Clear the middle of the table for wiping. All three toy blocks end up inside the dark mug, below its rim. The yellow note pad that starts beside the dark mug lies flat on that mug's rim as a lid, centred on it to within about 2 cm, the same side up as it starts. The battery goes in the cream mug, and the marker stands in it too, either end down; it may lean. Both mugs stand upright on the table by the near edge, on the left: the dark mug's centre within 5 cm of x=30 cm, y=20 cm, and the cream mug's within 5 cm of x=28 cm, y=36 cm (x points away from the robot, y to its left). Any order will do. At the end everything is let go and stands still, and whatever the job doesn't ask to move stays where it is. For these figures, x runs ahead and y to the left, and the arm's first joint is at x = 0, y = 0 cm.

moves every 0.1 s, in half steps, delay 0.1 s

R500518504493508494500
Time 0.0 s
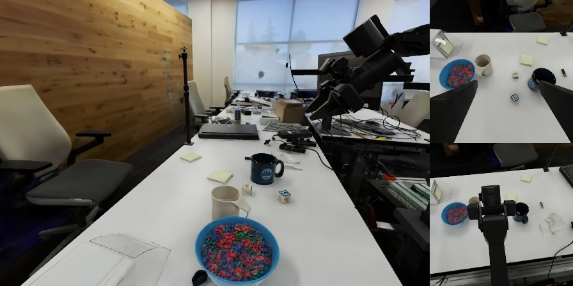C519 R558528383428566519526501597086

R497534508487518490500
R495558513478532485466
R494576516474540481466
R495590518472548477481
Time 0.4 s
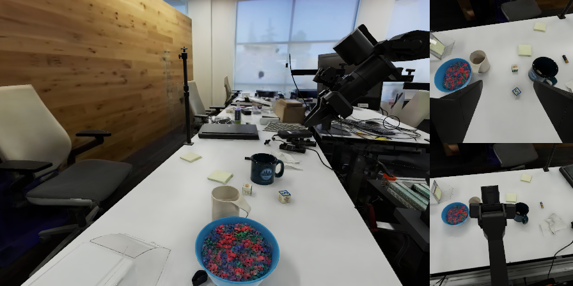C519 R557537385436574523541508591061

R494596520472552477500
R493598523477556477500
R494598522480556478500
R493598523487556480500
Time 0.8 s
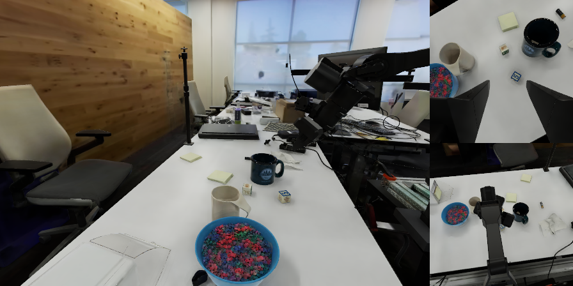C519 R556556389459587528572512568052

R492598521492554482500
R492592521495548485500
R493586518499542487500
R492570517500530491500
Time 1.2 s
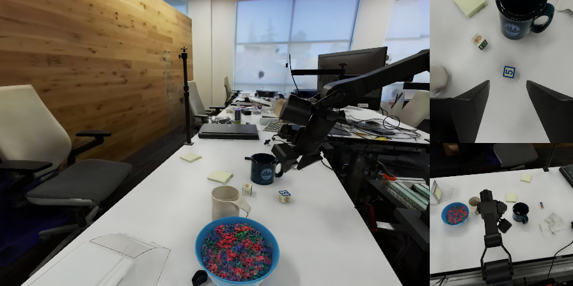C519 R556576394481592535593505537052

R494558516501522493500
R493540510501510497500
R496528506500506500500
R500514504
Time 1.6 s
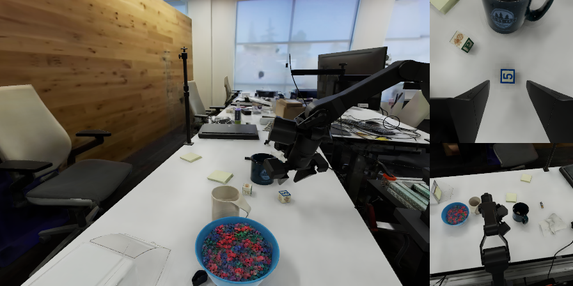C519 R555586397490592537597500525052

R500506500
hold
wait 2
R501522502
R504546505
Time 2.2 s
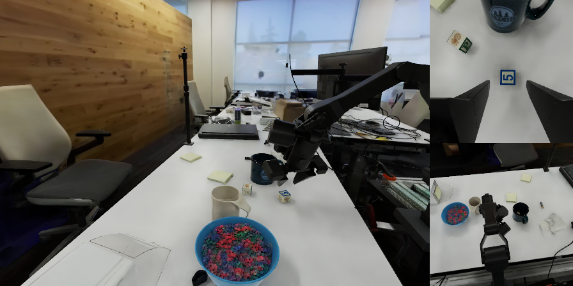C519 R555588397490592537597501524052

R501556508
R500552511
R498540510
R499534507
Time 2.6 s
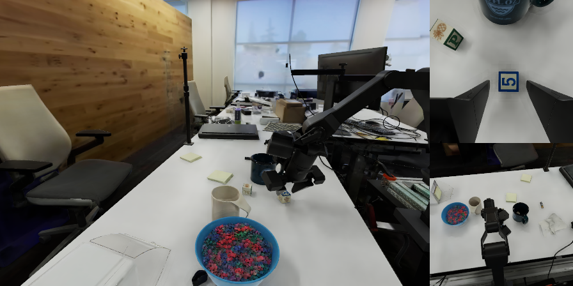C519 R555598398490592537597501524052

R499516503499500498460
R500504500499500498460
R500500500500500500462
R498500501500500500476
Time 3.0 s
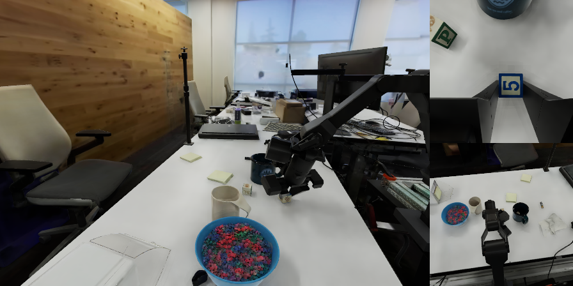C519 R555601399491593537597500524025

R499500503500500500476
R499498503500500500476
hold
hold
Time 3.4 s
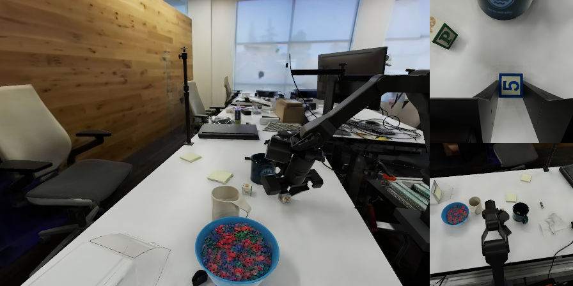C519 R555601399491593537597500524025

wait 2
R499476498
R501454497
R500434504498496501490
R497428514498494501490
R494418536498490501490
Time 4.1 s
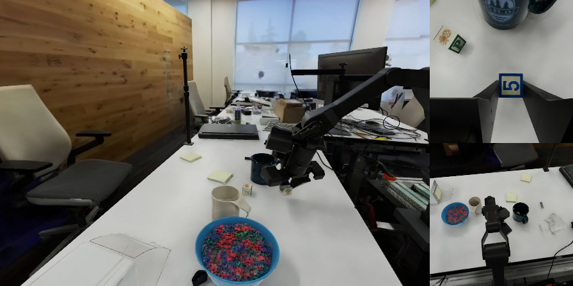C519 R555592400491593536597500525025

R489410551498486501490
R483412575499476503490
R480422594500470504490
R481452596502468505490
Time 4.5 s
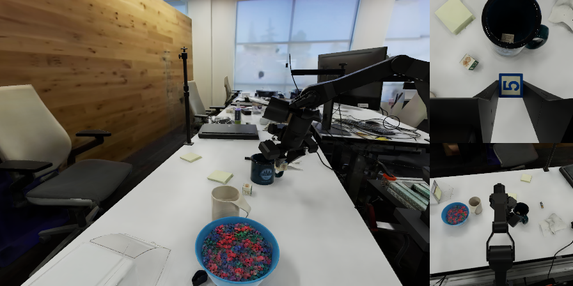C519 R552575412485593533593502537025

R481474587504470505490
R483496571505474502490
R482502563506478504490
R485510541503484503490
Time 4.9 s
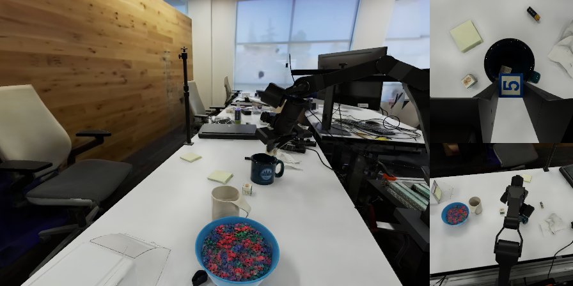C519 R548571428476592531584504554025

R491514528503492501490
R494510511
R497504503
hold
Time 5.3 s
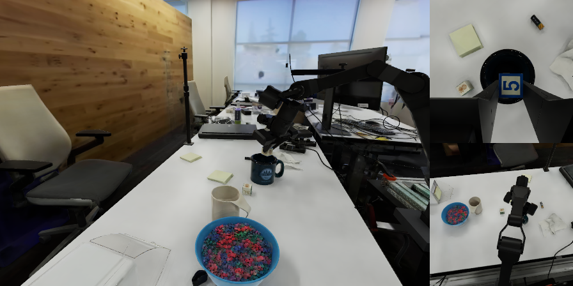C519 R546573433474592530581504559025

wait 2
R494514507498510501490
R488528512497520499490
R485544520497518499490
R484550522500508500490
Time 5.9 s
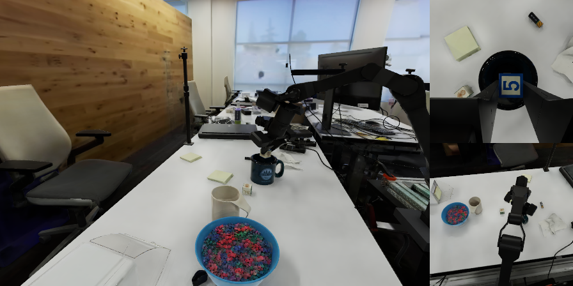C519 R545577434476592532585504552025

R487550521
R488546518
R491536515
R493530510
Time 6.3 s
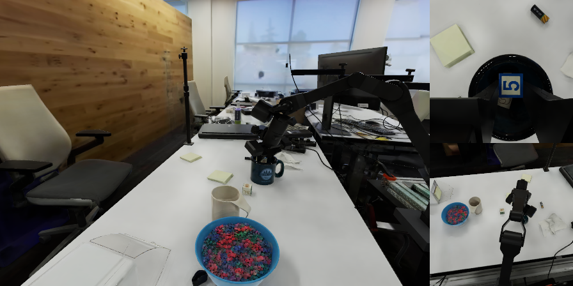C519 R543587438477592532586504550025

R496516506500500500514
R498506501498500501512
R498500501500500500512
hold
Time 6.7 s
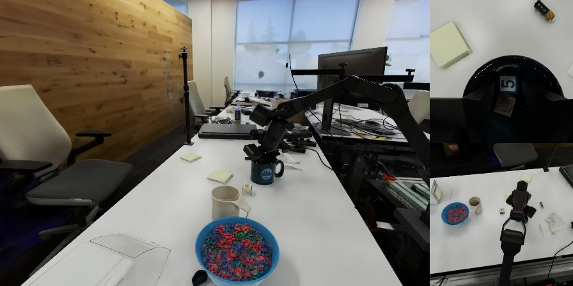C519 R542589439477592532586504550037

hold
hold
hold
R506478493
R512458484
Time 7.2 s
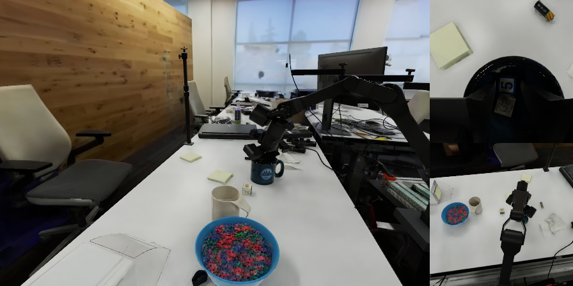C519 R542589439477592532586504550035

R515440478
R516436478
R508438468503482501500
R501438462505464502500
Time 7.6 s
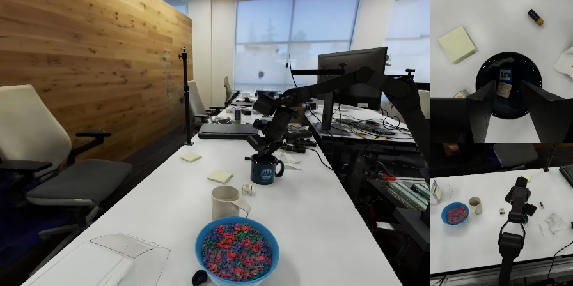C519 R545578435477592532586504552035

R493456455507450501500
R491474454510446502500
R487496464510454502500
R484512474510462502500
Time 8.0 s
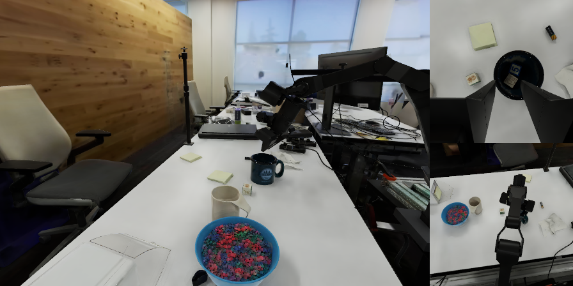C519 R543570427465590527564502577035

R488524488505478502500
R489528496503490501500
R495518502
R498508501
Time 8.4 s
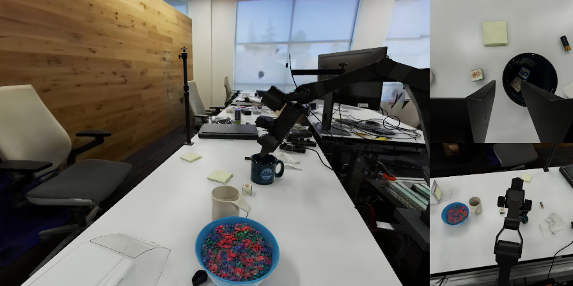C519 R541574424461589524553500585035

hold
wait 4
R495522502
R488544503
R487552506
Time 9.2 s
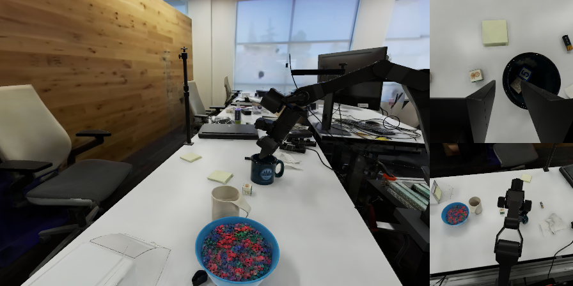C519 R540577425461589524553500585035

R487548506
R490538507
R493532505
R495516502500500500465
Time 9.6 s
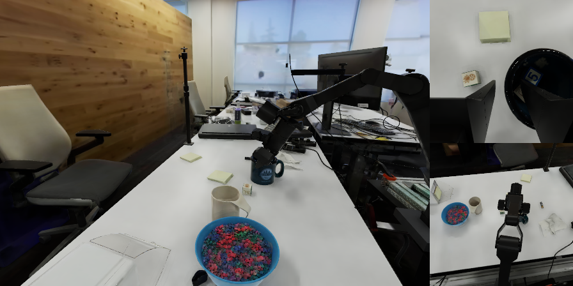C519 R538586425461589524553500585035

R498504501500500500465
R499498498500500500479
R500500500500500500489
R498502501500500500489
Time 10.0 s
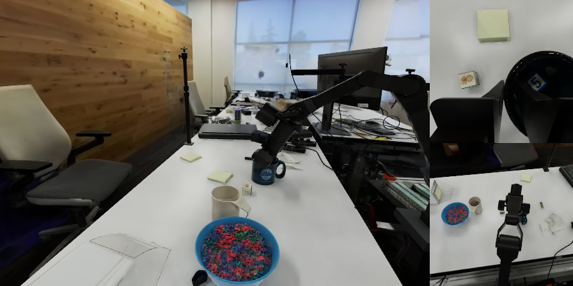C519 R538587426461589525553500585012

R498500501500500500489
hold
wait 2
R501478493
R505456487500498500490
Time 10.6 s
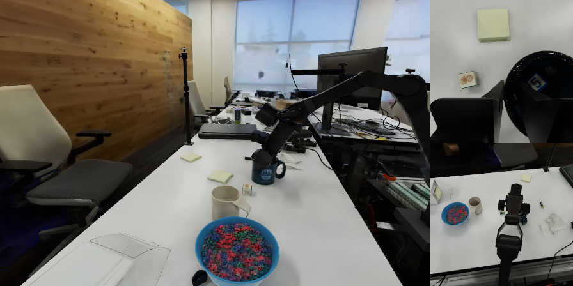C519 R538587426461589524553500585012

R508444464501494502490
R510440448501490502490
R517452418501484502490
R523462398501480502490
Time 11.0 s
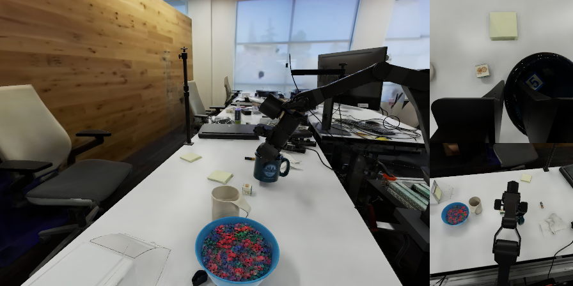C519 R540578417461589521548500587011

R527472388501478502490
R525480382501474502490
R526484384501474502490
R526488384500472500490
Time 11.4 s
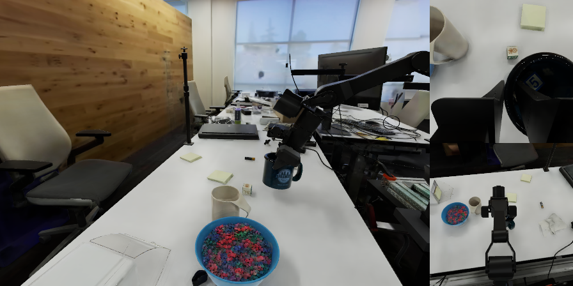C519 R545573394458590514533501594011

R525490382501470502490
R526494384501468502490
R525496382501466502490
R526496384501466502490
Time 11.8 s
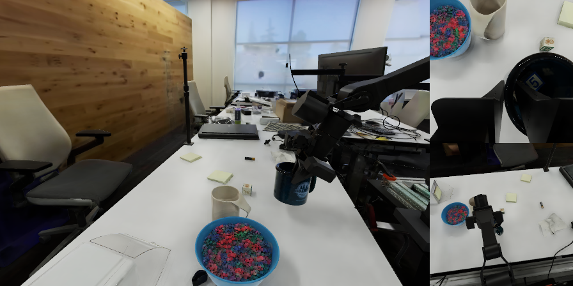C519 R550572371456590505513501599011

R526500384501464502490
R525502382501462502490
R525506382501462502490
R526510384499462503490
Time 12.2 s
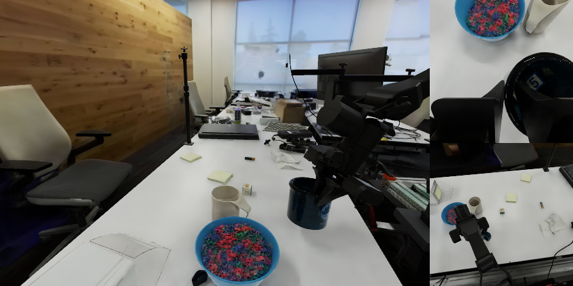C519 R556573347456590494487501599011

R522516392499466503490
R520520402501468502490
R517524420501474502490
R513526435501480502490
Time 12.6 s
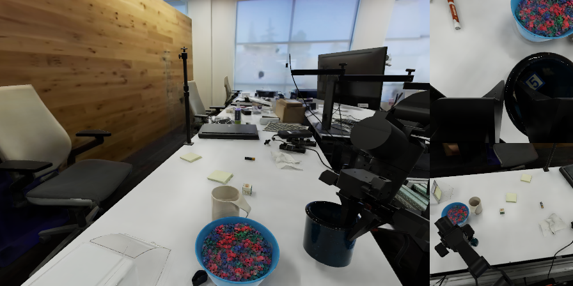C519 R561578326459590483464501593011

R504530463499490503490
R500534480499494503490
R500528496
R499520498
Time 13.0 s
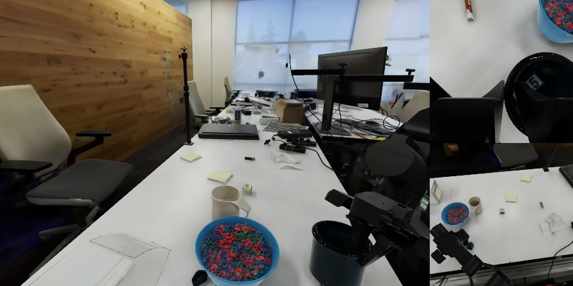C519 R563585320460589480457500590011

R497514499
R497516499
R498512501500500500526
R501508502501500497526
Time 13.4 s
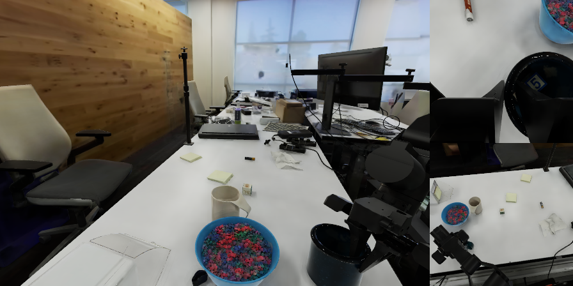C519 R562586319457588480457500590012

R503506503501500497523
hold
hold
hold
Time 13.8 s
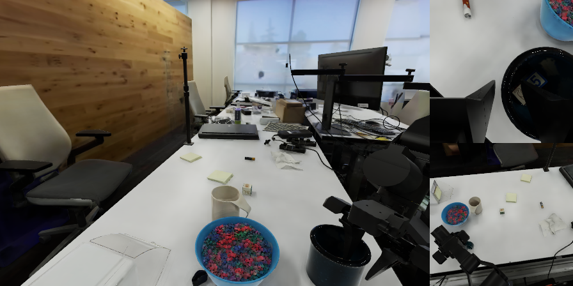C519 R562588320459589480457500590036

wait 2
R505478502
R511456506
R512446508
R512452508
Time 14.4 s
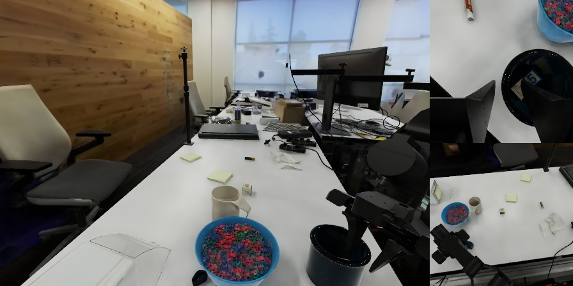C519 R564582320459589480457500590036

R507464532500508500500
R502474558498514501500
R493482588496522502495
R491488604496526502495
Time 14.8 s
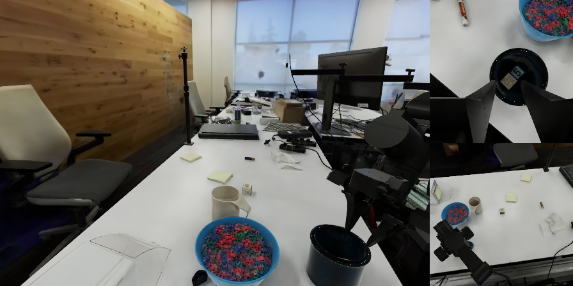C519 R564575328457589482463501593035

R490494622497532503500
R490498636497534503500
R489500638497536503500
R487498639498536505500
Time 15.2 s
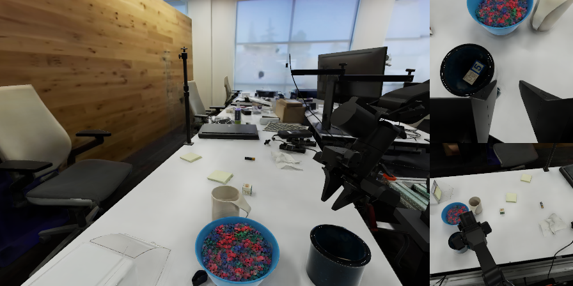C519 R562574353452587490485503599031

R487500639499534507500
R486502637499532507500
R486502637501528506500
R487504639501528506500
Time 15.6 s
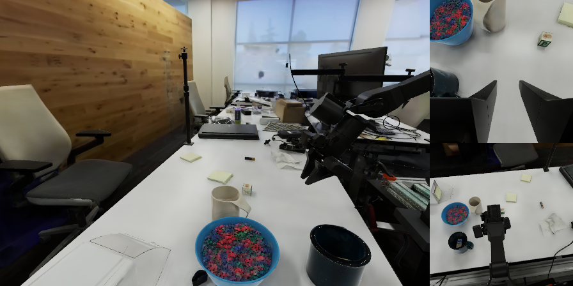C519 R560574381447585501508504600031

R487504639501524508500
R486508637501522508500
R486510637503518507500
R484508638503516507500
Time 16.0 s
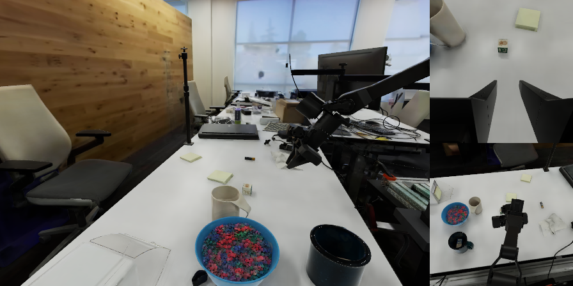C519 R557576408444582511524504597031

R486512637503512507500
R486514637505510507500
R488514636505508507500
R484514634505506507500
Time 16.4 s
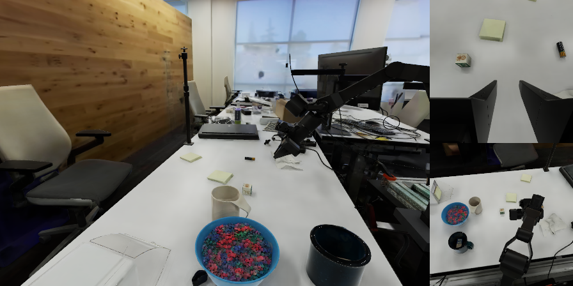C519 R554579436442579518532503595031

R483518632506502508500
R483520632508502508500
R485522620507500506500
R483522606506500504500
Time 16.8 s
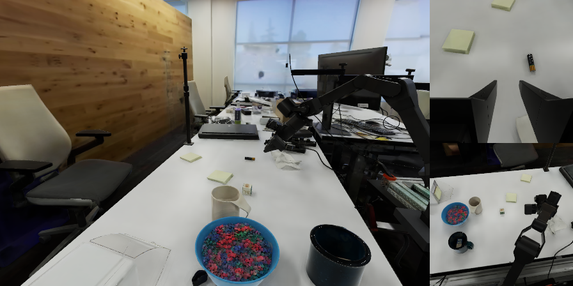C519 R551584462438575522534501594031

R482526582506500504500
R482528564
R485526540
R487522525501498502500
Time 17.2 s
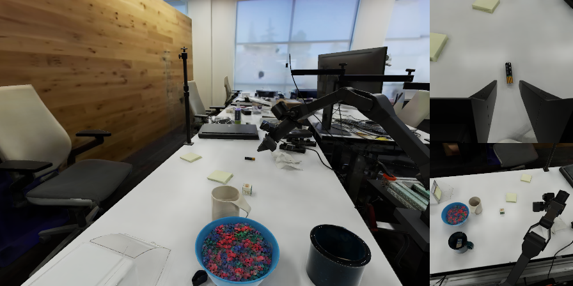C519 R548589478437574524535499594031

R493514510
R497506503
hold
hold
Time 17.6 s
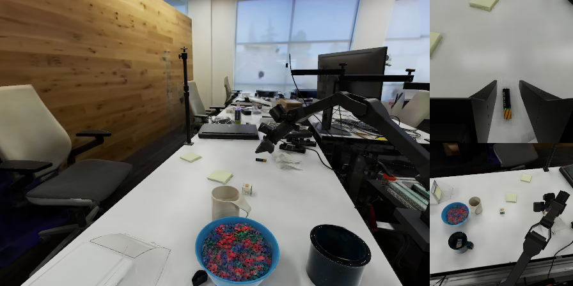C519 R547592480436573524534499594031

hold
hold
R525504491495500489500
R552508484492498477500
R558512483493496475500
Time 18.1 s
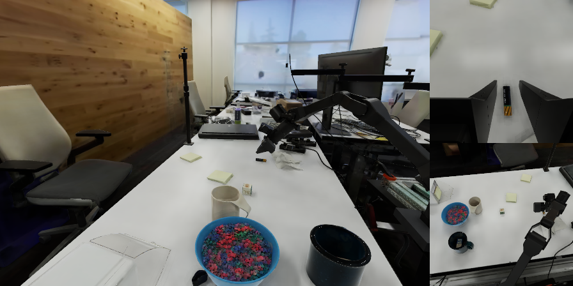C519 R549593478439576521533500594031

R551516486492496477500
R519532494494498487500
R497544503
R485544505
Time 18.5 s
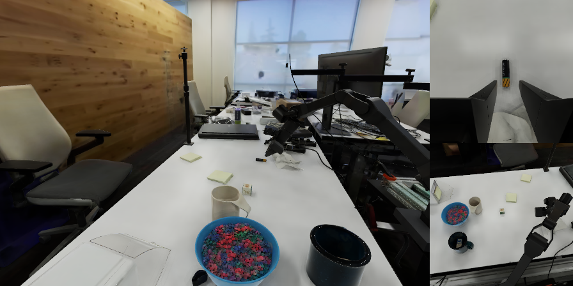C519 R557597477449584517531500595031

R488534503
R495516502502500499470
R499506503500500500470
R500502500500500500484
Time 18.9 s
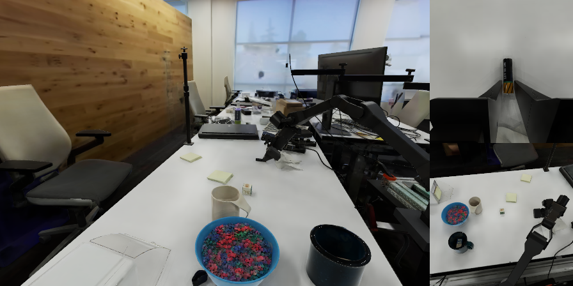C519 R555603477449584517531500595014

R498500501500500500490
R501498502500500500490
R501498502500500500490
hold
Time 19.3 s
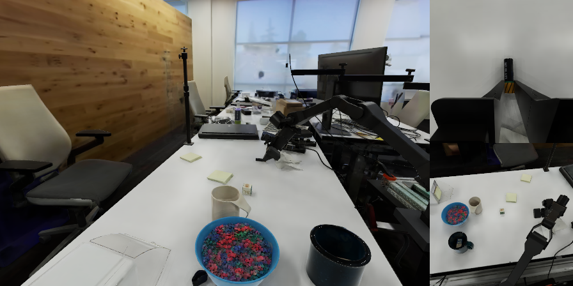C519 R555603477449584517531500595011

hold
R498474496
R499450494501502502490
R491432489498506505490
R479426483496508506490
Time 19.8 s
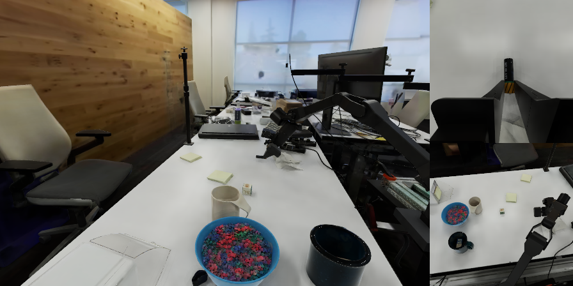C519 R555597476449584517532500595011

R461422467491514510490
R445416459488518516490
R427412449483522521490
R413414442477526523490
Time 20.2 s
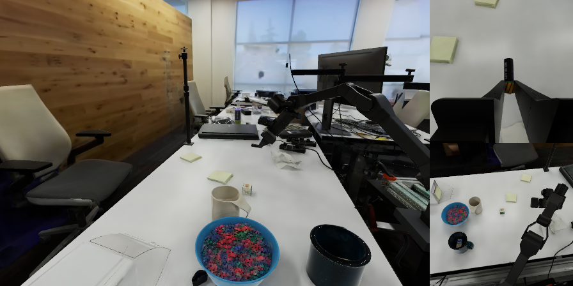C519 R546581470444581518542509591011

R411424427469530524490
R412438414460532524490
R424458407452536519490
R431468403450536515490
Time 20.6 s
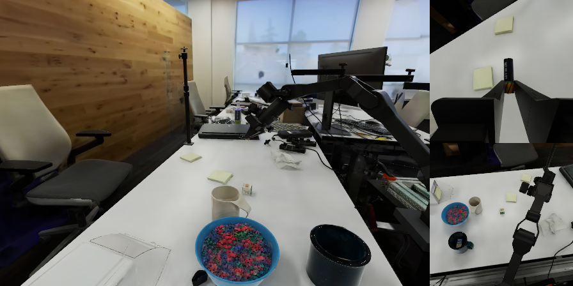C519 R528567456435575514557535575011

R438482398446536511490
R444486398444534507490
R450496395443534503490
R453500392441536500490
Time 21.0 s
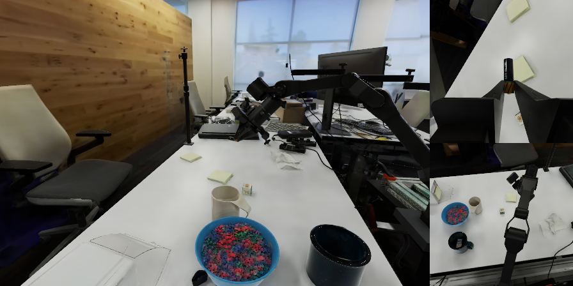C519 R516563436433574505569560541011

R458500390441536495490
R462502388442536493490
R467502386442536488490
R475504382443536484490
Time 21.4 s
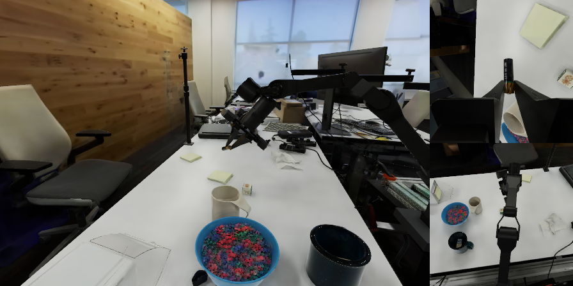C519 R507563414435576493576565496011

R487502381443538479490
R496506375446536476490
R508504383453534473490
R515504391459530470490
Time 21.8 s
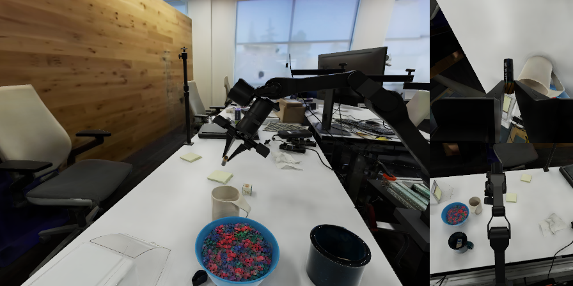C519 R505563390443580480578544455011

R515506410468524472490
R512506427475522478490
R505512452484514483490
R502518471490508487490
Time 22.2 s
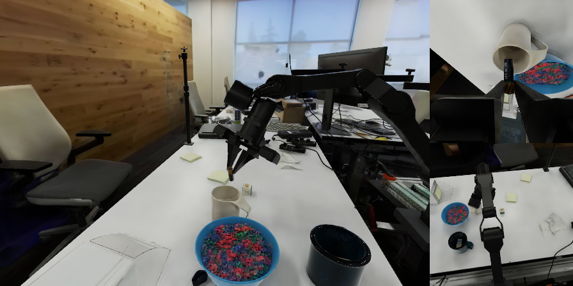C519 R507565372453584473574520436011

R499510487495504493490
R500504496
hold
hold
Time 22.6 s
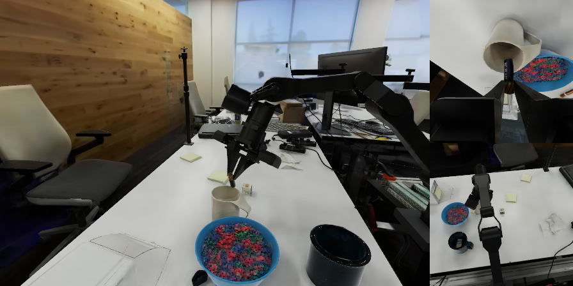C519 R508567370456585471573515433011

hold
hold
R491520500
R481540497498498496490
R477556502
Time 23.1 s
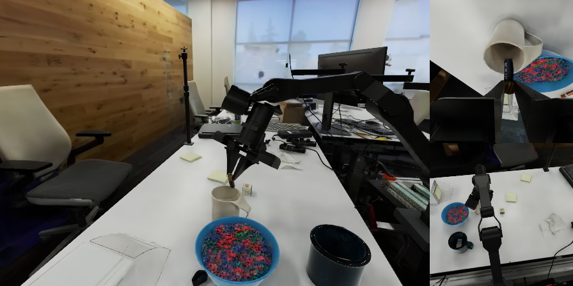C519 R506568370456585471573515433011

R477560502
R478554499
R479554503
R485544500
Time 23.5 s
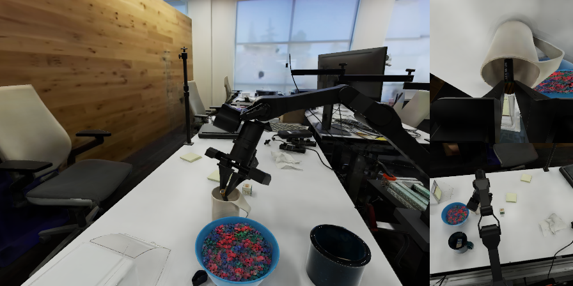C519 R502580370458586470573513433011

R487532501
R495518502498500501514
R498506501501500502511
R500504500500500500510
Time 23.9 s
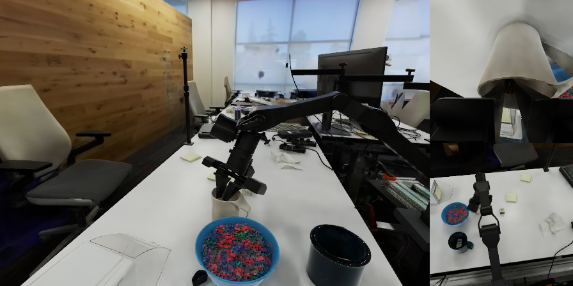C519 R500586370458585470574513434018

hold
hold
hold
hold
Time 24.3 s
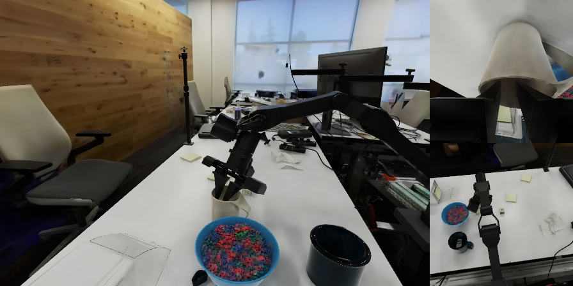C519 R500585370457585470573514434020

hold
hold
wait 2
R507478501
R515458504
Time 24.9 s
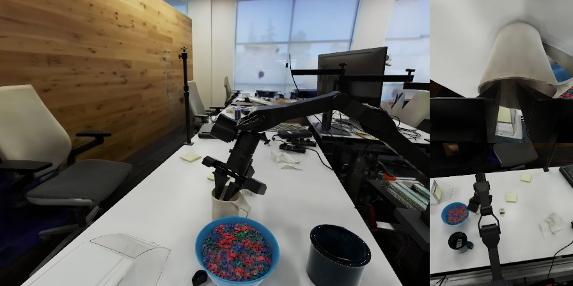C519 R501585370458585470574513434020

R519444503501500502500
R518440501502500505500
R521454478513482514519
R524470455522464521519
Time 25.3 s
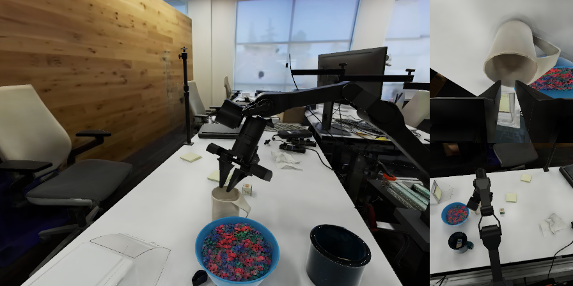C519 R504575370455585471574516435025

R531488425534442529508
R536494412543432534500
R537502401548424536500
R538502398549424537500
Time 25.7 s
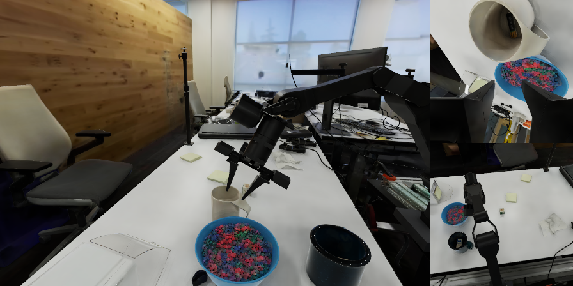C519 R510571355451582471587544476038

R538502398549424537500
R538500398550422539500
R540502397550424539500
R540502397550424539500
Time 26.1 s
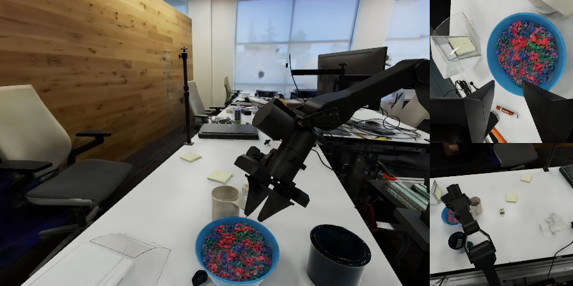C519 R517571334446578469568562539038

R539504395549426542500
R537506396548426545500
R539512395548428545500
R540520397548428545500
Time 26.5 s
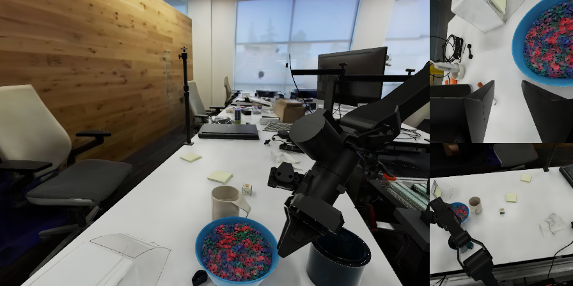C519 R525572312442573463516554582038

R539534400547432547500
R537542401543434549500
R531552410539444544500
R526556419534452538500
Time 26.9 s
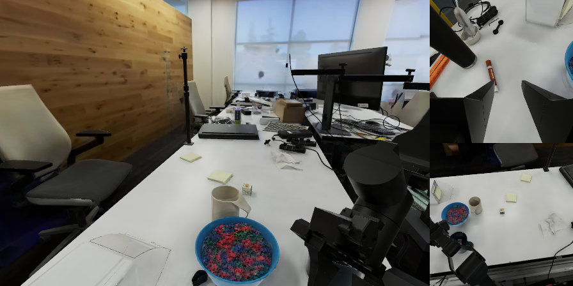C519 R533578292439566456460523589038

R511556441523468527500
R502552455515478520500
R495538474508488509500
R494530485504496505500
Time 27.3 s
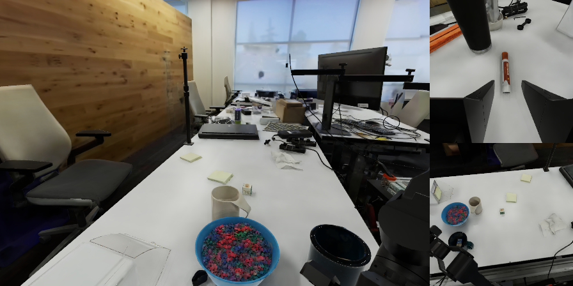C519 R535589280439562451439502579038

R496514491
R499506498
hold
hold
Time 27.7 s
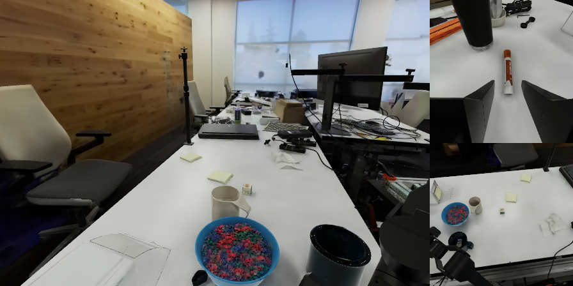C519 R535592279438562451438500578038

hold
R496518500
R488538503499504498500
R484544498
R482536493
R484528489
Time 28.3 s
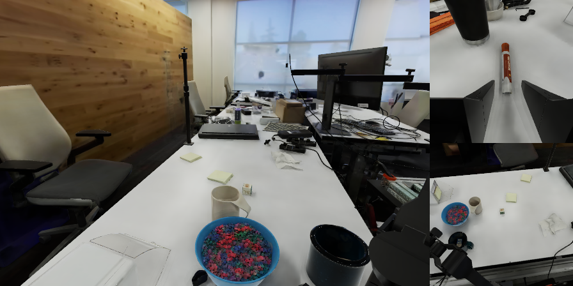C519 R532598279438562452439501580038

R490524491
R492514497500500500463
R497504497500500500463
R498500501500500500477
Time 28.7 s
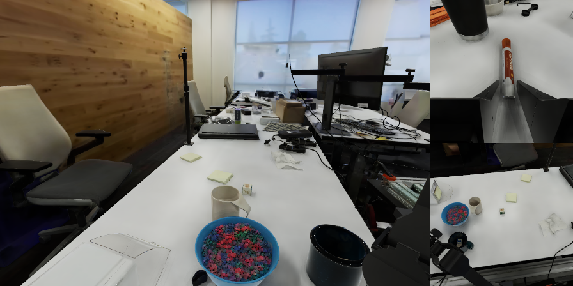C519 R531602277438562452439501579019

R498498501500500500487
R500500500500500500487
R500500500500500500487
hold
R504480509503500501490
R507460516505500502490
R508444527511498504490
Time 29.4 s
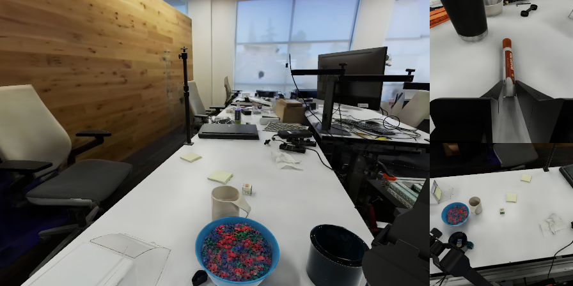C519 R531600278438563453439500580014

R509442540514498507490
R509442555523496507490
R508444564528496509490
R506440585537494510490
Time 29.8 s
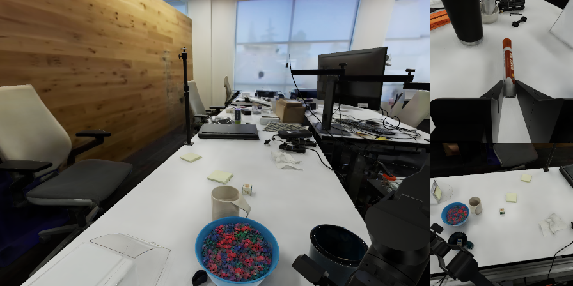C519 R533589287436565459438488577014

R507436600546492510490
R503436612552490510490
R500438616556490508490
R496440615556488504490
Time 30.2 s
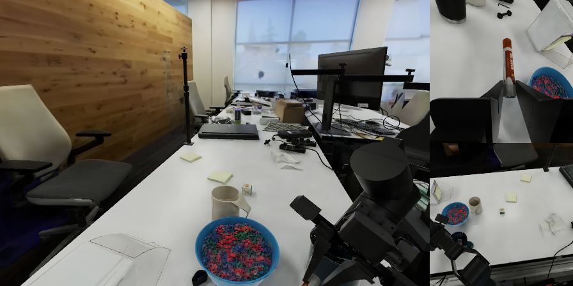C519 R533576307434572477434461565014

R491440620557488501490
R484444618557488497490
R481446620558488492490
R473448619556486489490
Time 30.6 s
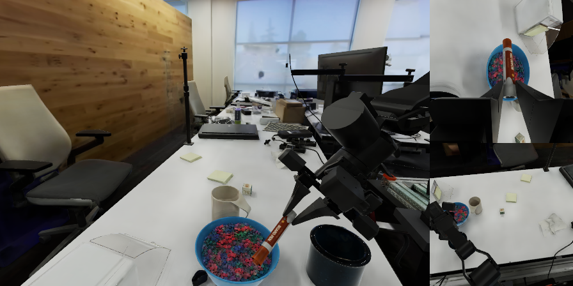C519 R531565331436577500429441539014

R469452618556486484490
R462458617554484479490
R458458614550484476490
R462464602543484474490
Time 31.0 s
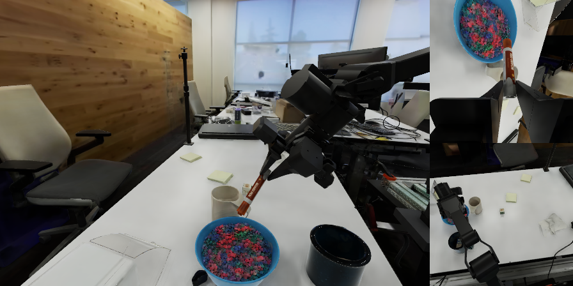C519 R524556355445581523418443508014

R466470591537484475490
R471480574530486478490
R475484561526488480490
R481494541517492484490
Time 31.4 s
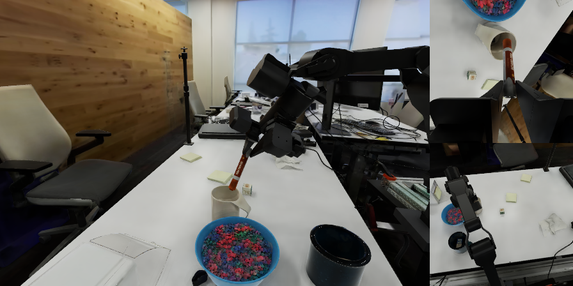C519 R518551373456582537410458486014

R485502526511494486490
R492504512506498493490
hold
hold
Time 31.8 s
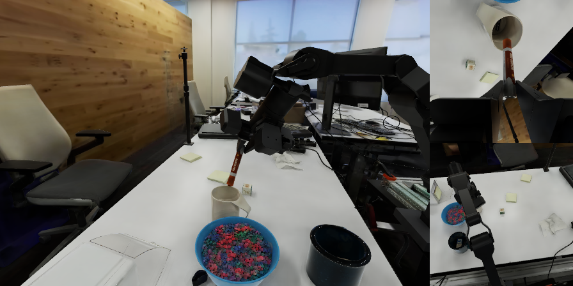C519 R516552378461583541408467480014

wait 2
R496522495500500496490
R490542493499500492490
R488556488500500489490
R487556490500500491490
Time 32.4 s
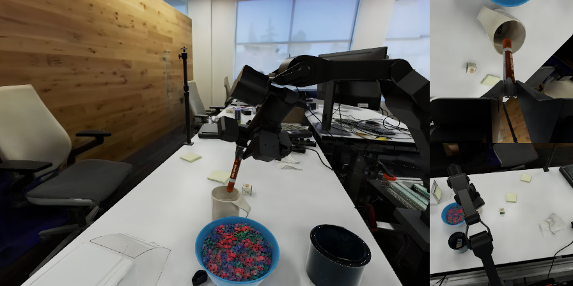C519 R515557377465584541407470480014

R486556489
R484558489500500496490
R487556490499500494490
R488548492
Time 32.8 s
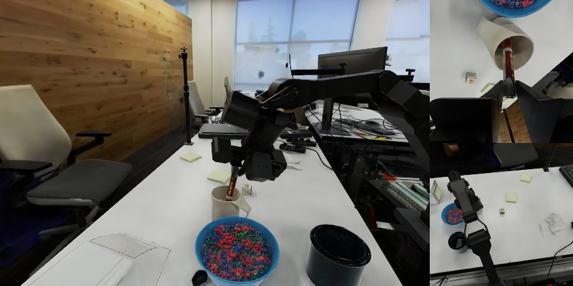C519 R512568375468585541405474480014

R490536493
R493532494
R497518497499500498514
R498506501500502500513
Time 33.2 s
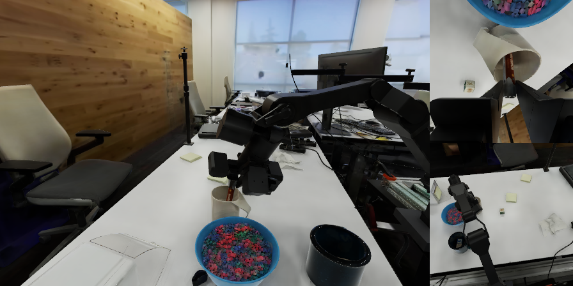C519 R511576373469586541405475480014

R499498498500500500512
hold
hold
hold
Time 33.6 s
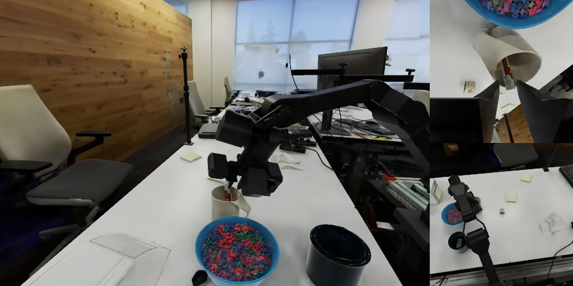C519 R511576373470586541405475481024

hold
hold
hold
R503482492
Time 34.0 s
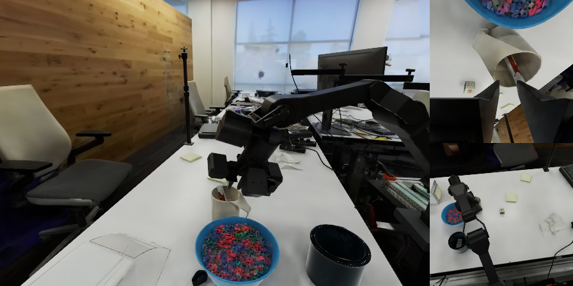C519 R511576373469586541405475481024

R507464486
R507462486497506503500
R504470489494512507500
R499480494487528515500
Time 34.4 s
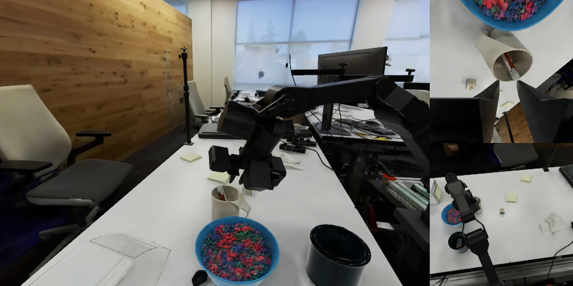C519 R511570371469586540405474483024

R496486491481538521500
R495492489474552526500
R494496487470558531500
R493492488467562534500
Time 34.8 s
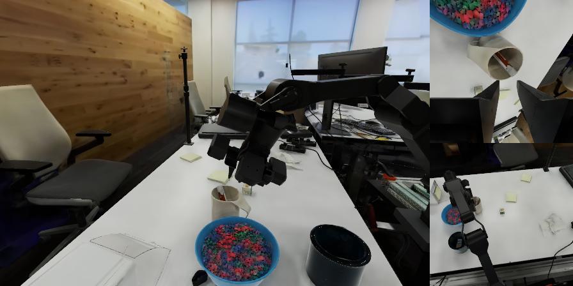C519 R511567369467586539410459515024

R493496490466562532500
R493496488463562531500
R492494486463562531500
R493496488463562531500
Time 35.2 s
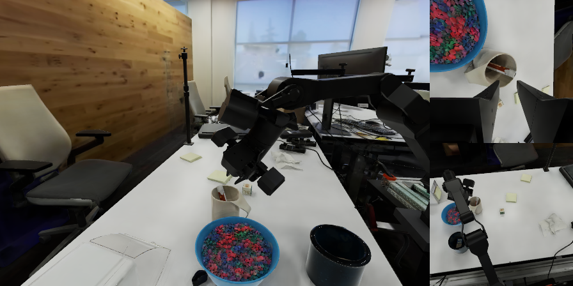C519 R509567367463586534438450560024

R493498488463562531500
R493502488463562529500
R493500488460562528500
R491504489459562527500
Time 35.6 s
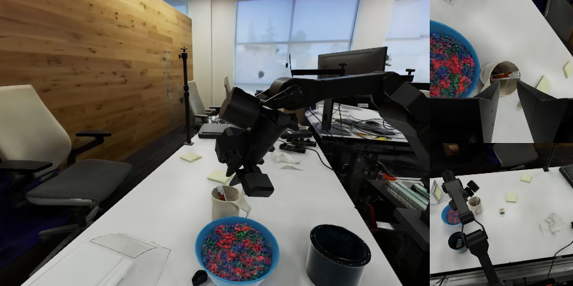C519 R507566364459586531482459590024

R492508491461560526500
R490508493464554522500
R491512495468550521500
R490514493472540517500
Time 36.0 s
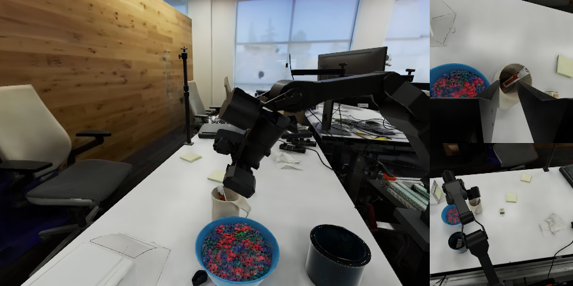C519 R504567362455585527526484595024

R489520496477532512500
R490520498484522509500
R492524501492514506500
R495516502496506502500
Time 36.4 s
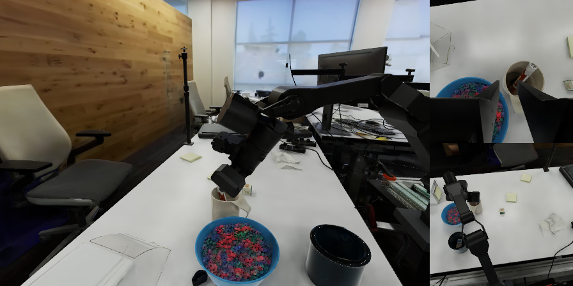C519 R502570362453585525546499589024

R498506501
R500500500
hold
hold
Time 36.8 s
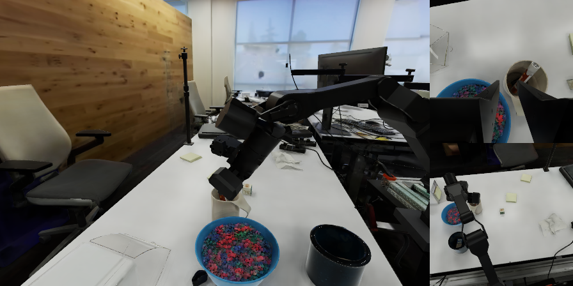C519 R502572362453585525548500588024

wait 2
R493522505501506502500
R485544506499510503500
R484556509498508501500
R485552511
R488540507
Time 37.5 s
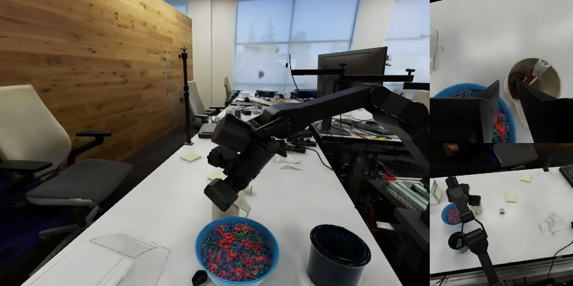C519 R500580363454585527552501585024

R490532507
R495518504500500500476
R498508501502498499476
R500500500500498500489
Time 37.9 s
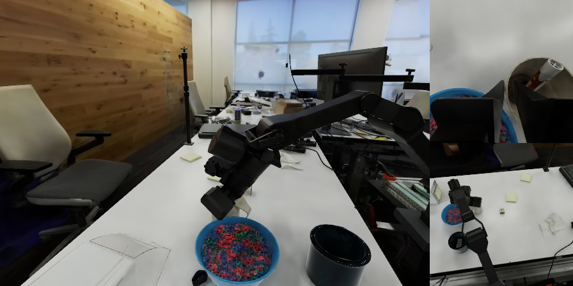C519 R498585364454584527552501585009

R500502500499500498494
R500504500499500498494
R499502498500500500494
hold
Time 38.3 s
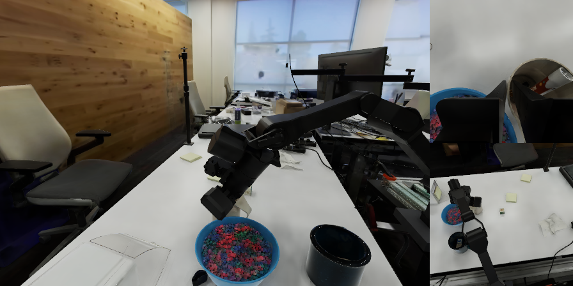C519 R498585364454585527551501586007

hold
hold
R500478504
R501454508
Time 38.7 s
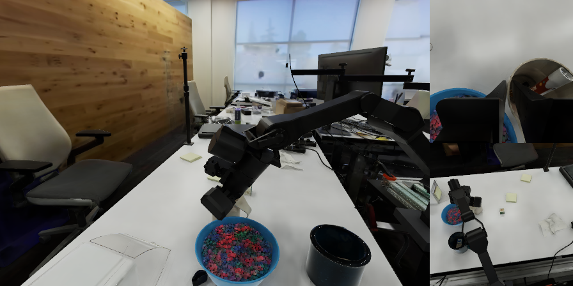C519 R498585364454585527551501586007

R506436508
R510428507
R518414496500496500494
R525400493
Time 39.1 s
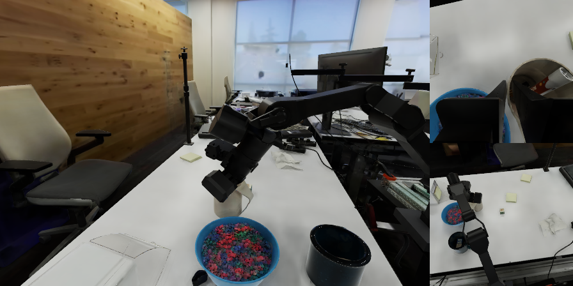C519 R499573366455585527552501586007

R539406470501492502494
R548416450501490502494
R558442429500484500494
R563458415500482500494
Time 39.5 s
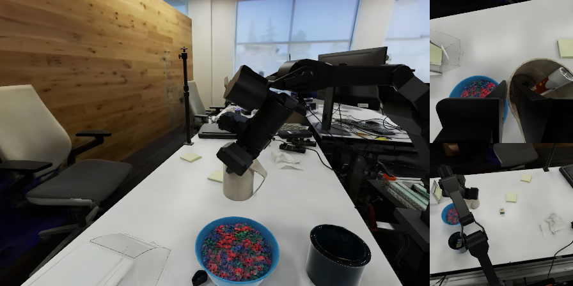C519 R507556358453585524546501589007

R565474408500478500494
R563480405500478500494
R563488405500476500494
R563490405501474502494
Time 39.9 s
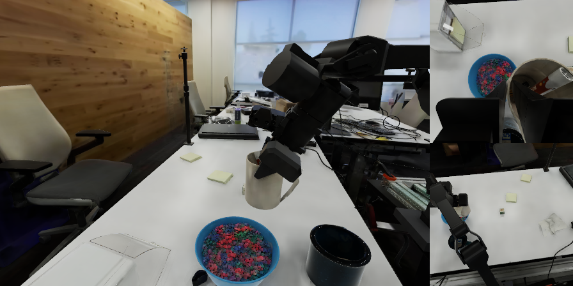C519 R520551340450585517532500595007

R564496402500474500494
R561498401498474501494
R561500401498472501494
R561506401500472500494
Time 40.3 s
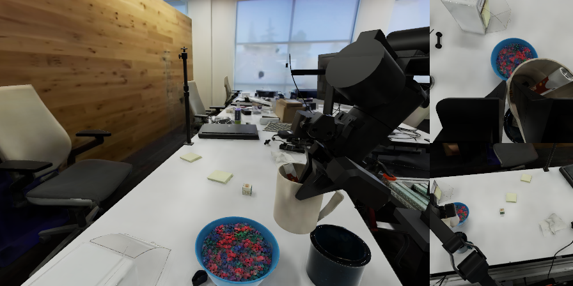C519 R533550320448585507514500599007

R559510400501472502494
R560512402500474500494
R556522403500474500494
R553528402498474501494
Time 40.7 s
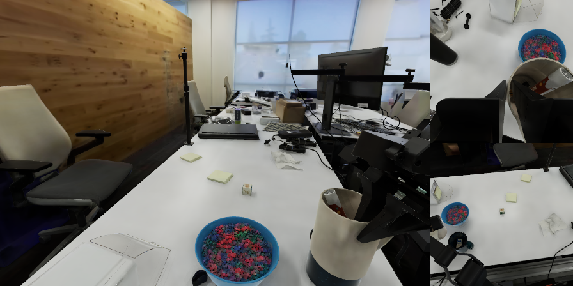C519 R545552300448585497494500600007

R542554416498478501494
R529568426499482503494
R512580449500488500494
R504580463500494500494
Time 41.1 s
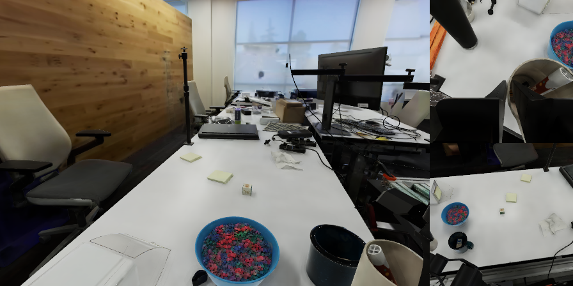C519 R553563284448585489480501598007

R498570477
R499562483500498500494
R498550490
R498544496
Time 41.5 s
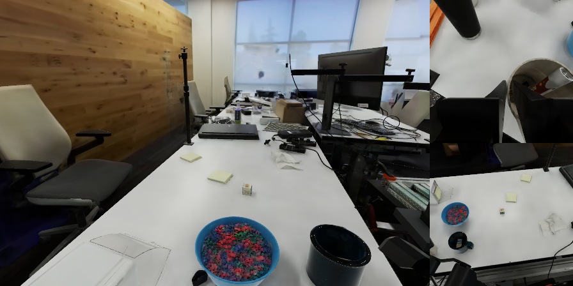C519 R553577279449585488478501598007

R499532498
R499520498
R499514498
R499514498
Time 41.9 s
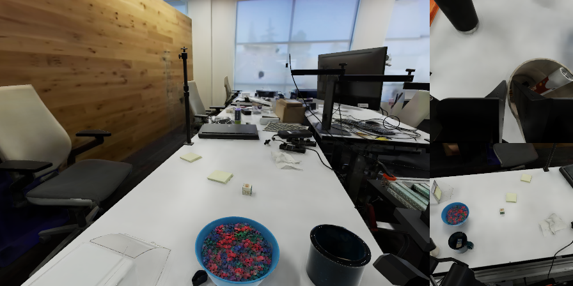C519 R553583279449585488478501598007

R498510501501500502522
R498502501501500502522
R499498498500500500520
hold
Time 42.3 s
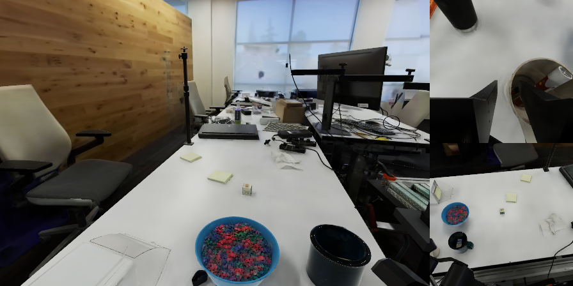C519 R553585279448585488478501598030

hold
hold
hold
R507478501
R512456503
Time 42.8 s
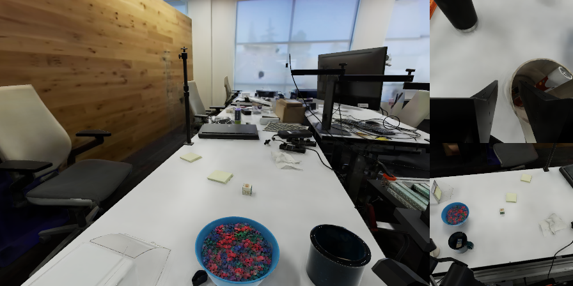C519 R553585279449585488478500597028

R517444508
R515442509
R496458535500504500524
R476470561502508499524
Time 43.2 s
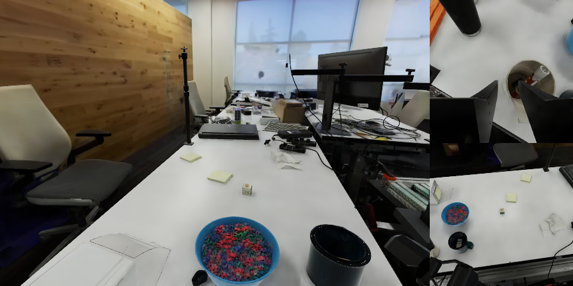C519 R556575281449585488478501597034

R456482594503512497513
R446494611504514494500
R444500625504516494500
R447498628504516494500
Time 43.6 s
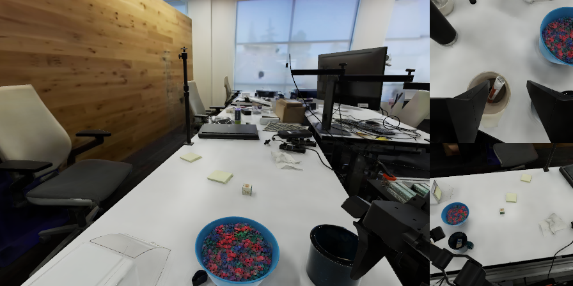C519 R546572299450587494487500599053

R456500633504516494500
R460500633502516495500
R465500635500516496500
R467498634500516496500
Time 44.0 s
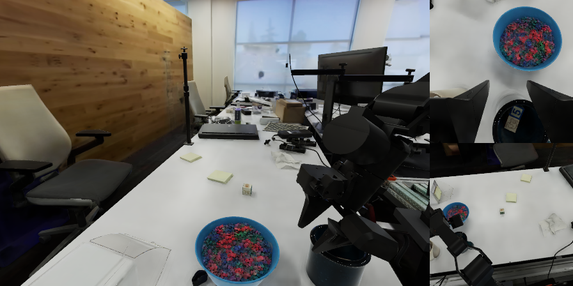C519 R538572326454589501498498600053

R471500637500518496500
R474500636500516496500
R477502637500516496500
R479504636498516496500
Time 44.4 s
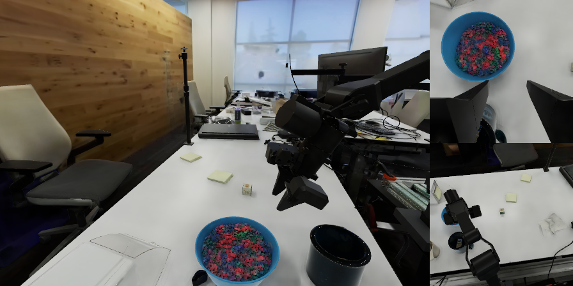C519 R532572353457590506510498599053

R482508639499516498500
R486514637498514496500
R494520636499514498500
R499524632497514499500
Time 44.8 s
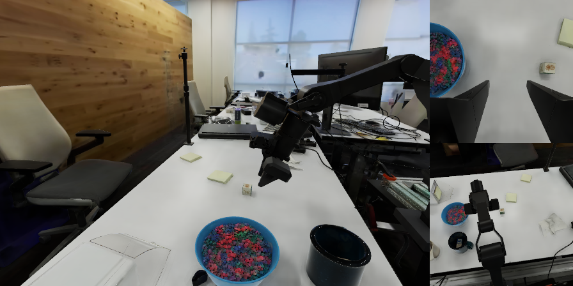C519 R529574381460591510521499598053

R504532618498512501500
R506536604500508500500
R501542576500506500500
R497542558499506498500
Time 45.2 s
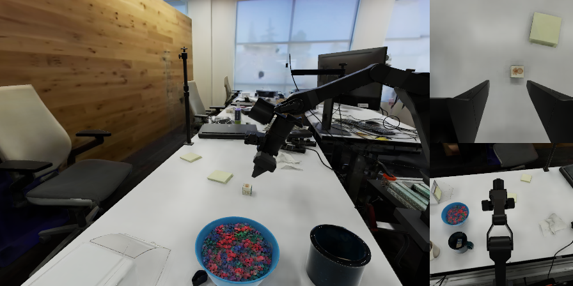C519 R530581404461591512528500596053

R494536531
R495530518
R496518506
R499506503
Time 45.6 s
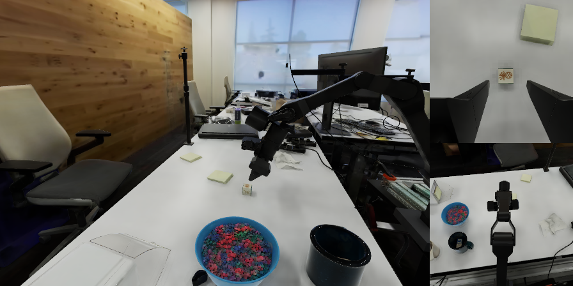C519 R529588410462592512530500595053

hold
hold
R495520502
R491542504
R490552502
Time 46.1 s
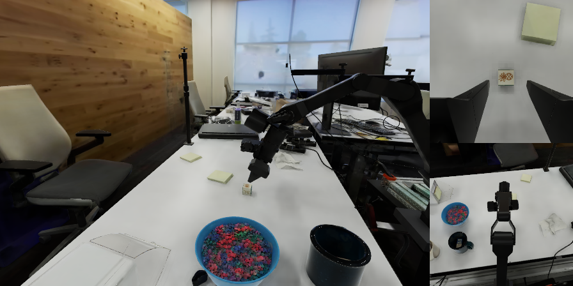C519 R528591410462592512530500595053

R490550502
R490538502
R493532503
R496516502500502500460
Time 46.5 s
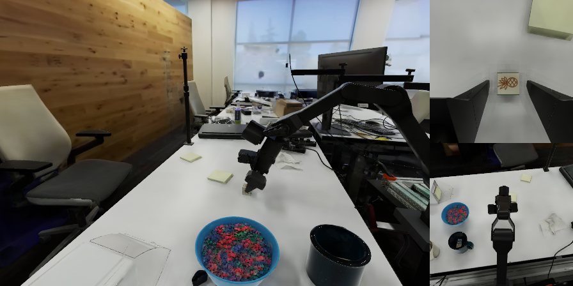C519 R526600410462592512530500595053

R498506501500502500460
R502500499500500500462
R501500502500500500476
R502502499500500500476
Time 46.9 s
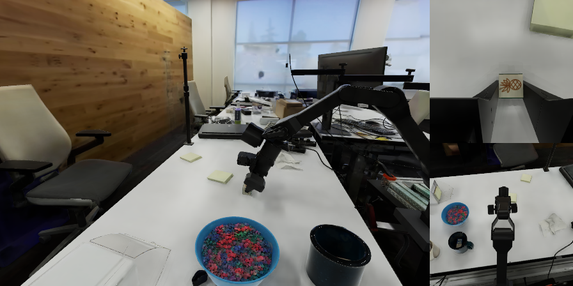C519 R526601410462592512530500595025

R500500500500500500476
hold
hold
R505476496
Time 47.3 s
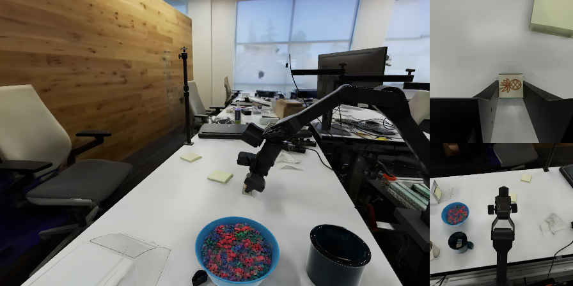C519 R526601410462592512531500595025

R509454490
R513438475500498500490
R516436462500496500490
R528440444497494499490
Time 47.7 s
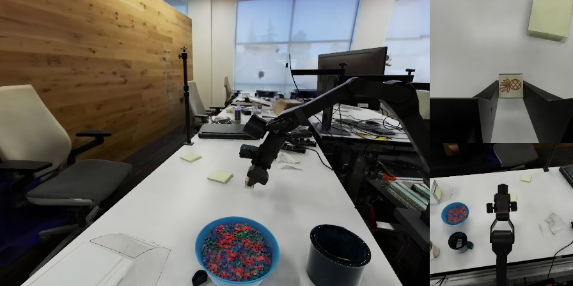C519 R528593407462592511529500596025

R534440428497492499490
R542442405497488499490
R545446389499484498490
R549454378499482498490
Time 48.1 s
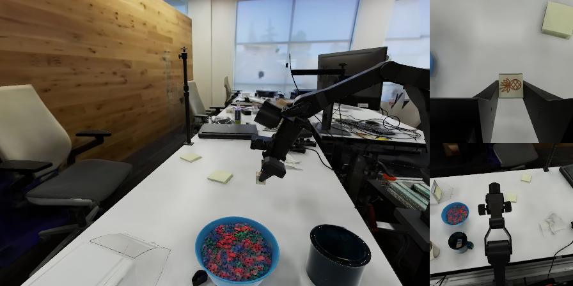C519 R535580391462592508523501597025

R552460379499482498490
R551470377497478497490
R550474375497474497490
R551486373498472496490
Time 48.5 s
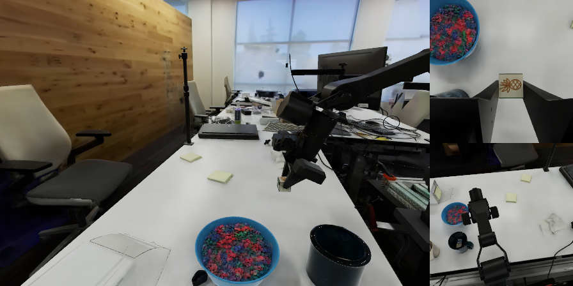C519 R544572367462593501508502600025

R551492373499472498490
R548498385499474498490
R543502398499474498490
R534506418499478498490
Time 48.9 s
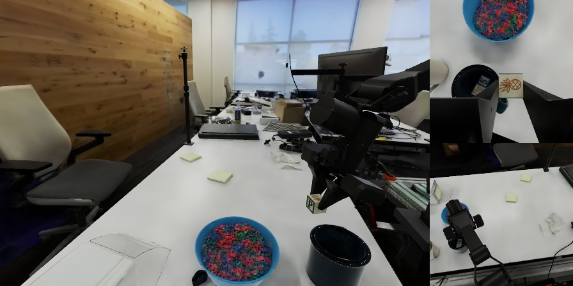C519 R554571342464593494489503599025

R527508431499482498490
R517514455499488498490
R511516469500492500490
R505510487
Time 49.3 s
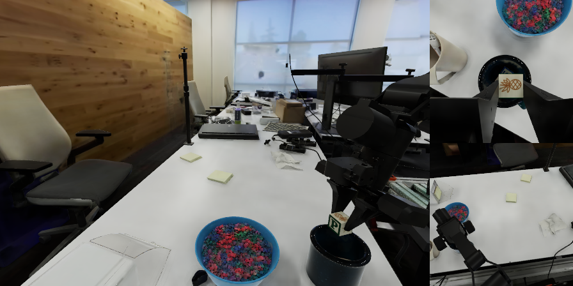C519 R559572330466593489478503597025

R502504495
hold
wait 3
R497526503500504500490
R493548503501508502490
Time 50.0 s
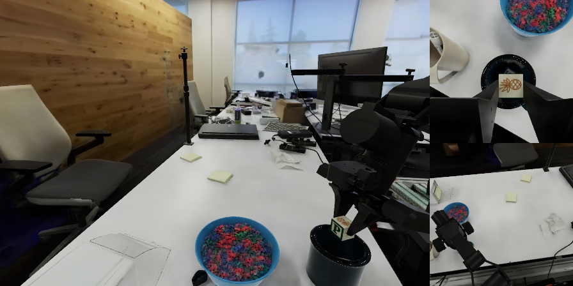C519 R559574329465593489477503597025

R493562499
R490560498
R494550496
R497536497
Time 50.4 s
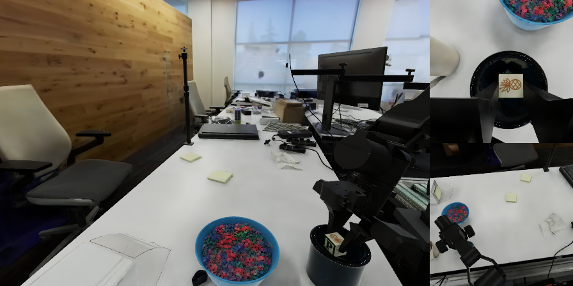C519 R557585330465593491481502598025

R497518499500500500514
R500506500500500500512
R502502499500498500512
hold
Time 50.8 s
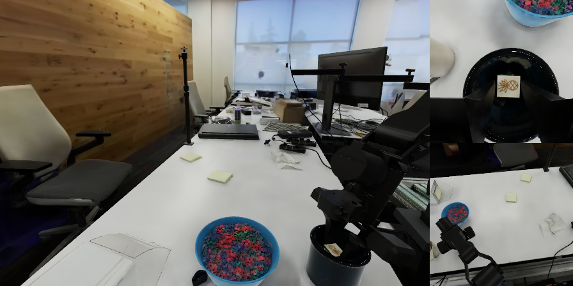C519 R557588329464593491481502598037

hold
hold
R503476501
R503452503
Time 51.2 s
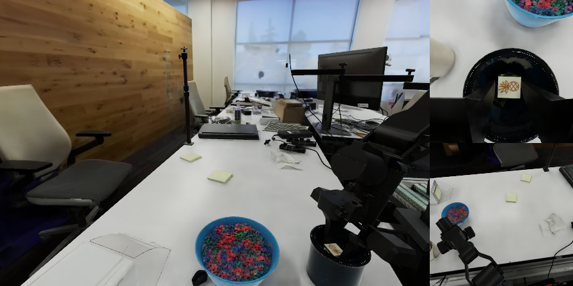C519 R557588329464593491480502598037

R499440503
R499446503
R488458527499508503500
R474468551498516505500
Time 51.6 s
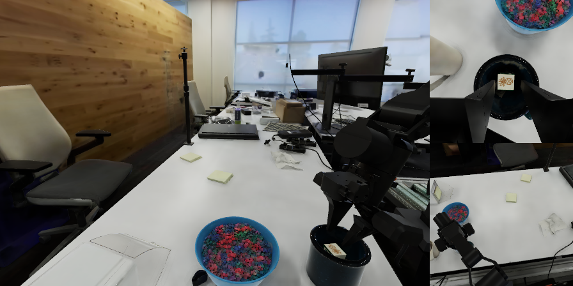C519 R557578331465593491481502598037

R456480585499526507540
R445484605500530509540
R439490621500532511536
R436494624500532511515
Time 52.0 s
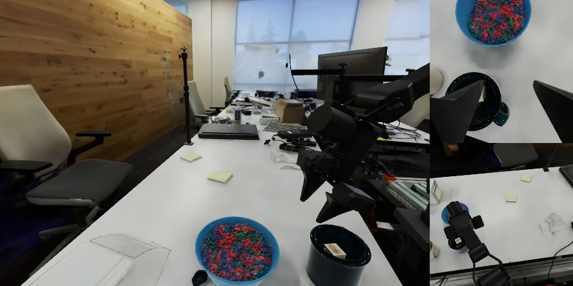C519 R548574348459591497499502600077

R434496627500532511500
R434500627500530511500
R435504627503526512500
R435506625503524512500
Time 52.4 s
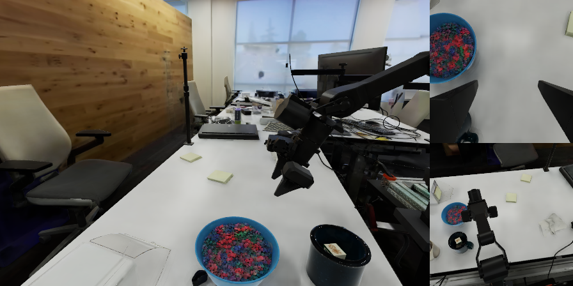C519 R536574374453588508520502598085

R435510625502520510500
R435512627504520509500
R437516626505518511500
R435520625505516511500
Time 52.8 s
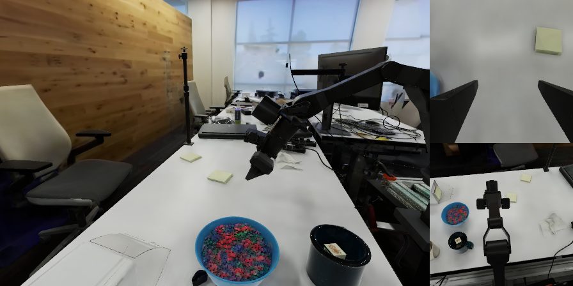C519 R523578399449585516534502594085

R436522624507514510500
R436524624506514508500
R443528610505510507500
R449530597505508507500
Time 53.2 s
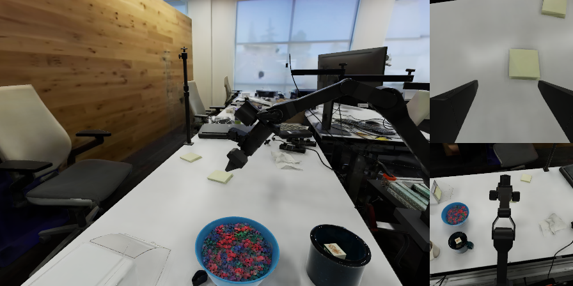C519 R511583423447581525544501590085

R461532576504506505500
R469536559503506503500
R481530537
R490530517
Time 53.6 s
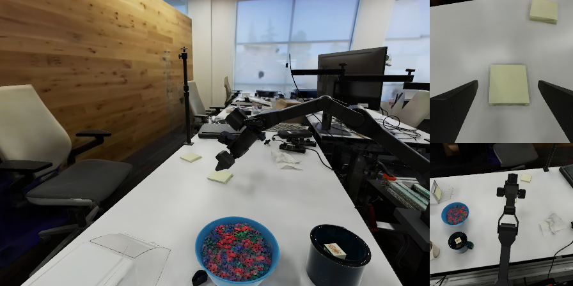C519 R504591438446579529548501588085

R495518504
R497504503
R498496501
R498498501
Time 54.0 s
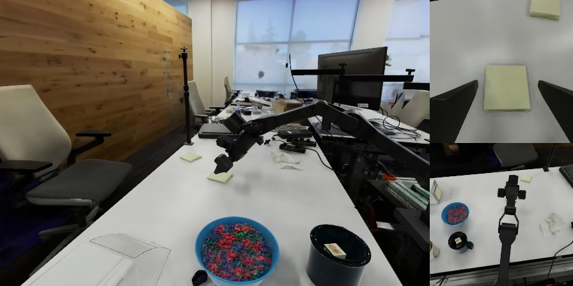C519 R503594439446579529548500588085

hold
hold
hold
hold
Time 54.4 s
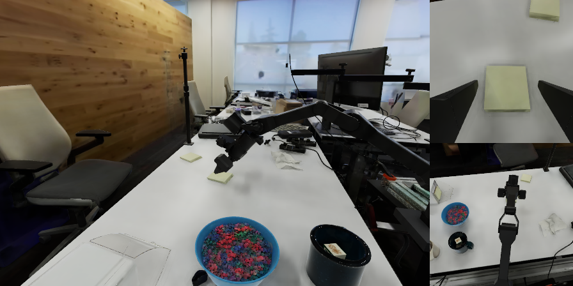C519 R503594439446579529548500588085

R499522503
R496542502
R498540501
R502532499
R500518500
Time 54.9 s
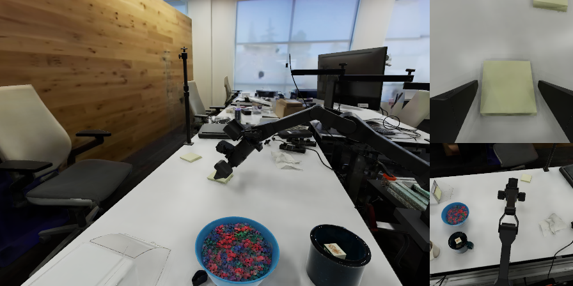C519 R503601439446579529548500588085

R501520502
R501514502499500498485
R501506502499500498485
R500500500500500500493
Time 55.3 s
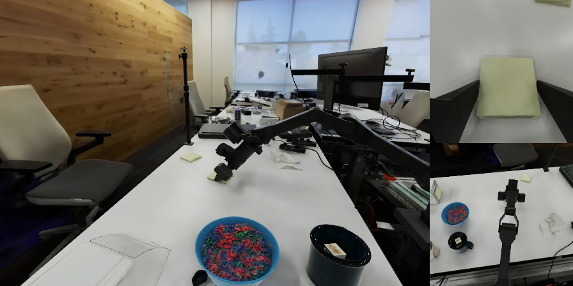C519 R502603439446579529548500588078

R500504500500500500494
R501502502500502500494
R500502500500500500494
R499500498500500500504
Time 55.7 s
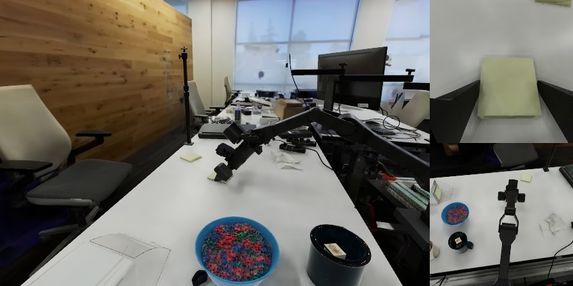C519 R502603439446579529548500588077

R507480490
R508460479500498500500
R519454463500496500500
R524454450500494500500
R537462429500492500500
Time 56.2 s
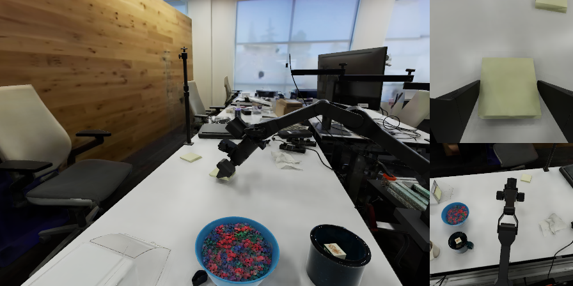C519 R505597434446579528546500589077

R542458416500490500500
R553458396500486500500
R560458384500484500500
R563464379500482500500
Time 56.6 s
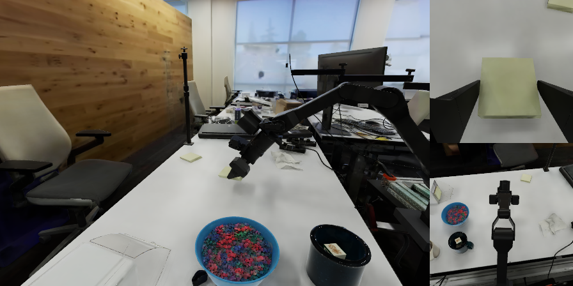C519 R514588416444580523539500592077

R563466379500480500500
R564470376500478500500
R564468376500476500500
R564472376500474500500
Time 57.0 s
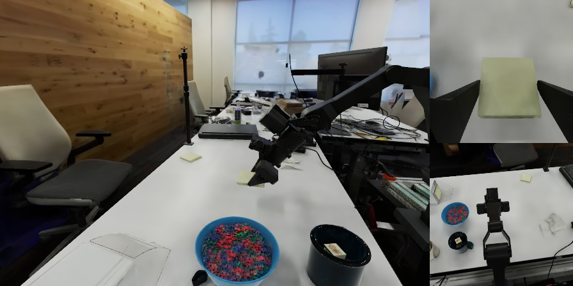C519 R527581392441580515525500597077

R565472375501474502500
R565476373500470500500
R565478375500468500500
R565480375500466500500
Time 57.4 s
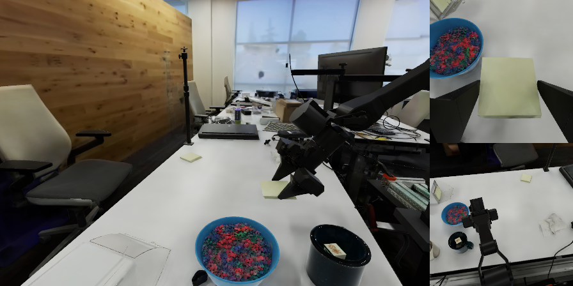C519 R540575366439579503506500600077

R564482378501464502500
R558486387500466500500
R552490399500468500500
R543494418501474502500
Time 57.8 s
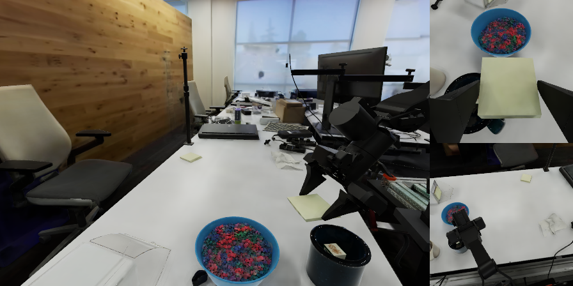C519 R552572343440579489482500598077

R536498432501478502500
R524506455500484500500
R515510469498490501500
R508510488
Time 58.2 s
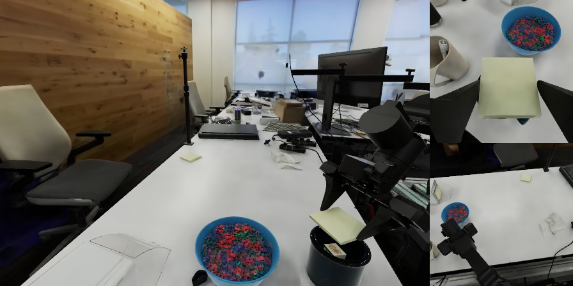C519 R558572331442579481468500595077

R502502495
hold
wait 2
R500512500
R499526498
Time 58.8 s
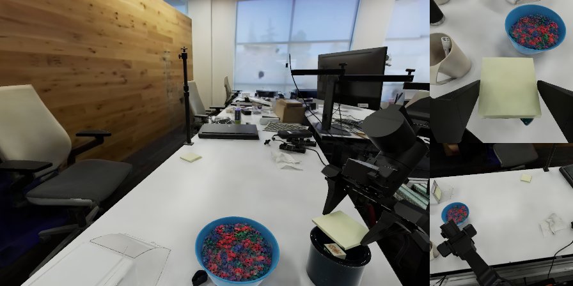C519 R559573330442579480467500594077

R500526500
R501520502
R500514500
R500516500
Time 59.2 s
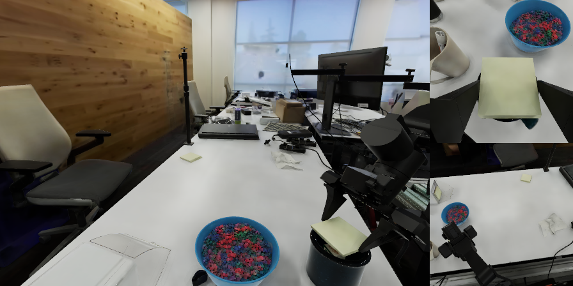C519 R559577330442579480467500594077

R500510500500500500514
R500504500500500500510
R500500500500500500508
hold
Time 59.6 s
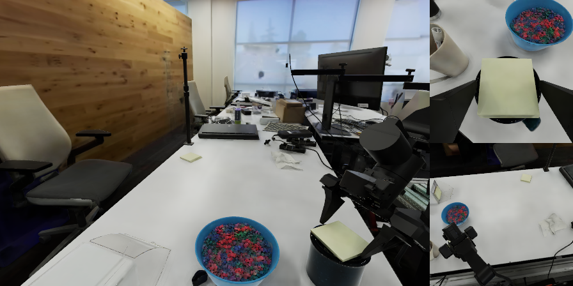C519 R559579330442579480467500594087

hold
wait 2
R500490500
R500476500
R500466500
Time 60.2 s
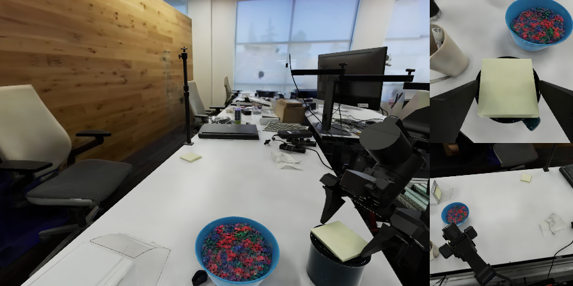C519 R559578330442579480467500595086

R501464502
R511452504
R516440506
R520428506
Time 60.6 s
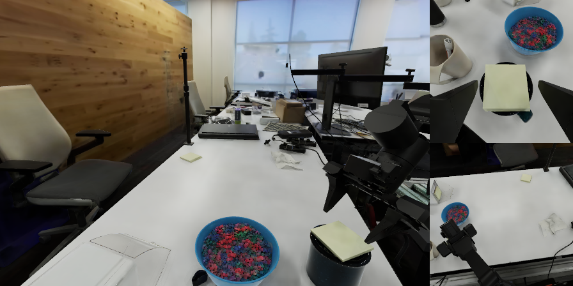C519 R560570330442579480467500595086

R523422507
R520432506
R517448504
R509474505
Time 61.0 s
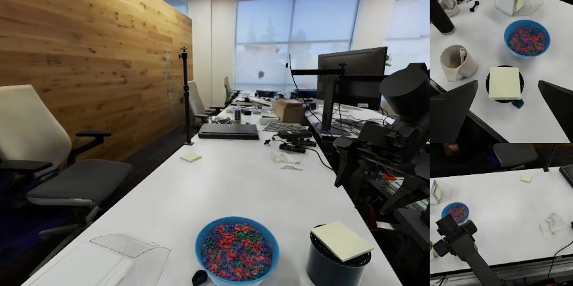C519 R564556331442579480467500595086

R503490503
hold
hold
hold
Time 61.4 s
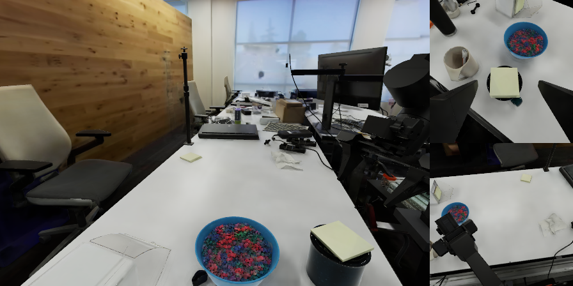C519 R564554332442579480468500595086

hold
hold
hold
hold
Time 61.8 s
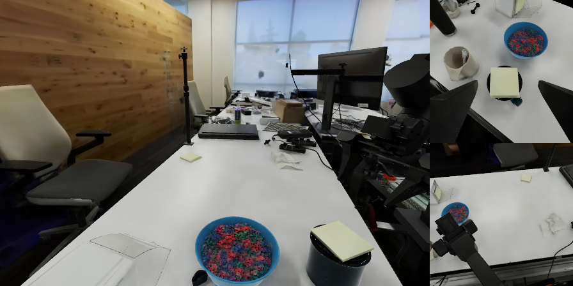C519 R564554332442579480468500595086

hold
hold
hold
hold
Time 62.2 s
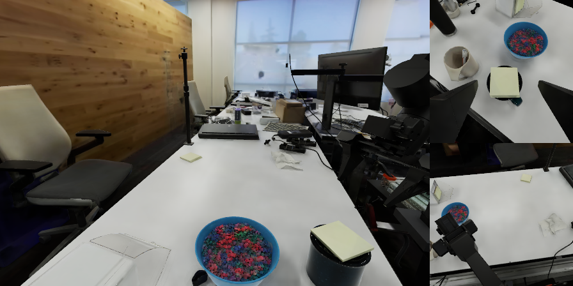C519 R565554332442579480468500595086

hold
hold
hold
hold
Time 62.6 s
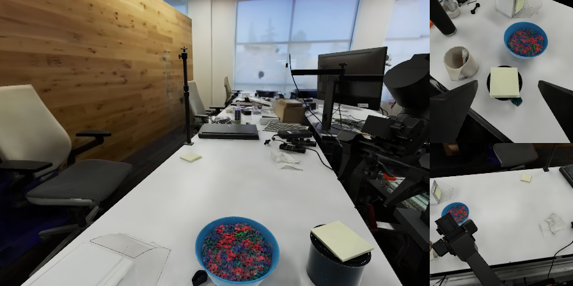C519 R565554332442579480468500595086

done
